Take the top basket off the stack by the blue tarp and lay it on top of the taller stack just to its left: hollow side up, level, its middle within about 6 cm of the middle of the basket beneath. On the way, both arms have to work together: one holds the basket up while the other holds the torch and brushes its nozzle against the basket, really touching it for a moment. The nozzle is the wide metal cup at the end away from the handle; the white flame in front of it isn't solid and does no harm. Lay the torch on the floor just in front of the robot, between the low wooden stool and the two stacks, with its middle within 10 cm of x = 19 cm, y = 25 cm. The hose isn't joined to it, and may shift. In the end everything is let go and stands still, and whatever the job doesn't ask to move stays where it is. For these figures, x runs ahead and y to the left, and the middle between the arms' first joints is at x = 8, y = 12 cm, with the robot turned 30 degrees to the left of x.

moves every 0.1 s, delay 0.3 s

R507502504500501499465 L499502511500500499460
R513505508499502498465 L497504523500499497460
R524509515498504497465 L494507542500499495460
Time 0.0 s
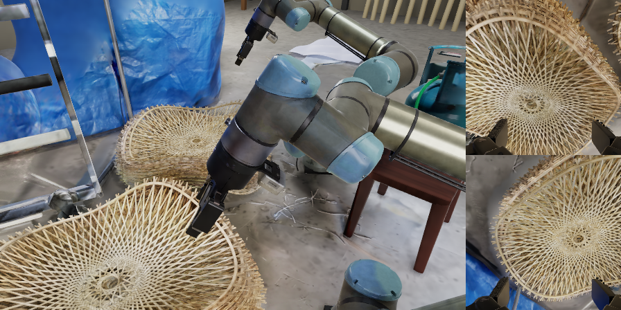C533 R502610588451587509490504401087 L480613365452587506488501401088

R528511518498504496481 L493508553500498494463
R538514523498506495500 L492510565500498493478
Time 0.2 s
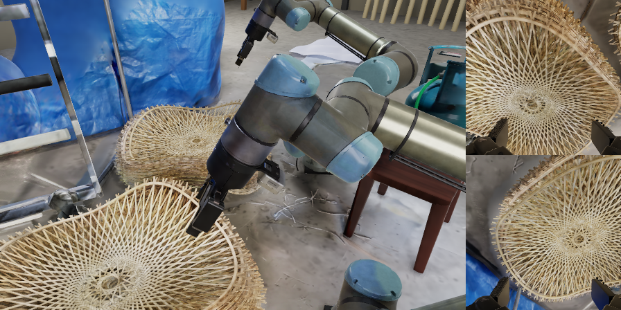C533 R503611589452587509489504401079 L480614367453588506488501401079

R542516526497506494500 L491510569500498493487
R548517529497508493500 L490510571500498493500
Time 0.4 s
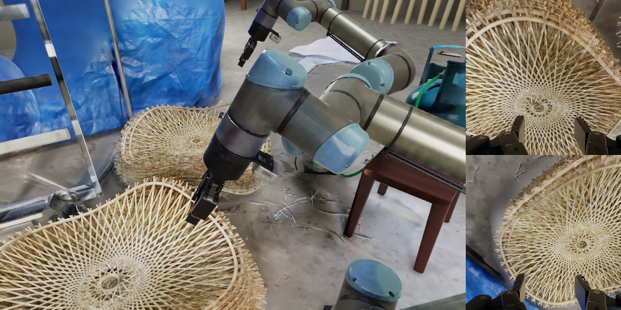C533 R509613593455589509486503401052 L479615377457590506489501401047

R548517530497507493500 L491511571500498493500
R549518530497508493500 L491511571500497492500
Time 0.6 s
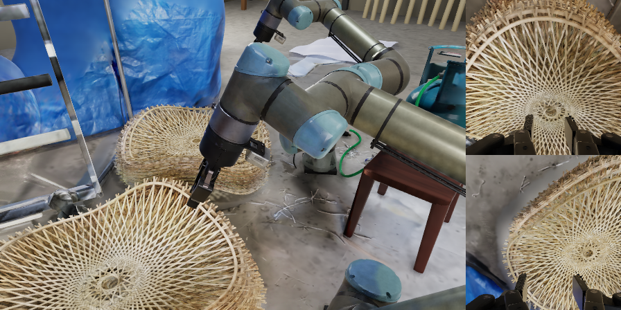C533 R515615596457590509483502401052 L477617386460591505490501400035

R549518530497507493500 L491511571500497492500
R549518529497508493500 L491511571501498492500
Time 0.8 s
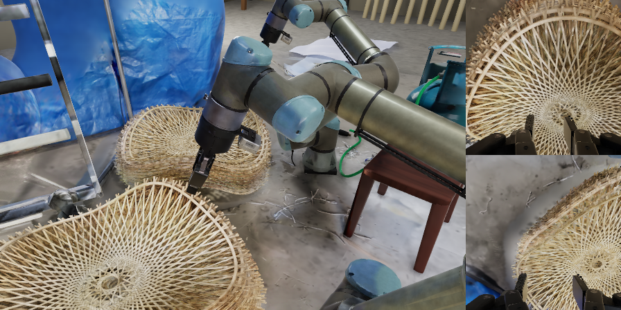C533 R523618602462592509479501402052 L476619399464593505492502400034

R549518529497507493500 L492511571501498492500
R549519530496508493500 L491511571501498492500
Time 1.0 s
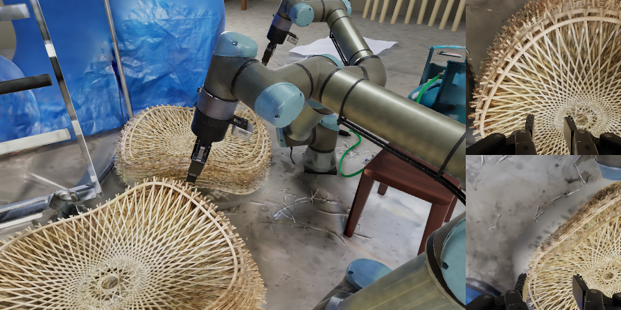C533 R535622609468594509473500404052 L474622416470595504494502400034

R549519530496507493500 L491511572500497492500
R549518530496508493500 L491511571500498492500
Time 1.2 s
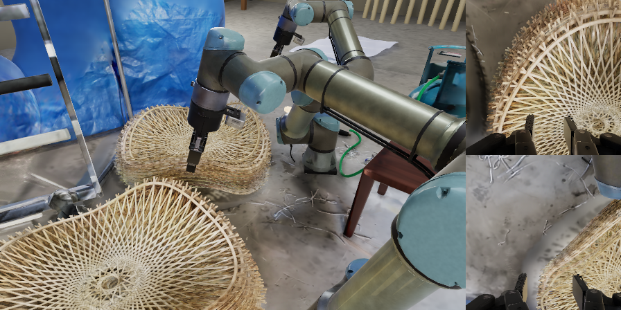C533 R541625613471595509469500405052 L472623425473596504495503400034

R549518530497507493500 L492511572500498492500
R549518530497508493500 L492511571500498493500
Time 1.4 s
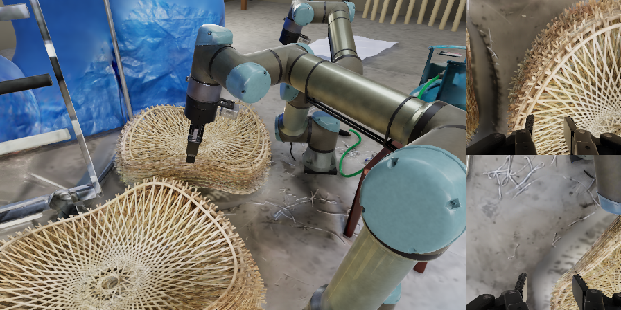C533 R552629620477597507464498407052 L470626441480598504497503400034

R549519530497507493500 L492511572500498493500
R549518530497508494500 L491512571500498492500
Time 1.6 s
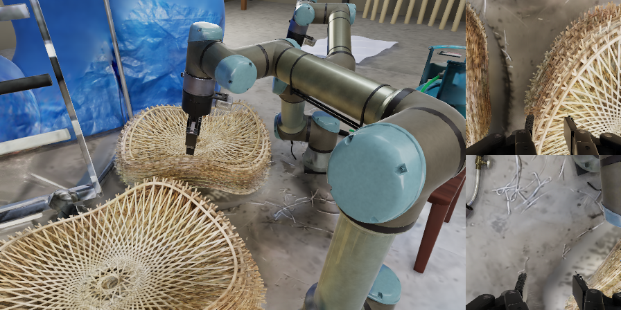C533 R561632625482598506459498409052 L469628454485599504499503400034

R549518530497507494500 L491513571500498492500
R547517529497507494500 L491521568500498493500
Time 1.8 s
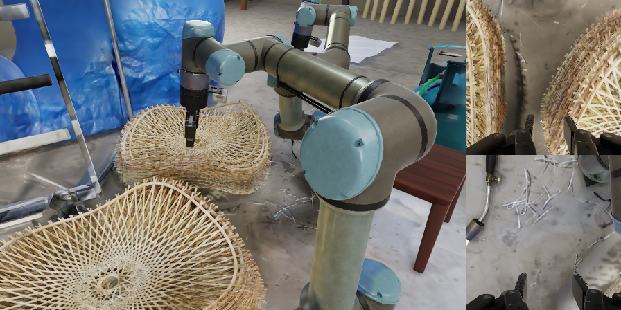C533 R568635629485599506456499410052 L468629464488599503500503400034

R545517528497507493500 L492528566500498494500
R537514523497506494500 L494539550500499496500
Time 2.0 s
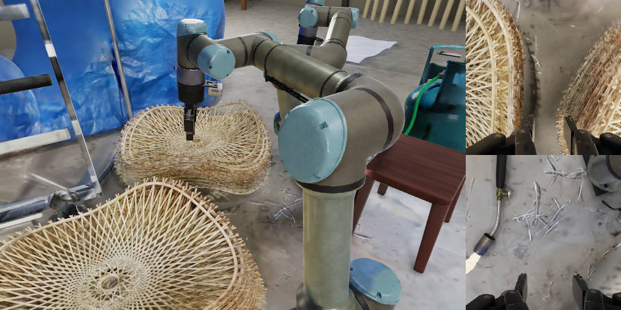C533 R577638635489599504451499413052 L466632477493600503501503400034

R532512519497505495500 L496544537
R522508513498503497500 L498538520
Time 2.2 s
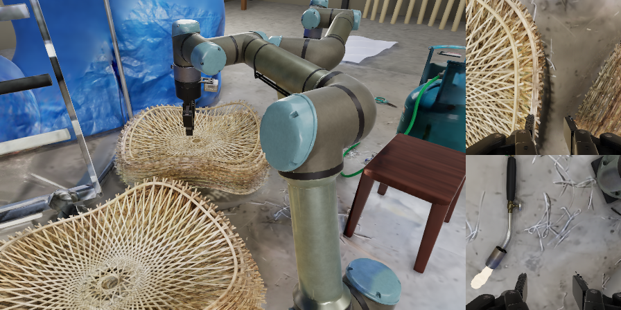C533 R588642641495600503447499415052 L464637492498600503503503400034

R518506511499503498500 L499530514
R508502506 L500515506
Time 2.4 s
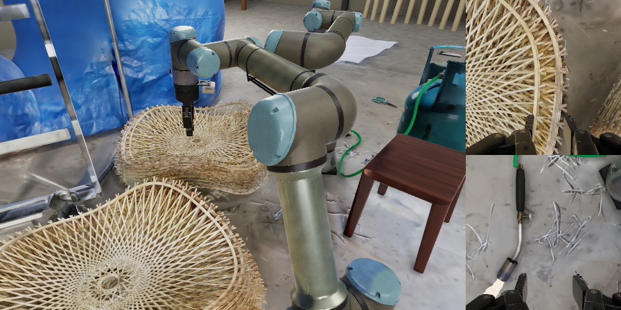C533 R592644644497600501444500417052 L463643498500600503503503400034

R504501503 L500507503
hold
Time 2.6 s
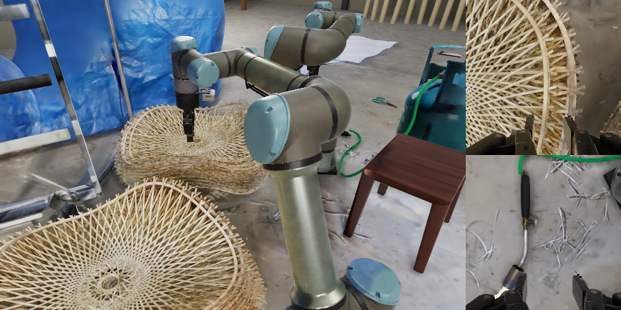C533 R597646647499600500443500418052 L463650502500600503503503400034

hold
hold
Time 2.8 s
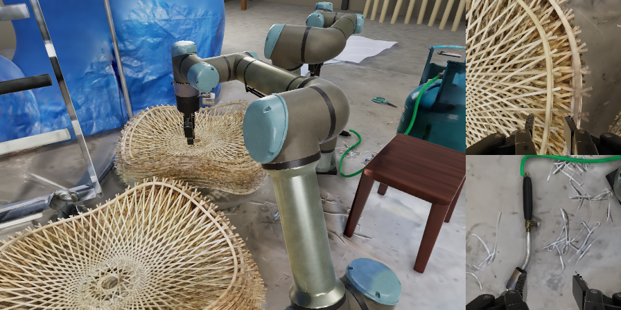C533 R598646647500600500442499419052 L463652503500600503503503400034

hold
R501504501500500500487 L501511500501499500500
R502509502500500500487 L502523499502499500500
R504518502500500500487 L503532498503499500500
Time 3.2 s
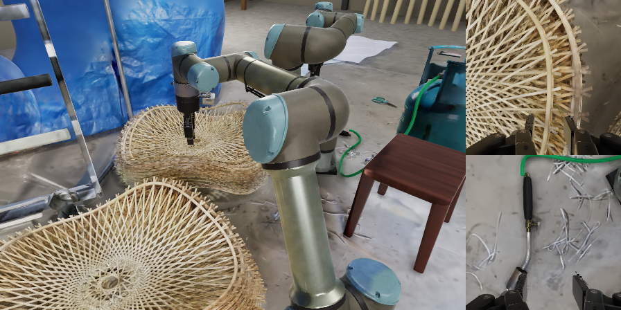C533 R598646647500600500442499419052 L463652503500600503503503400034

R505523503 L503531498503499500500
R506530504 L502525498
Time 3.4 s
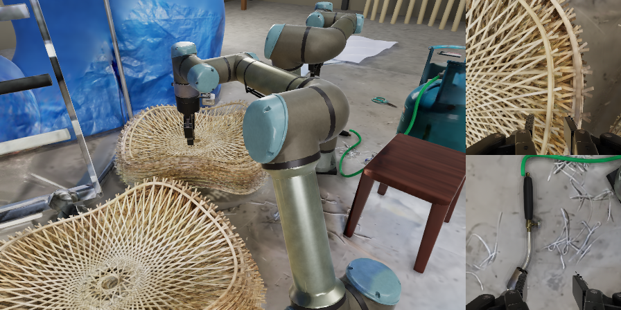C533 R598647648500600500442500419040 L463656503500600504504504400034

R507533505500499500500 L501519498
R508538505 L500512502
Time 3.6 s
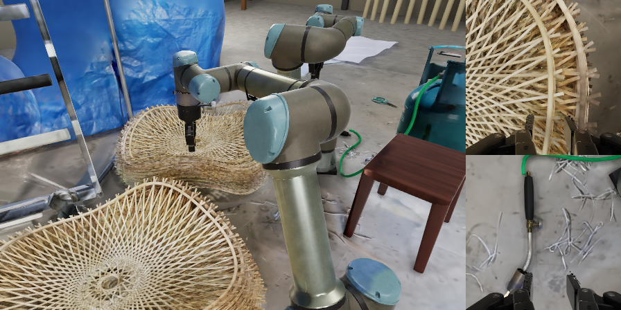C533 R599651648500600500442500419039 L464662503500600506504506400034

R508540505 L499512505
R508542505500499500500 L499510510
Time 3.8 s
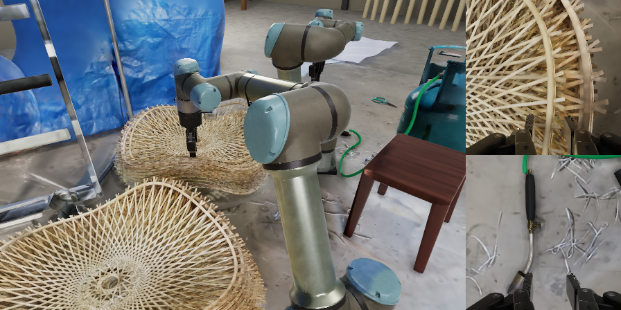C533 R600655649500600500442500419039 L464665503500600507505507400034

R508541505 L499508512501500500500
R508541505500498500500 L500505516502500500500
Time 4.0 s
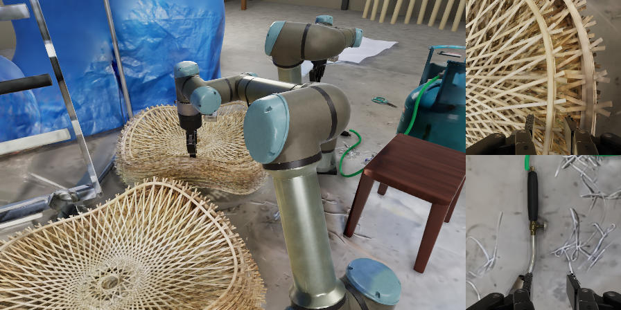C533 R601662650500600500442500418039 L464667503499600507505507400034

R508541505 L499502520504500500500
R508537505 L500504518507500500500
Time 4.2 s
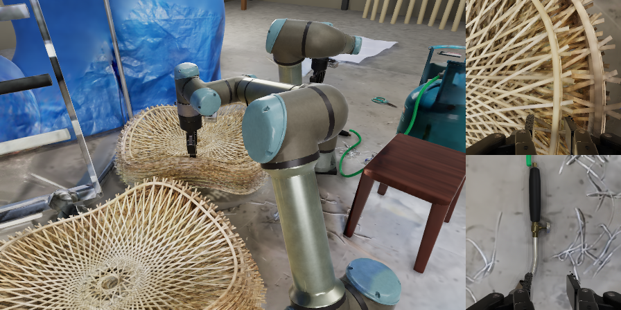C533 R603671651500600500443500418039 L464669505500600507505507400034

R507533504 L499506513510500500500
R505527504 L500509507513500501500
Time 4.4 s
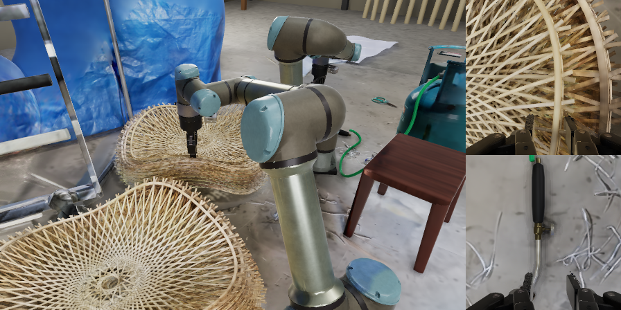C533 R604677652500600500444500417039 L463669508499600508505508400034

R504524503499499500500 L499507505515500501500
R503517502 L500507503514500501500
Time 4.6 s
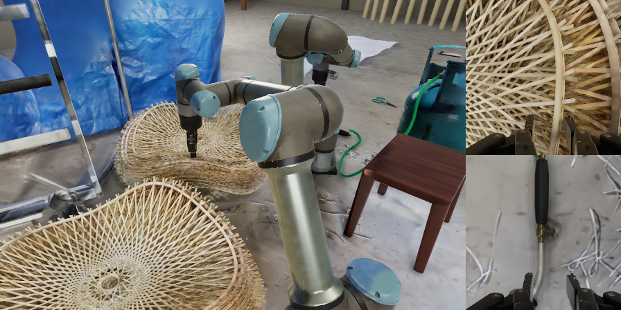C533 R606684653500600500444500417039 L463670511499599513505513401034

R503513501 L500506503512500500500
R501507500 L500503502507500500500
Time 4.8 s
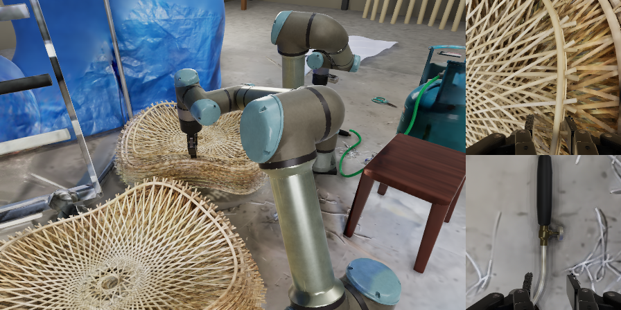C533 R607689654500600500444500417039 L463672513499597524505524403034

R500504500 L500500500503500500500
hold
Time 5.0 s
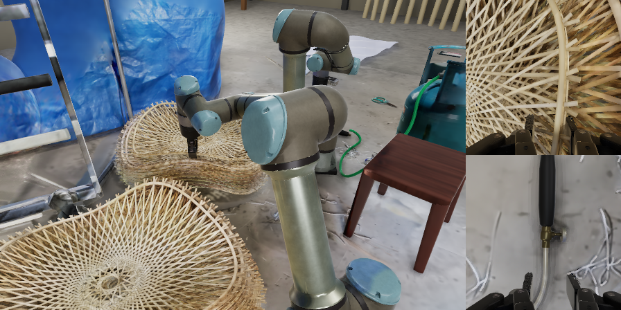C533 R608692654500600500445500417039 L463674514499595531505531405034

hold
hold
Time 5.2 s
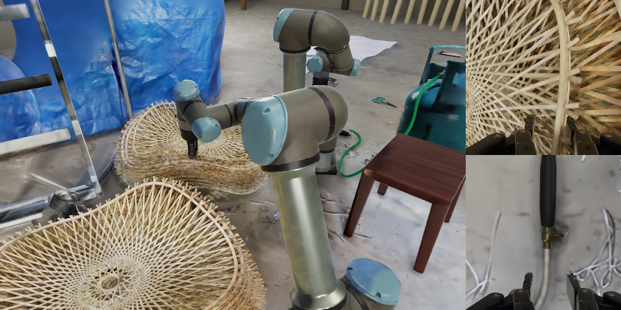C533 R608692654500600500445500417039 L463674514499594534505534406034

hold
hold
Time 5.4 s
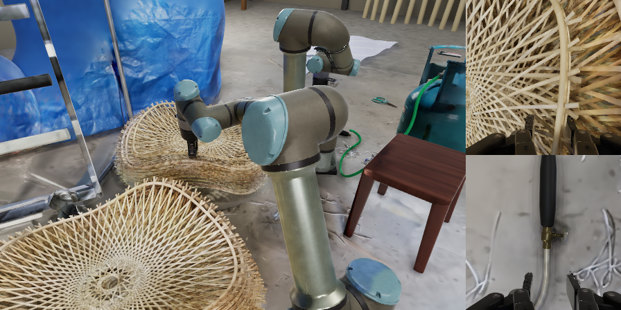C533 R608693654500600500445500417039 L463674514499594534505534406034

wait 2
R500513500 L500500500500500500466
R500525499 L500501500500500500466
R500542499 L500501500500500500466
R500548499 L500501500500500500470
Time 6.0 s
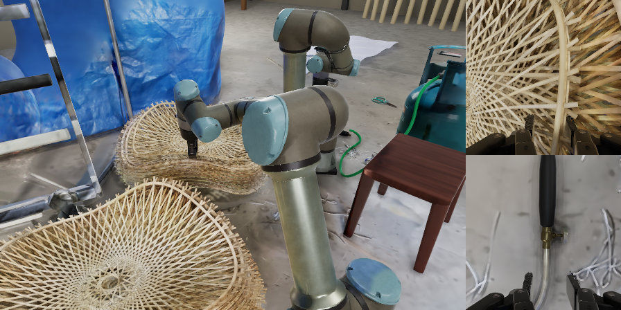C533 R608693654500600500445500417039 L463674514499594534505534406034

R500543499 L500500500500500500470
R500531499 L500500500500500500470
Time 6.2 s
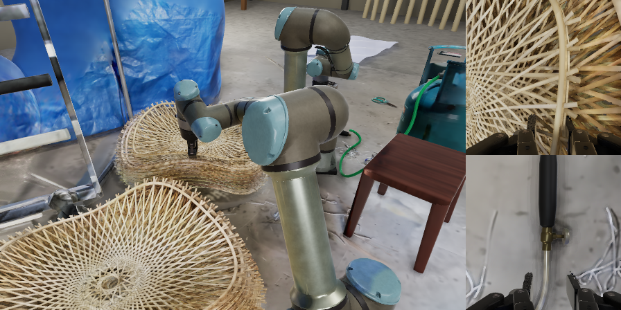C533 R608698654500600500445500417039 L463674514499594534505534406030

R501521500 L500495500504501501490
R501519500 L500489501509501503490
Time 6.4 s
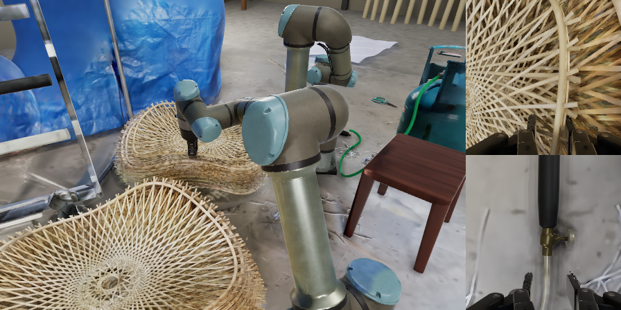C533 R607707654500600500445500417039 L463674514499594534505534406030

R501511500500500500461 L500481501515501504490
R500505500500500500461 L500477502517501505473
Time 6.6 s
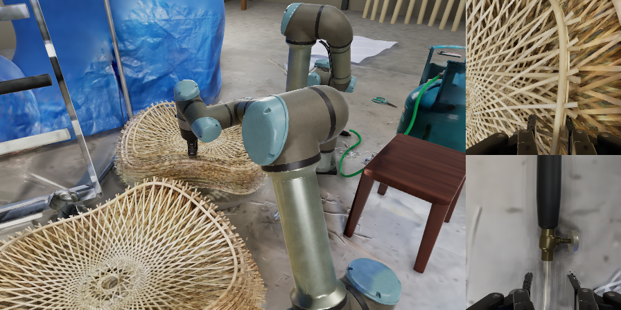C533 R607713654500600500445500417039 L463674514498594534505534406030

R500500500500500500461 L500474501519502505476
R500500500500500500477 L500474501519502505479
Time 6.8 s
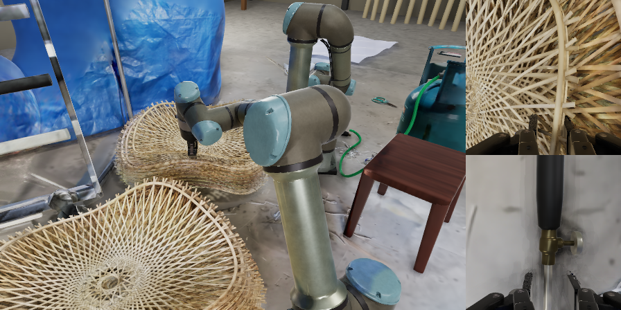C533 R608716654500600500445500417039 L463671514497591540503541409026

R500500500500500500489 L500471501521502505483
R500500500500500500489 L500469501521501505486
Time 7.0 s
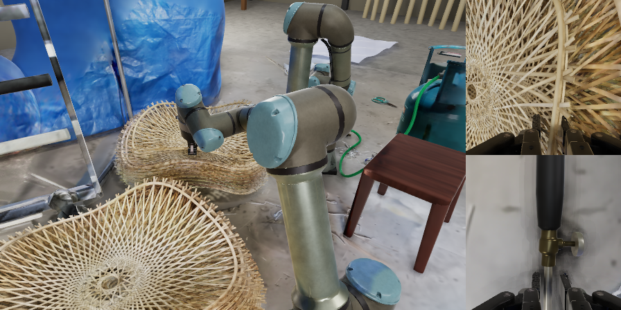C533 R608716654500600500445500417017 L463667514494586551501551414019

R500487500500500500489 L500465499522501506489
R500475500 L500462497522501506492
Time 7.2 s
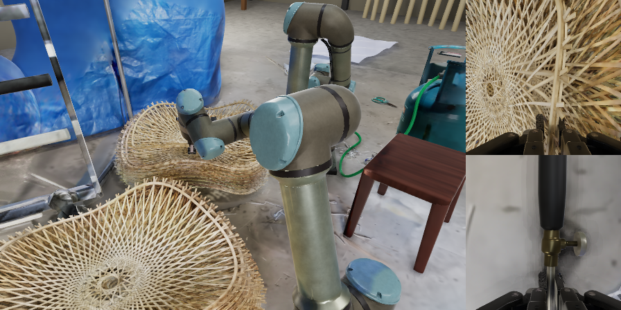C533 R608716654500600500445500417011 L463662514492579561498561421013

R499457501 L502456487518500505495
R496450501501499500490 L504451479512498503500
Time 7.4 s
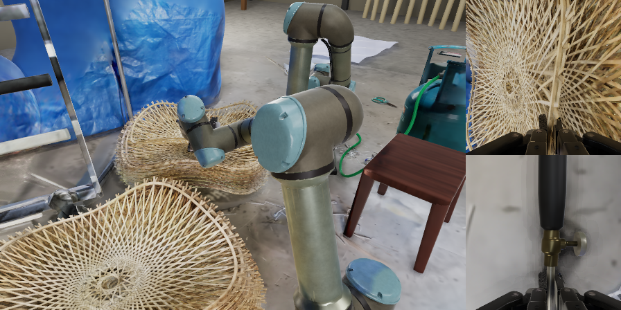C533 R607716654500600499445500417011 L463657515490569571495571430007

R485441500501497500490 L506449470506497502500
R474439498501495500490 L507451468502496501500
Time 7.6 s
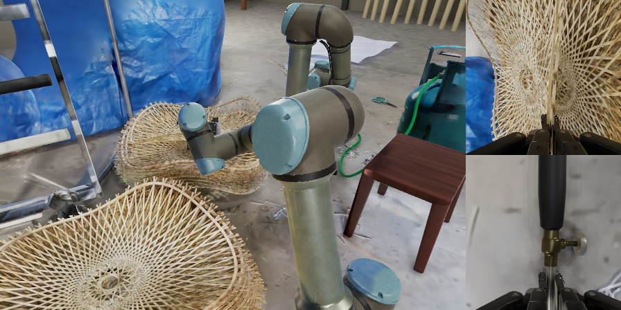C533 R607711654500600499445499417011 L463650514488559580492580440004

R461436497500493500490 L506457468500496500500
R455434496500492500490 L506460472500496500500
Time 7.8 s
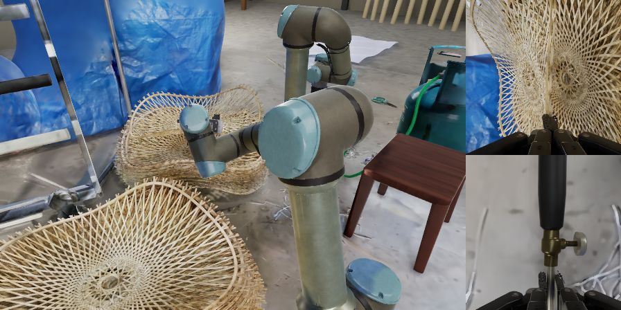C533 R606702654500600499445499416011 L464641509486553584492583446001

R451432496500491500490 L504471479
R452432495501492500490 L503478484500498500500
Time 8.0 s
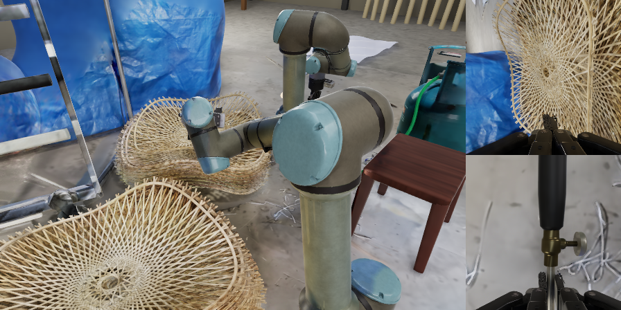C533 R601690653500600499448499414011 L465632503484552584492584446000

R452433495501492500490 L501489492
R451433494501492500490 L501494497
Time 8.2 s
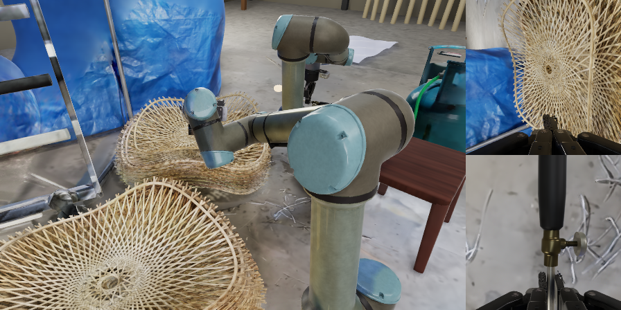C533 R592679652500600499453499412011 L466626499482552583494584446000

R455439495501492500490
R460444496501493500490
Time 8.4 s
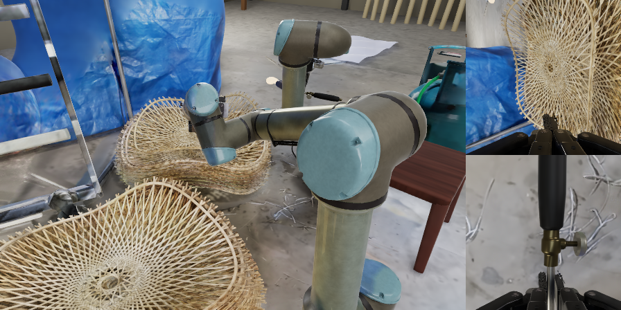C533 R583666651500600499458499409011 L466622496481552583494584446000

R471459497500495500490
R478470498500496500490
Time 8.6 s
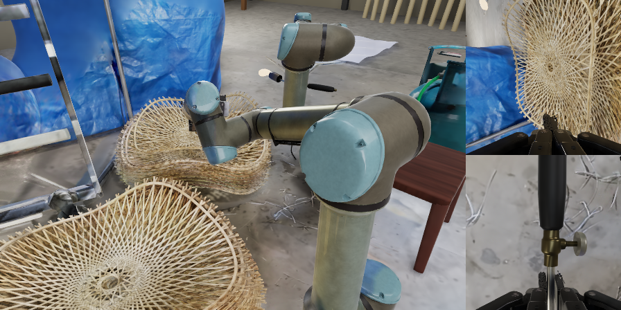C533 R575654650500600499462499407011 L467622495481553583495584446000

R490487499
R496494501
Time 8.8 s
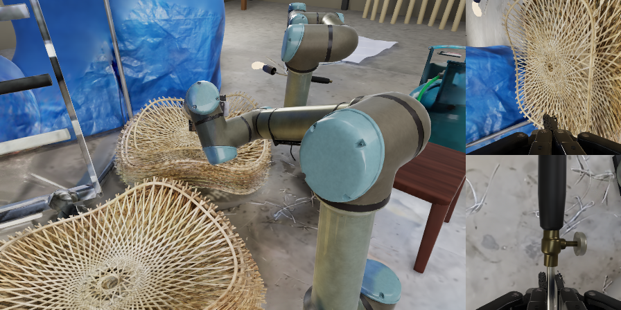C533 R566643649500600500467500406011 L466622496481553583495584446000

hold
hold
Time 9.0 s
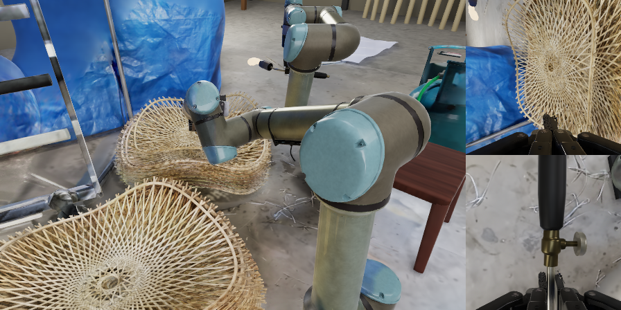C533 R564640649500600499468499405011 L466622496481553583495584446000

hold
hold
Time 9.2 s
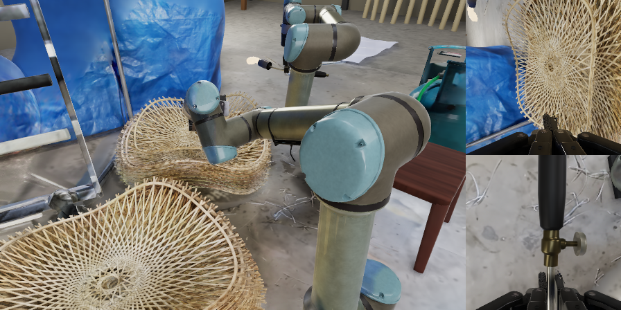C533 R564640649500600500469500405011 L467621496481552583495584446000

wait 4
L500510504497500499540
L501519509494500497540
L501536517488501494540
L501545522484501493527
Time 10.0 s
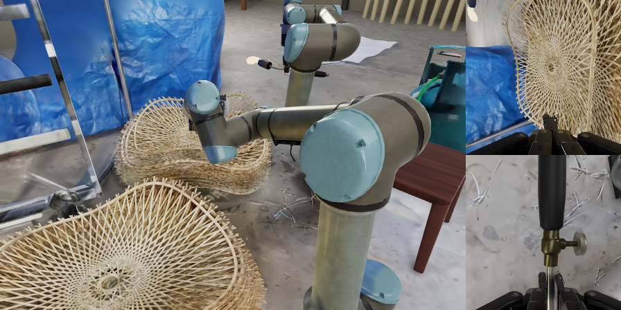C533 R564640649500600500469500405011 L467621496481553583495584446000

L501553526481502492514
L501555526481502492500
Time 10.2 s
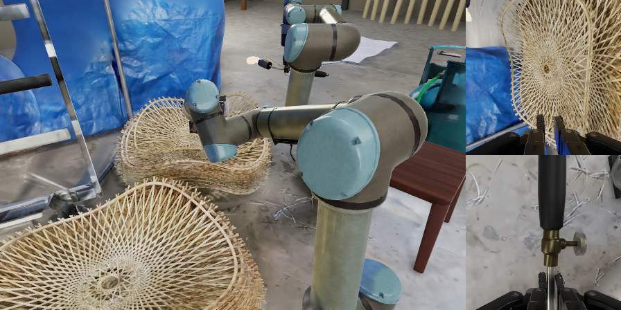C533 R564640649500600500469500405011 L467627498483558579497580440025

L501553525482502492500
L501549523483501493500
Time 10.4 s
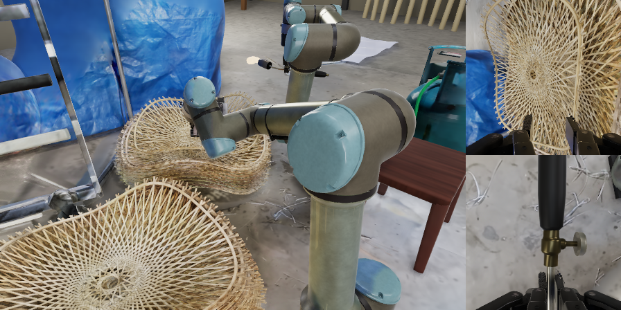C533 R564640649500600500469500405011 L467634502486566574500575434039

L501537517487501495500
L500528512490501496500
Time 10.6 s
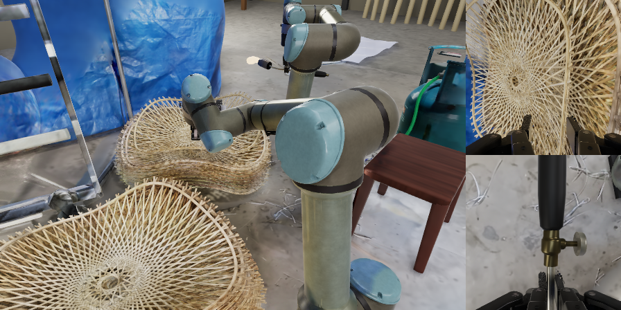C533 R564640649500600500469500405010 L467643507490575566502566425040

L500514505495500498500
L500507502
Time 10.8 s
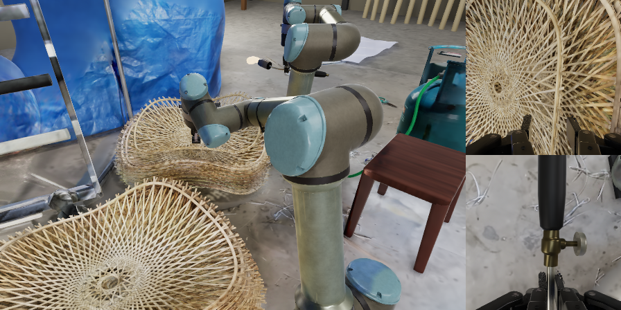C533 R564640649500600500469500405010 L467652511494581558504558419040

L500502500
hold
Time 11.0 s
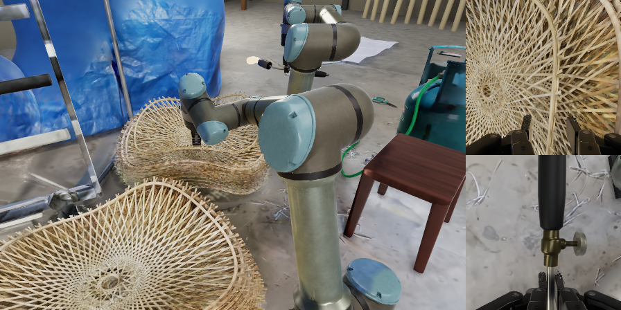C533 R564640649500600500469500405010 L467656513496584554505554416040

hold
hold
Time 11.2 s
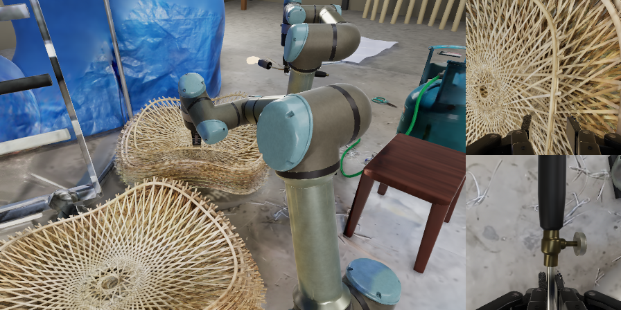C533 R564640649500600500469500405010 L467656513496585553506553415040

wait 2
L500509504
L501516509
L501524514
L501527516
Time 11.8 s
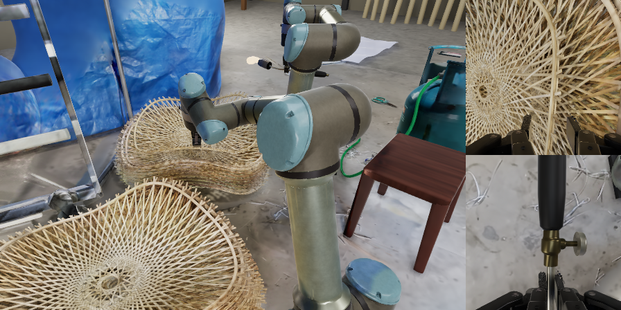C533 R564640649500600500469500405010 L467657513496585553506553415040

L500526515
L500521513
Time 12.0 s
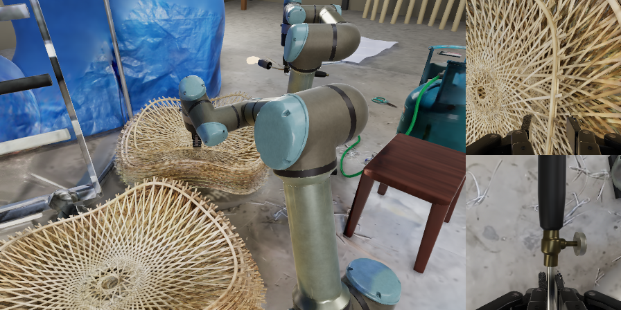C533 R564640649500600500469500405010 L468661516496585553506553415040

L499516510
L499513509
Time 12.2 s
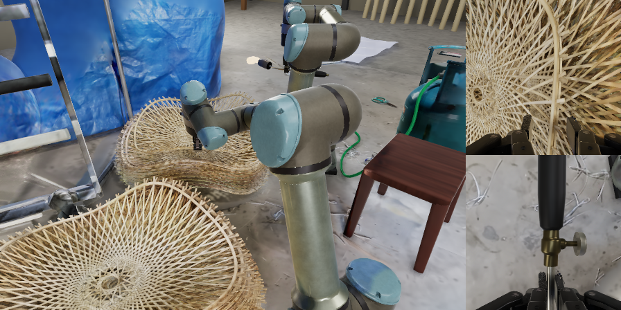C533 R564640649500600500469500405010 L468665518496585553506553415040

L499508505
L500503503
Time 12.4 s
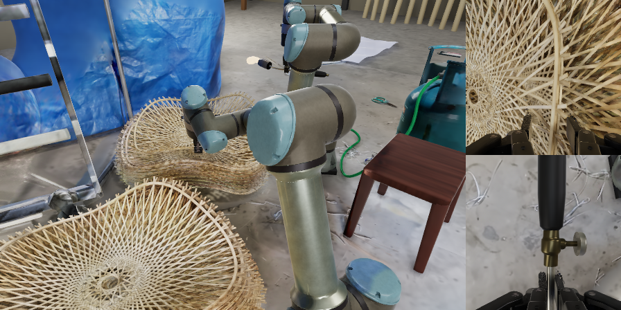C533 R564640649500600500469500405010 L468669521496585552506553415040

L500495502505500500486
L500491503509500500486
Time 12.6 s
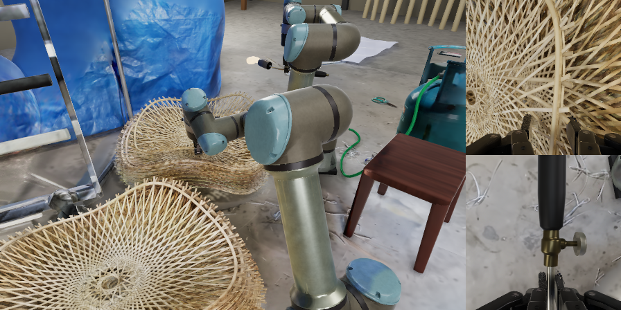C533 R564640649500600500469500405010 L468671521496585552506553415040

L500488502513500500487
L499484502514500501500
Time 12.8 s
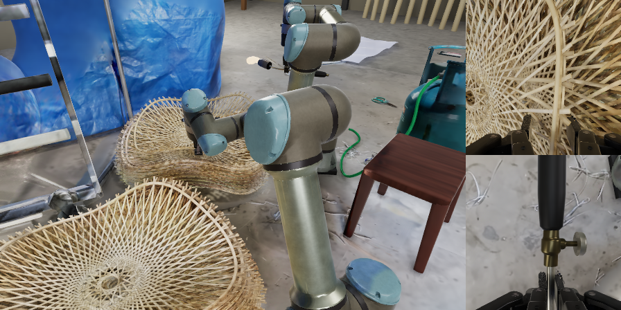C533 R564640649500600500469500405010 L468671522496584554506554416040

L499483502515500501500
L499483503514500501500
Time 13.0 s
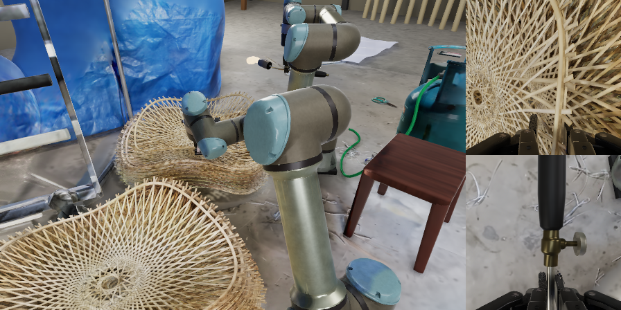C533 R564640649500600500469500405010 L468670523496581558506558419026

L500486502512499501500
L500490502510499501500
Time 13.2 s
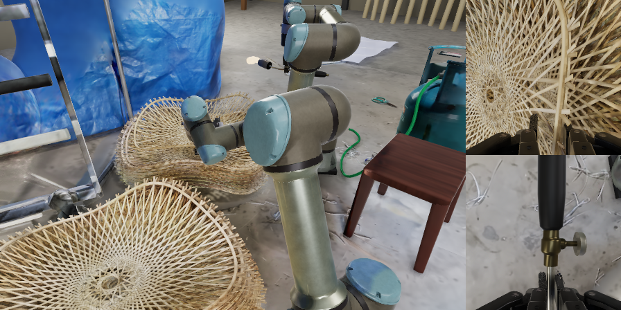C533 R564640649500600500469500405010 L467666523495574567505567426026

L500496500505500500473
L500499499502501500473
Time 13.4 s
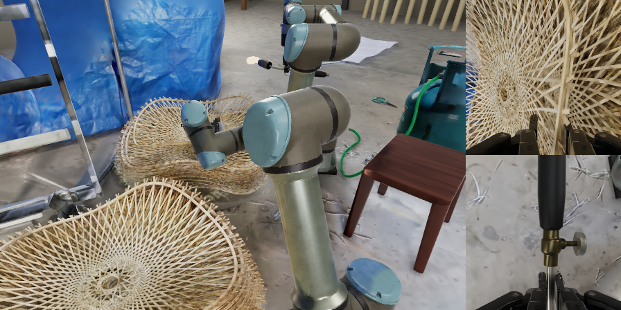C533 R564640649500600500469500405010 L467663524495568573505573432026

L500501499500500500474
L500500500500500500489
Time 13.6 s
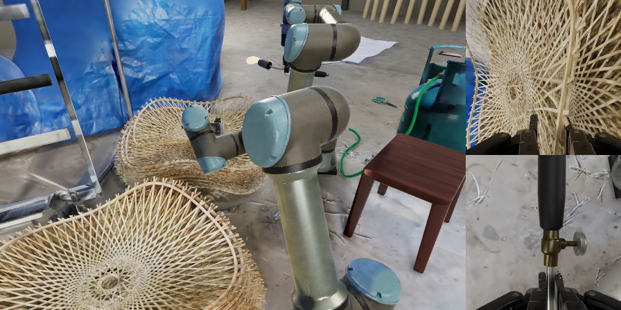C533 R564640649500600500469500405010 L467662525494564576505577436026

L499501499500500500492
L499501499500500500492
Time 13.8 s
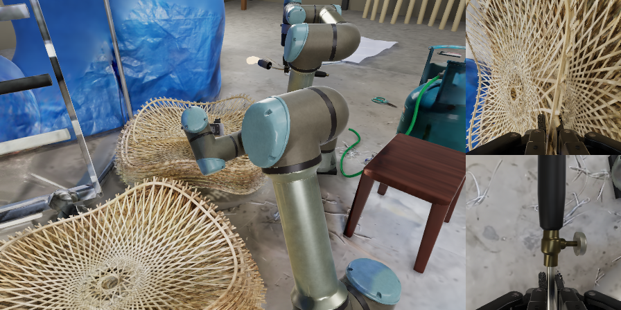C533 R564640649500600500469500405010 L468662524495564576504577436008

L500500499500500500492
hold
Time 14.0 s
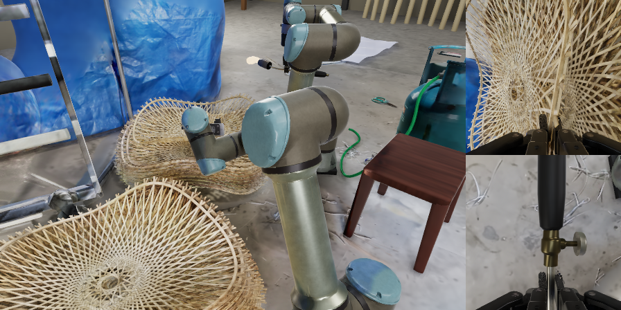C533 R564640649500600500469500405010 L467662524495564576505576436008

hold
hold
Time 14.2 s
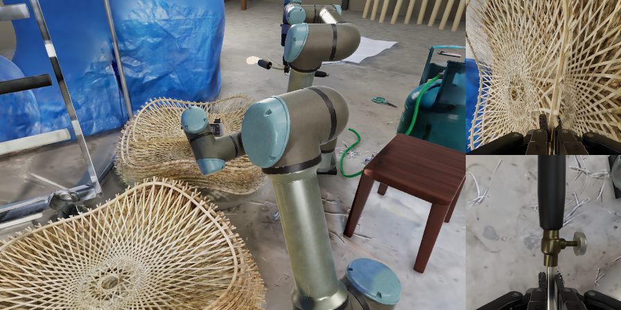C533 R564640649500600500469500405010 L467662524495564577504577436008

hold
hold
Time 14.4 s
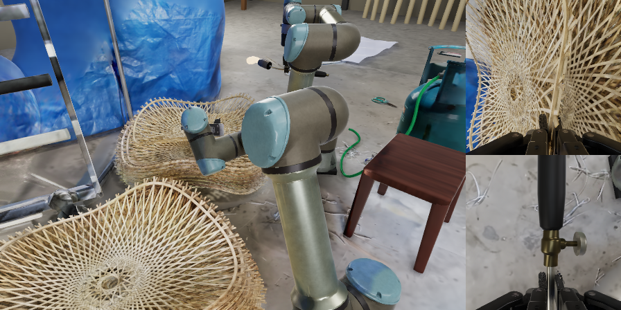C533 R564640649500600500469500405010 L467662524495565576505576436008

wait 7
L499492500503500503492
L499484501506500507492
L499471499508500510493
L500465497508501510494
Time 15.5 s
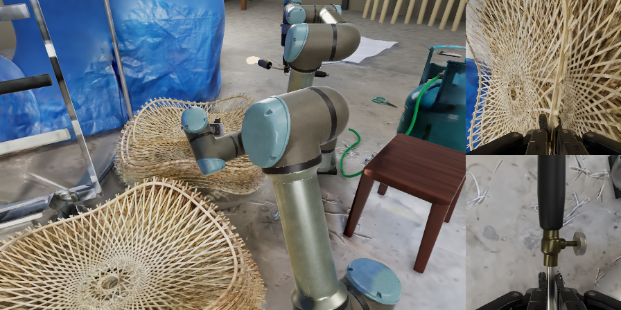C533 R564640649500600500469500405010 L467662524494564576504577436008

L500457489507501508500
L501455484506500506500
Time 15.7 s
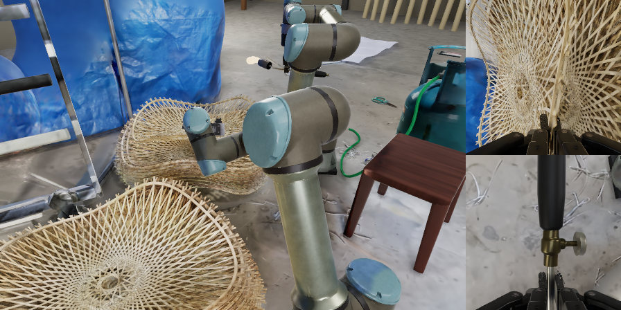C533 R564640649500600500469500405010 L467658524491561579500579439005

L500454472503498504500
L499458465502497502497
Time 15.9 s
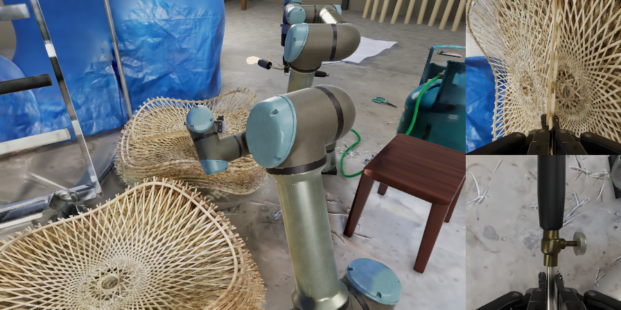C533 R564640649500600500469500405010 L467652523488556582495582443004

L498460457500496501497
L498462457501496500497
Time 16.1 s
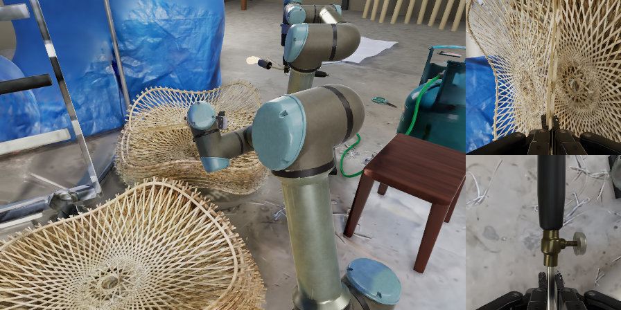C533 R564640649500600500469500405010 L467644520486553584493584446004

L499465460500496500497
L499470465500497500497
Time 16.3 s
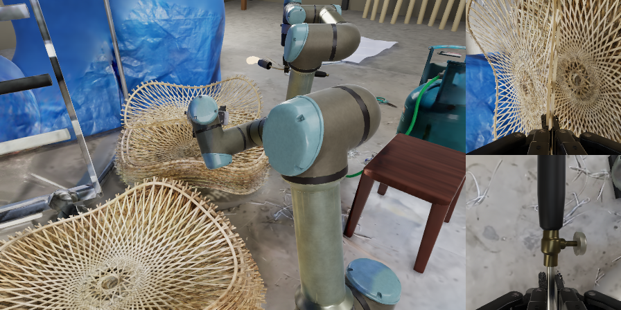C533 R564640649500600500469500405010 L467636513484552584493584446004

L500477474500498500497
L499483481
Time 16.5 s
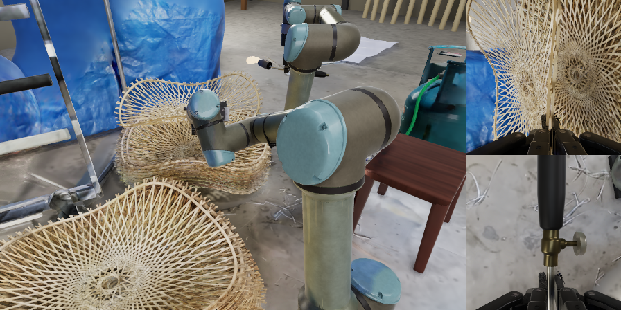C533 R564640649500600500469500405010 L467628503481552583494584446004

L499491491
L500496496
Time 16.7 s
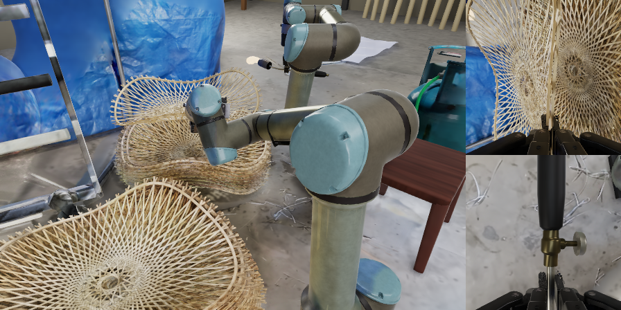C533 R564640649500600500469500405010 L467624499480553583495584446004

hold
hold
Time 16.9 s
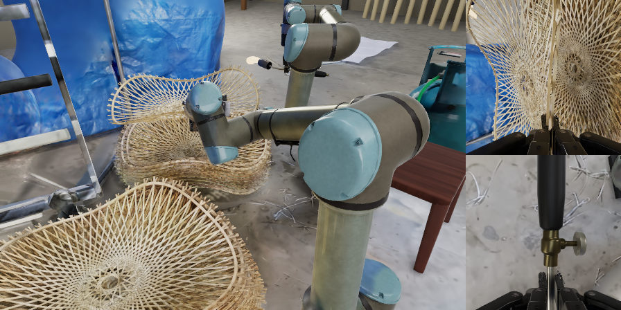C533 R564640649500600500469500405010 L467621496479552583495584446004

hold
hold
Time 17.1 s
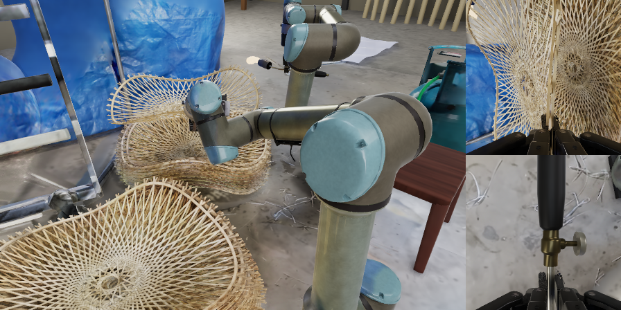C533 R564640649500600500469500405010 L467621496479552583495584446004

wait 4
R490498495500496500490 L501498489500498500497
R480496490500491500490 L502497478500497500497
R461492481500482500490 L504496461500495500497
R451490476500477500490 L505496452500495500497
R438487469500471500490 L506495445500495500497
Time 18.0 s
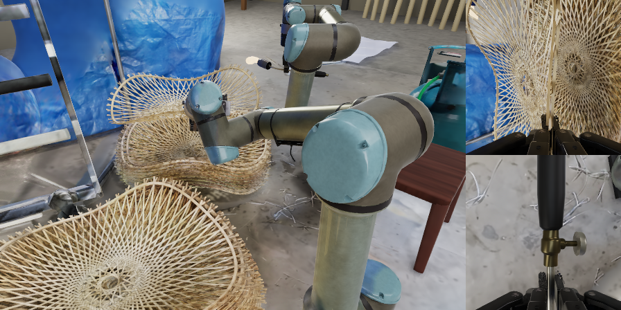C533 R561639647500600500473500404010 L467620492478552583496584446004

R435487467500469500490 L506495444500495500497
R435487461500466500490 L507495445499495501497
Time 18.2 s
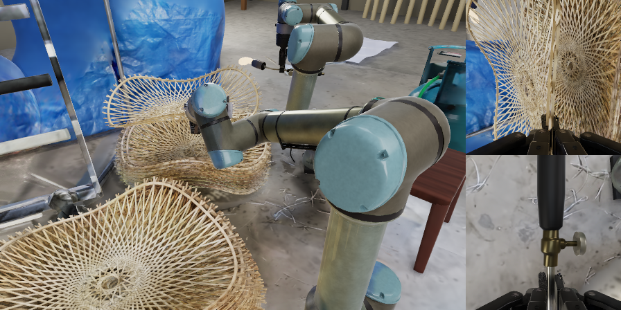C533 R552637643500600500487500401010 L468620484475552582498584446004

R440488457500466500490 L507495445499495501497
R451490448500466500490 L507495445499495500497
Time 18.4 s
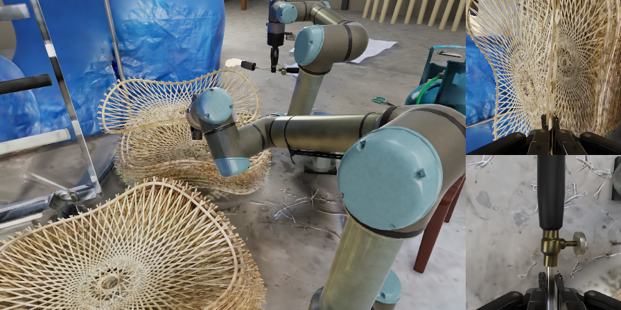C533 R544636639500600500501500400010 L469619476473552581499584446004

R458491444500466500490 L507496444500495500497
R471492435500466500490 L507495444500495500497
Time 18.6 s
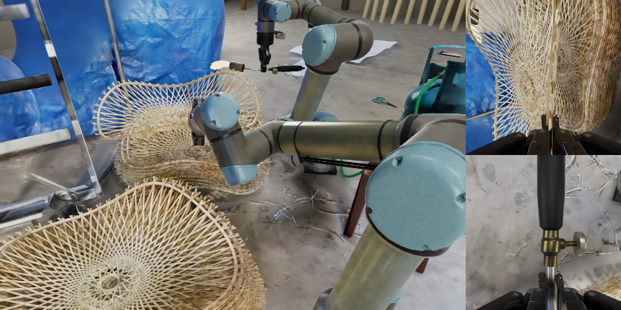C533 R532634632500600499522499402010 L470617466471552580500584446004

R478493430500465500490 L506495444500495501497
R489494425501466500490 L506495447500495500497
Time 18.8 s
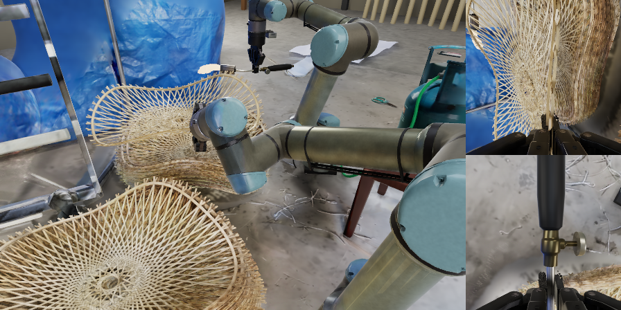C533 R521631620500600499547499412010 L472616454467552579502584446004

R494496423500466500490 L506496449500495500497
R497496426500470500490 L505497460500496500497
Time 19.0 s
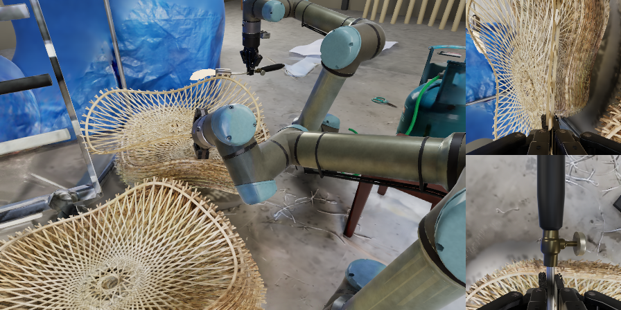C533 R517630607500600500565500424010 L473615443465552578503584446004

R496496430500473500490 L504498469
R493496442500482500490 L502500485
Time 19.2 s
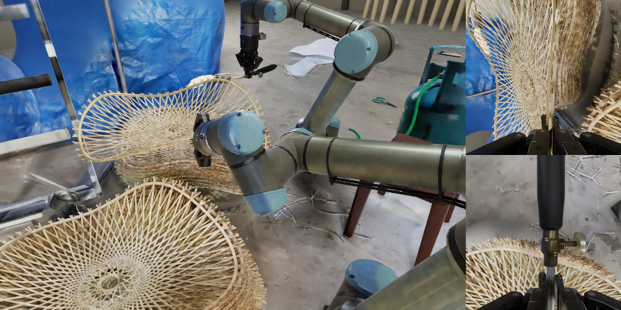C533 R515629597500600500577500436010 L474614436463551577505584446004

R491495450500488500490 L501501494
R487493459500495500490 L500502501
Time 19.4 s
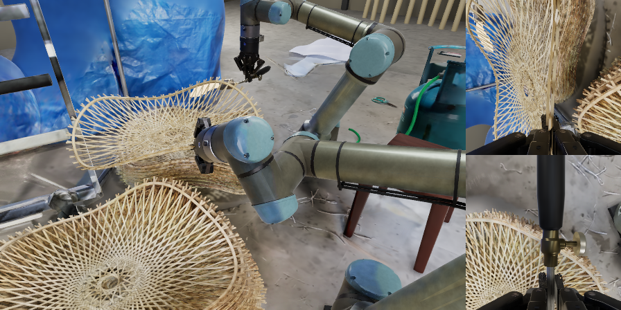C533 R515628583500600500588500452010 L475613429461551576506584446004

R484492460 L500502500
R489491469
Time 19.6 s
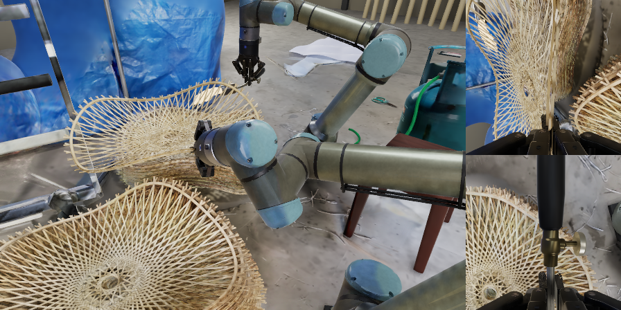C533 R513628573500600500593500462010 L475613426460551576506584446004

R495490476
R504488486
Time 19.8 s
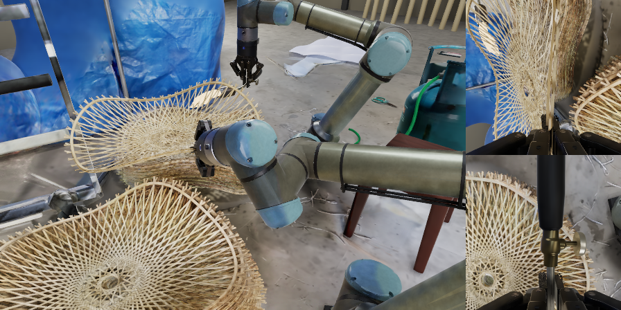C533 R510626564500600500594500465010 L475613426460551576506584446004

R507487490
R511489492
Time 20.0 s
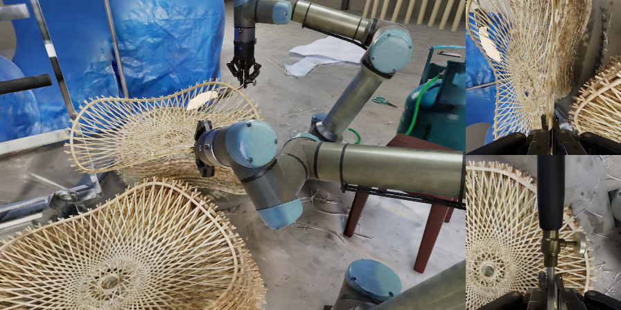C533 R509624559500600500594500465010 L475613426460551576506584446004

R511492491
R512496490
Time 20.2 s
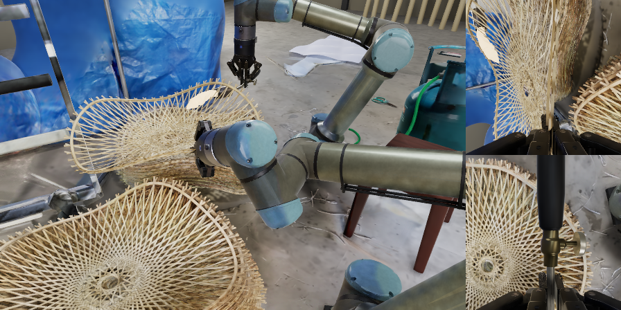C533 R510623557500600500594500465010 L475613426460551576506584446004

R512498490
R513499490
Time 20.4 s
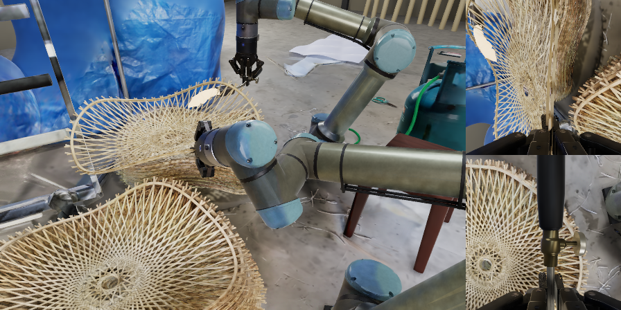C533 R512621556500600500594500465010 L475613426460551576506584446003

R513500490
R508500494
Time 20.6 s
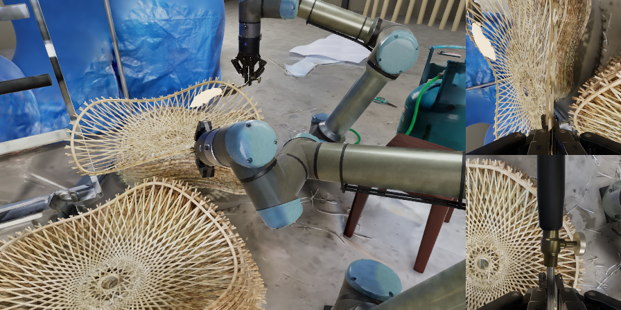C533 R514620554500600500594500465010 L475613426460551576506584446003

R504501497
hold
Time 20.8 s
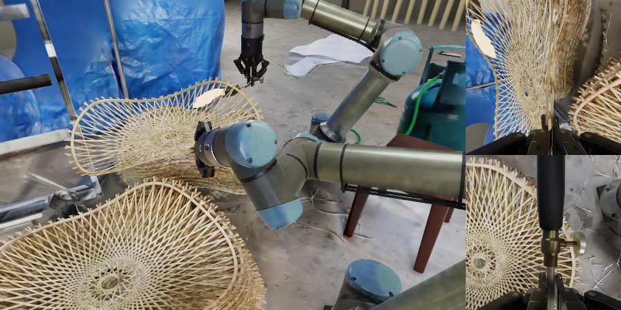C533 R516620552500600500594500465010 L475613426460551576506584446003

hold
hold
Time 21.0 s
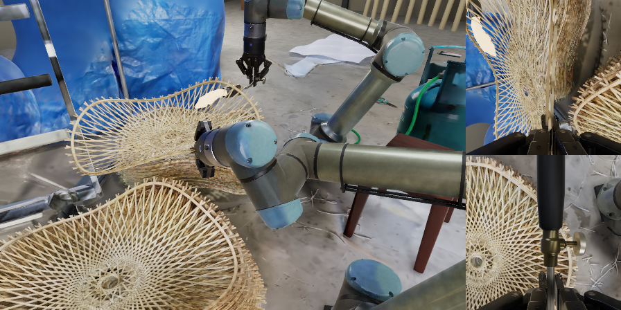C533 R517620551500600500594500465010 L475613426460551576506584446003

hold
R509506496 L499501492500498500497
R519512491 L499501483500497500497
R529520480 L498501469499494500497
R531523472500499500490 L498501461499493500497
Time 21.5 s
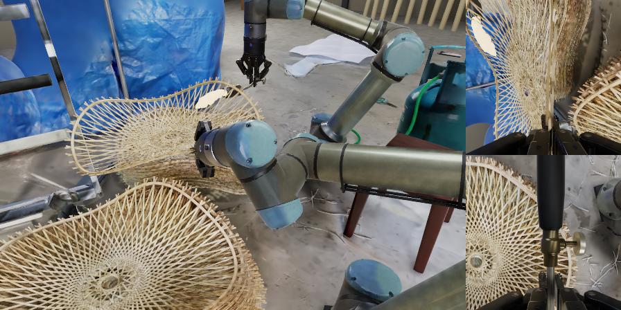C533 R518621551500600500594500465010 L475613426460552576506584446003

R527523452500497500490 L497502450499491500497
R520520438500495500490 L497503445500490500497
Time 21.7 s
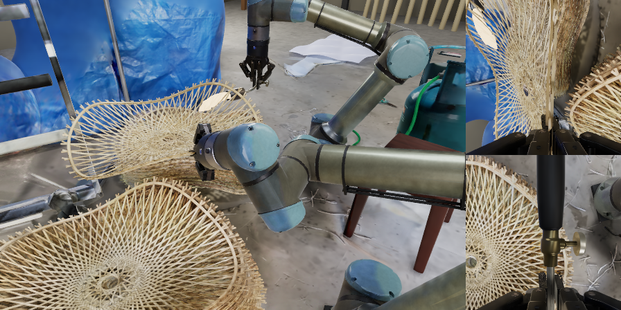C533 R522623549500600500594500465010 L475614422458552575507584446003

R516518426500494500490 L497503441499490501497
R516519425500494500490 L497503441499490501497
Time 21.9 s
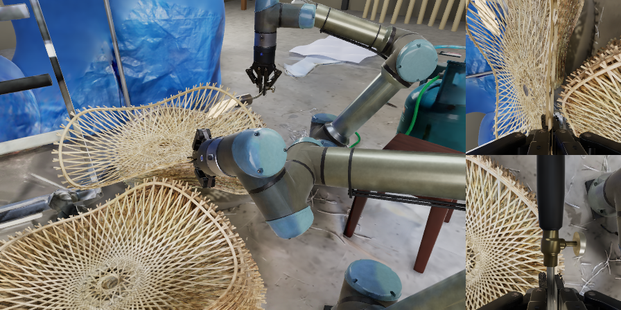C533 R527627543500600500594500466010 L474614415455552572510584446003

R516521424500495500490 L497503440499490500497
R516523425500495500490 L497503441500489500497
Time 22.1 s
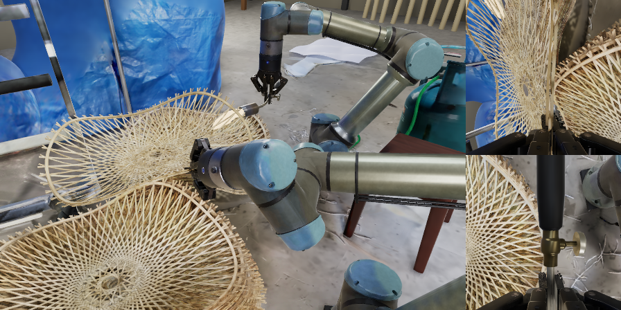C533 R531631531500600500595500469010 L474615404450552569514583447003

R515529427500495500490 L497502441499489500497
R516534430500495500490 L497501441499490501497
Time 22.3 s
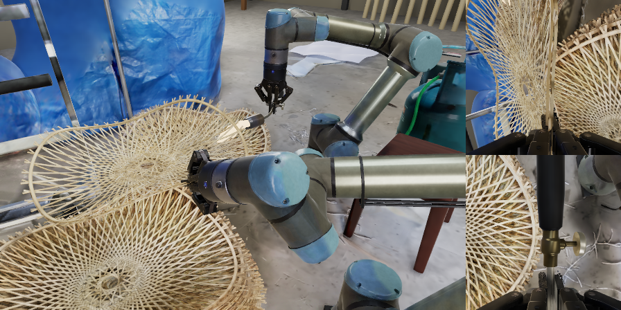C533 R534634517500600500596500473010 L473615393446553565516583447003

R515544435500496500490 L497506441499490500497
R515550440500497500490 L497510442500490501497
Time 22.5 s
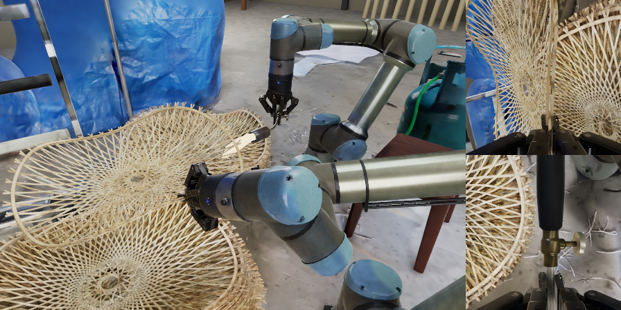C533 R537639504500600500597500476010 L473616383441553561520583448003

R514559448 L497519451500492500497
R514563454 L498527459500494500497
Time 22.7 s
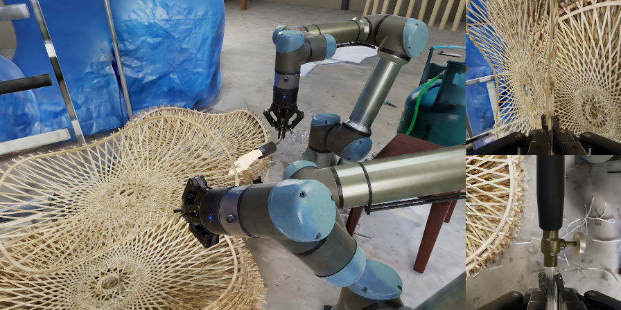C533 R540647488500600500598500479010 L472617369437553556524583449003

R513569461501499500490 L499536472499496500497
R512571464 L499540479
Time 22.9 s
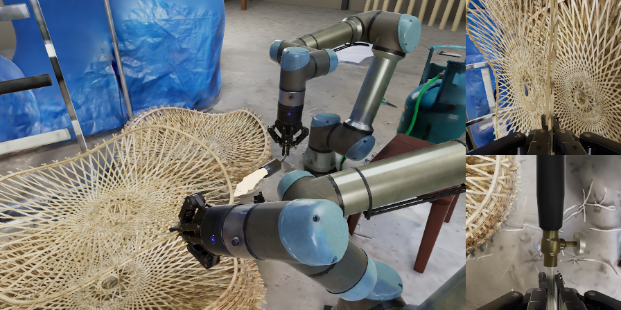C533 R542655480500600500598500481010 L471619361434553553526583450003

R511572468 L499544488
R511571469 L499544491
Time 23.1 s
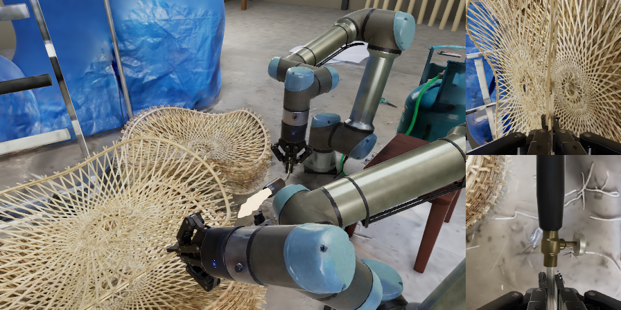C533 R544667472500600500598500481010 L471624354432553551528582451003

R509565478 L500539494
R506559485 L500533494
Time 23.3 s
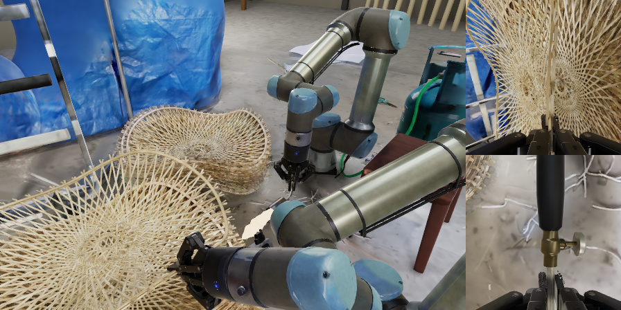C533 R547680465500600500598500482010 L471632351431553549529582451003

R502548495 L500524497
R501541498 L500518498
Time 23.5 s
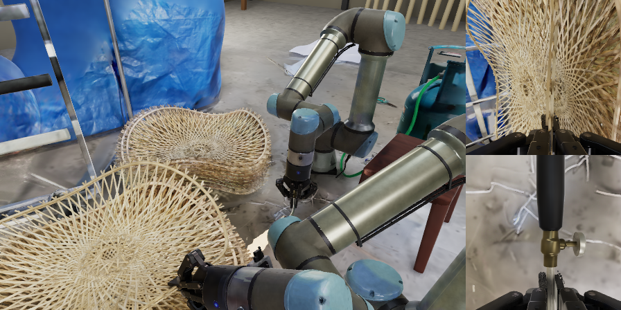C533 R549695459500600500598500482010 L471642349431553549529582451003

R500528500 L500512500
R500520500 L500512500
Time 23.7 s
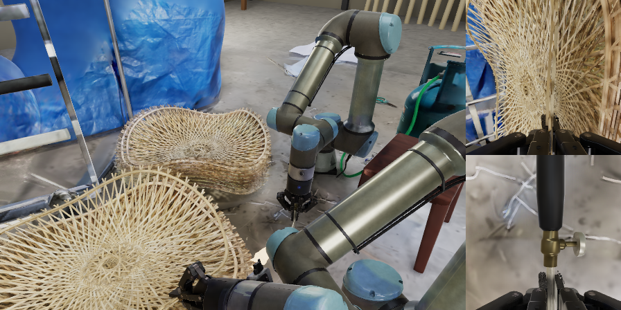C533 R549703458500600500598500482010 L471646348431553549529582451003

R500513500 L500511500
R501513501 L500511500
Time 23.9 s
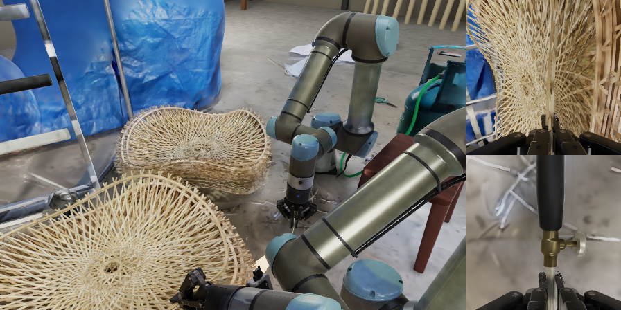C533 R550710457500600500598500482010 L471649348431553549529582451003

R500508500 L500507500
R500504500 L500503500
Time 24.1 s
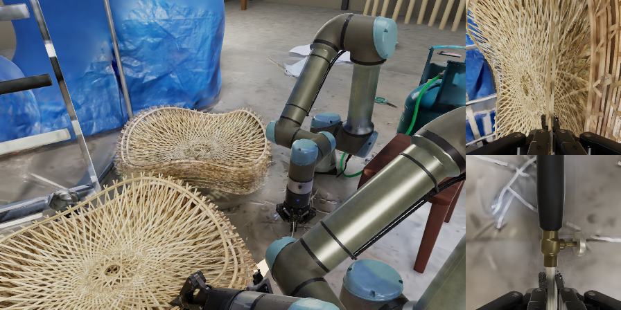C533 R549713457500600500598500482010 L471651348431553549529582451003

hold
hold
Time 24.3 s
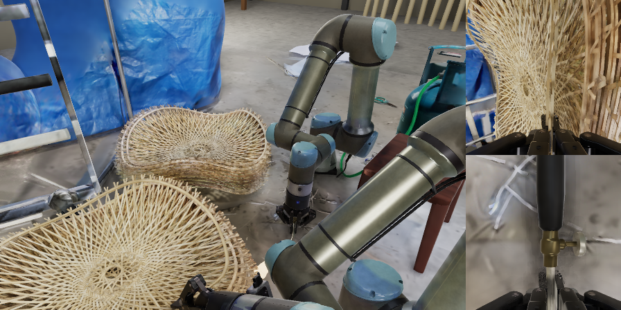C533 R550715458500600500598500482010 L471653348431553549529582451003

hold
R500500500500500500529 L500500500500500500514
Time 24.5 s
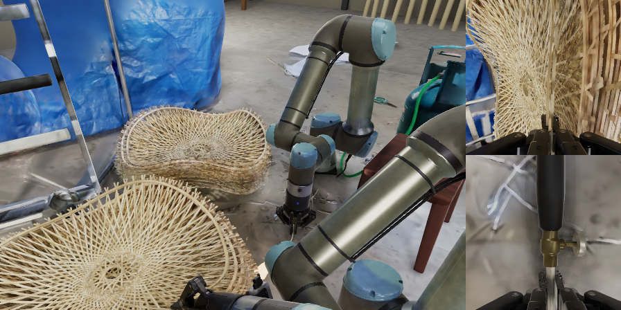C533 R550715458500600500598500482010 L471653348431553549529582451003

R500500500500500500529 L500500500500500500511
R500500500500500500529 L500500500500500500511
R500500500500500500519
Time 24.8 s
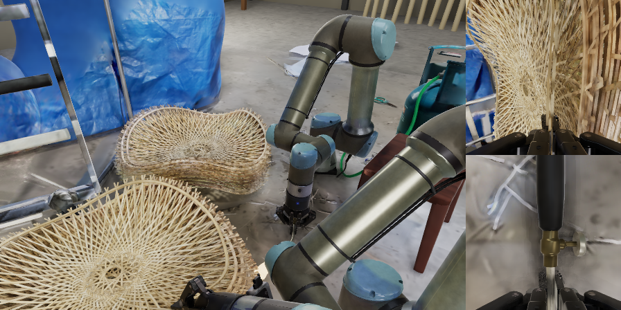C533 R550715458500600500598500482010 L471653348431553549529582451003

R500500500500500500507
hold
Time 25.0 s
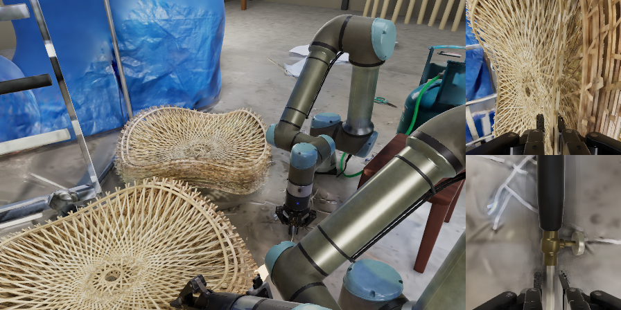C533 R550715458500600500598500482026 L471653348431553549529582451014

hold
hold
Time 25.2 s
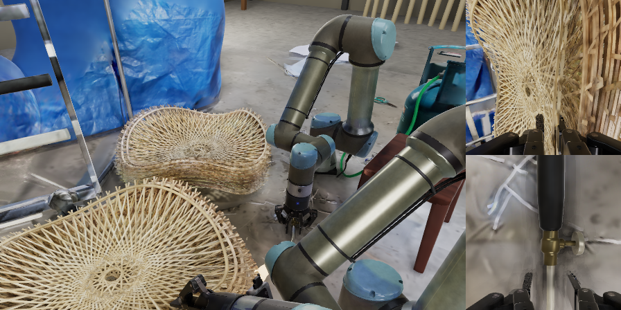C533 R550715458500600500598500482039 L471653348431553549529582451014

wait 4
R500489500 L506496495499500499500
R500479500 L513492490498500497500
R500464500 L519487486498500497500
R500459500 L520486486498500496500
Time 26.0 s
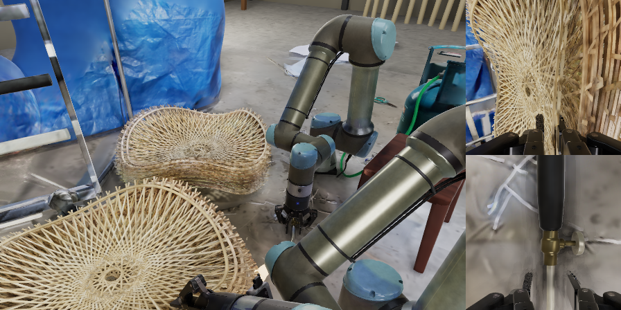C533 R550715458500600501598500482039 L471653348431554549529582451014

R500444499 L518480487496500494538
R500434499 L515473489493500492538
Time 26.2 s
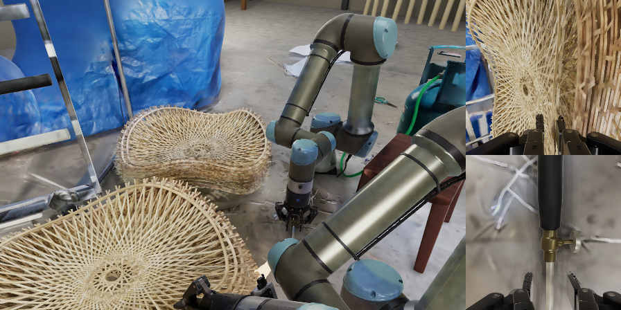C533 R550711458500600501598500482039 L474652346433556548531581450014

R500430500 L513460490490500488538
R500436500 L513452490488500485525
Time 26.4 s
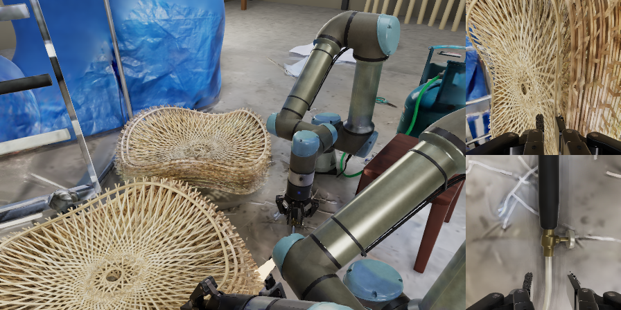C533 R550703458500600501598500482039 L478649343434558548533579449015

R500452500 L511456492489500486512
R499465500 L509467494492500489500
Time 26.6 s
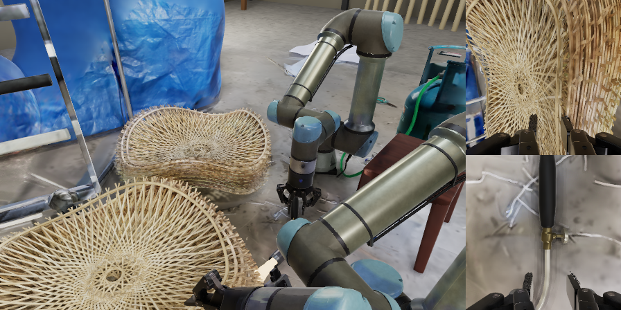C533 R550687457500600501598500482039 L481643341439566544539573444040

R500484501 L504484497496500494500
R500493500 L501492499
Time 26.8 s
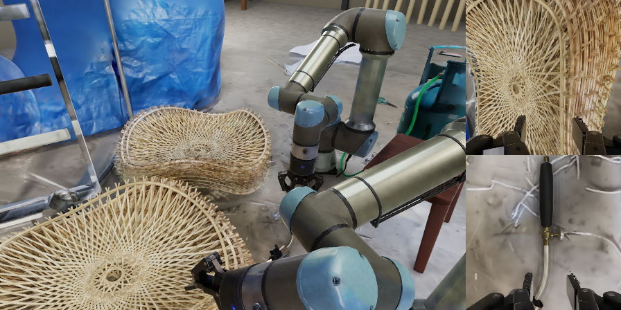C533 R550679457500600501598500482039 L483635340445573540545566440052

hold
hold
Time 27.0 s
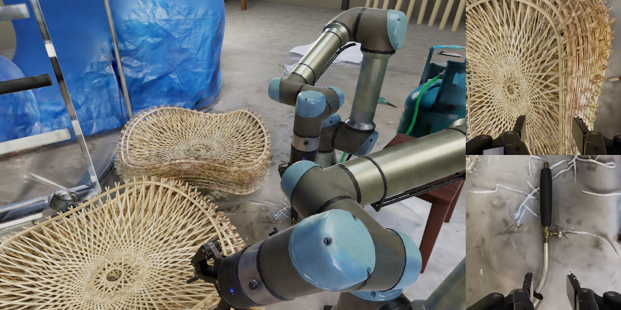C533 R549673457500600500598500482039 L484629338450579536549560437052

hold
hold
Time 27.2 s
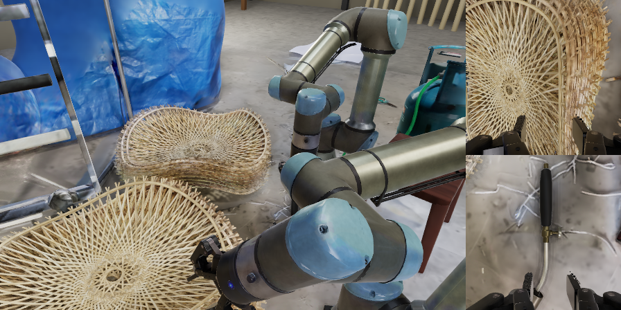C533 R549673457500600500598500482039 L484629338451579536550559437052

hold
hold
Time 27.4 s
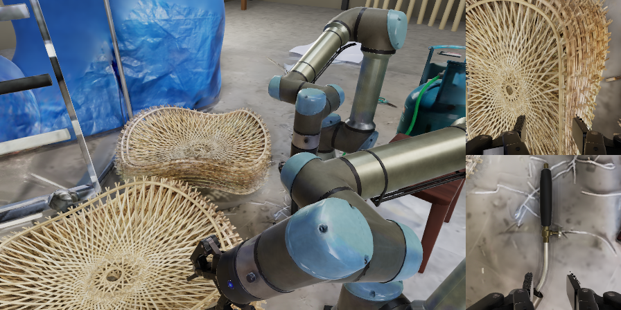C533 R549673457500600500598500482039 L484629338451579536549559437052

hold
hold
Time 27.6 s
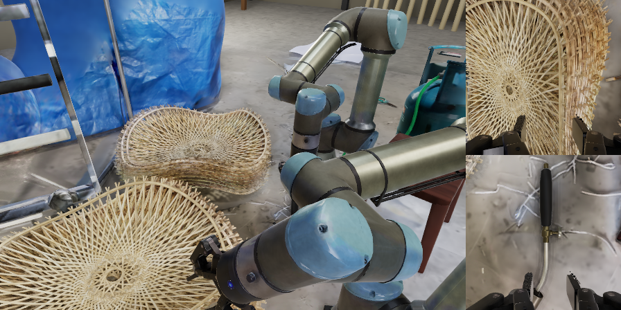C533 R549673457500600500598500482039 L484629338451579536549559437052

hold
hold
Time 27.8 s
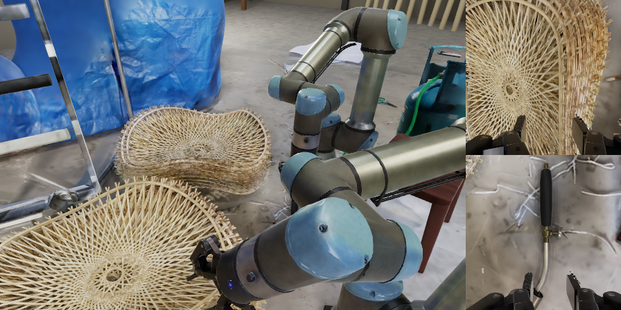C533 R549673457500600500598500482039 L484629338450579536549559437052

hold
hold
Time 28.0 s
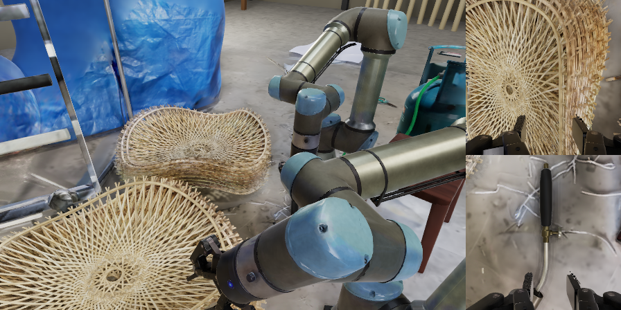C533 R549673457500600500598500482039 L484629338450579536549559437052

hold
hold
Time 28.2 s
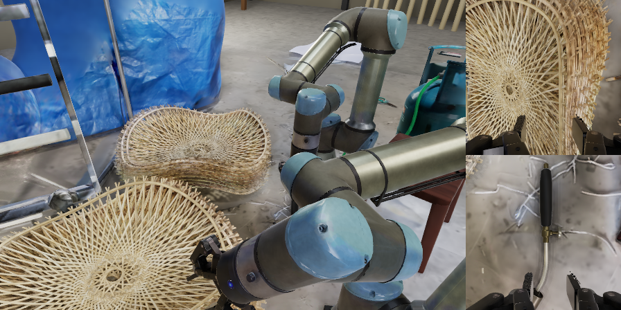C533 R549673457500600500598500482039 L484629338450579536549559437052

done
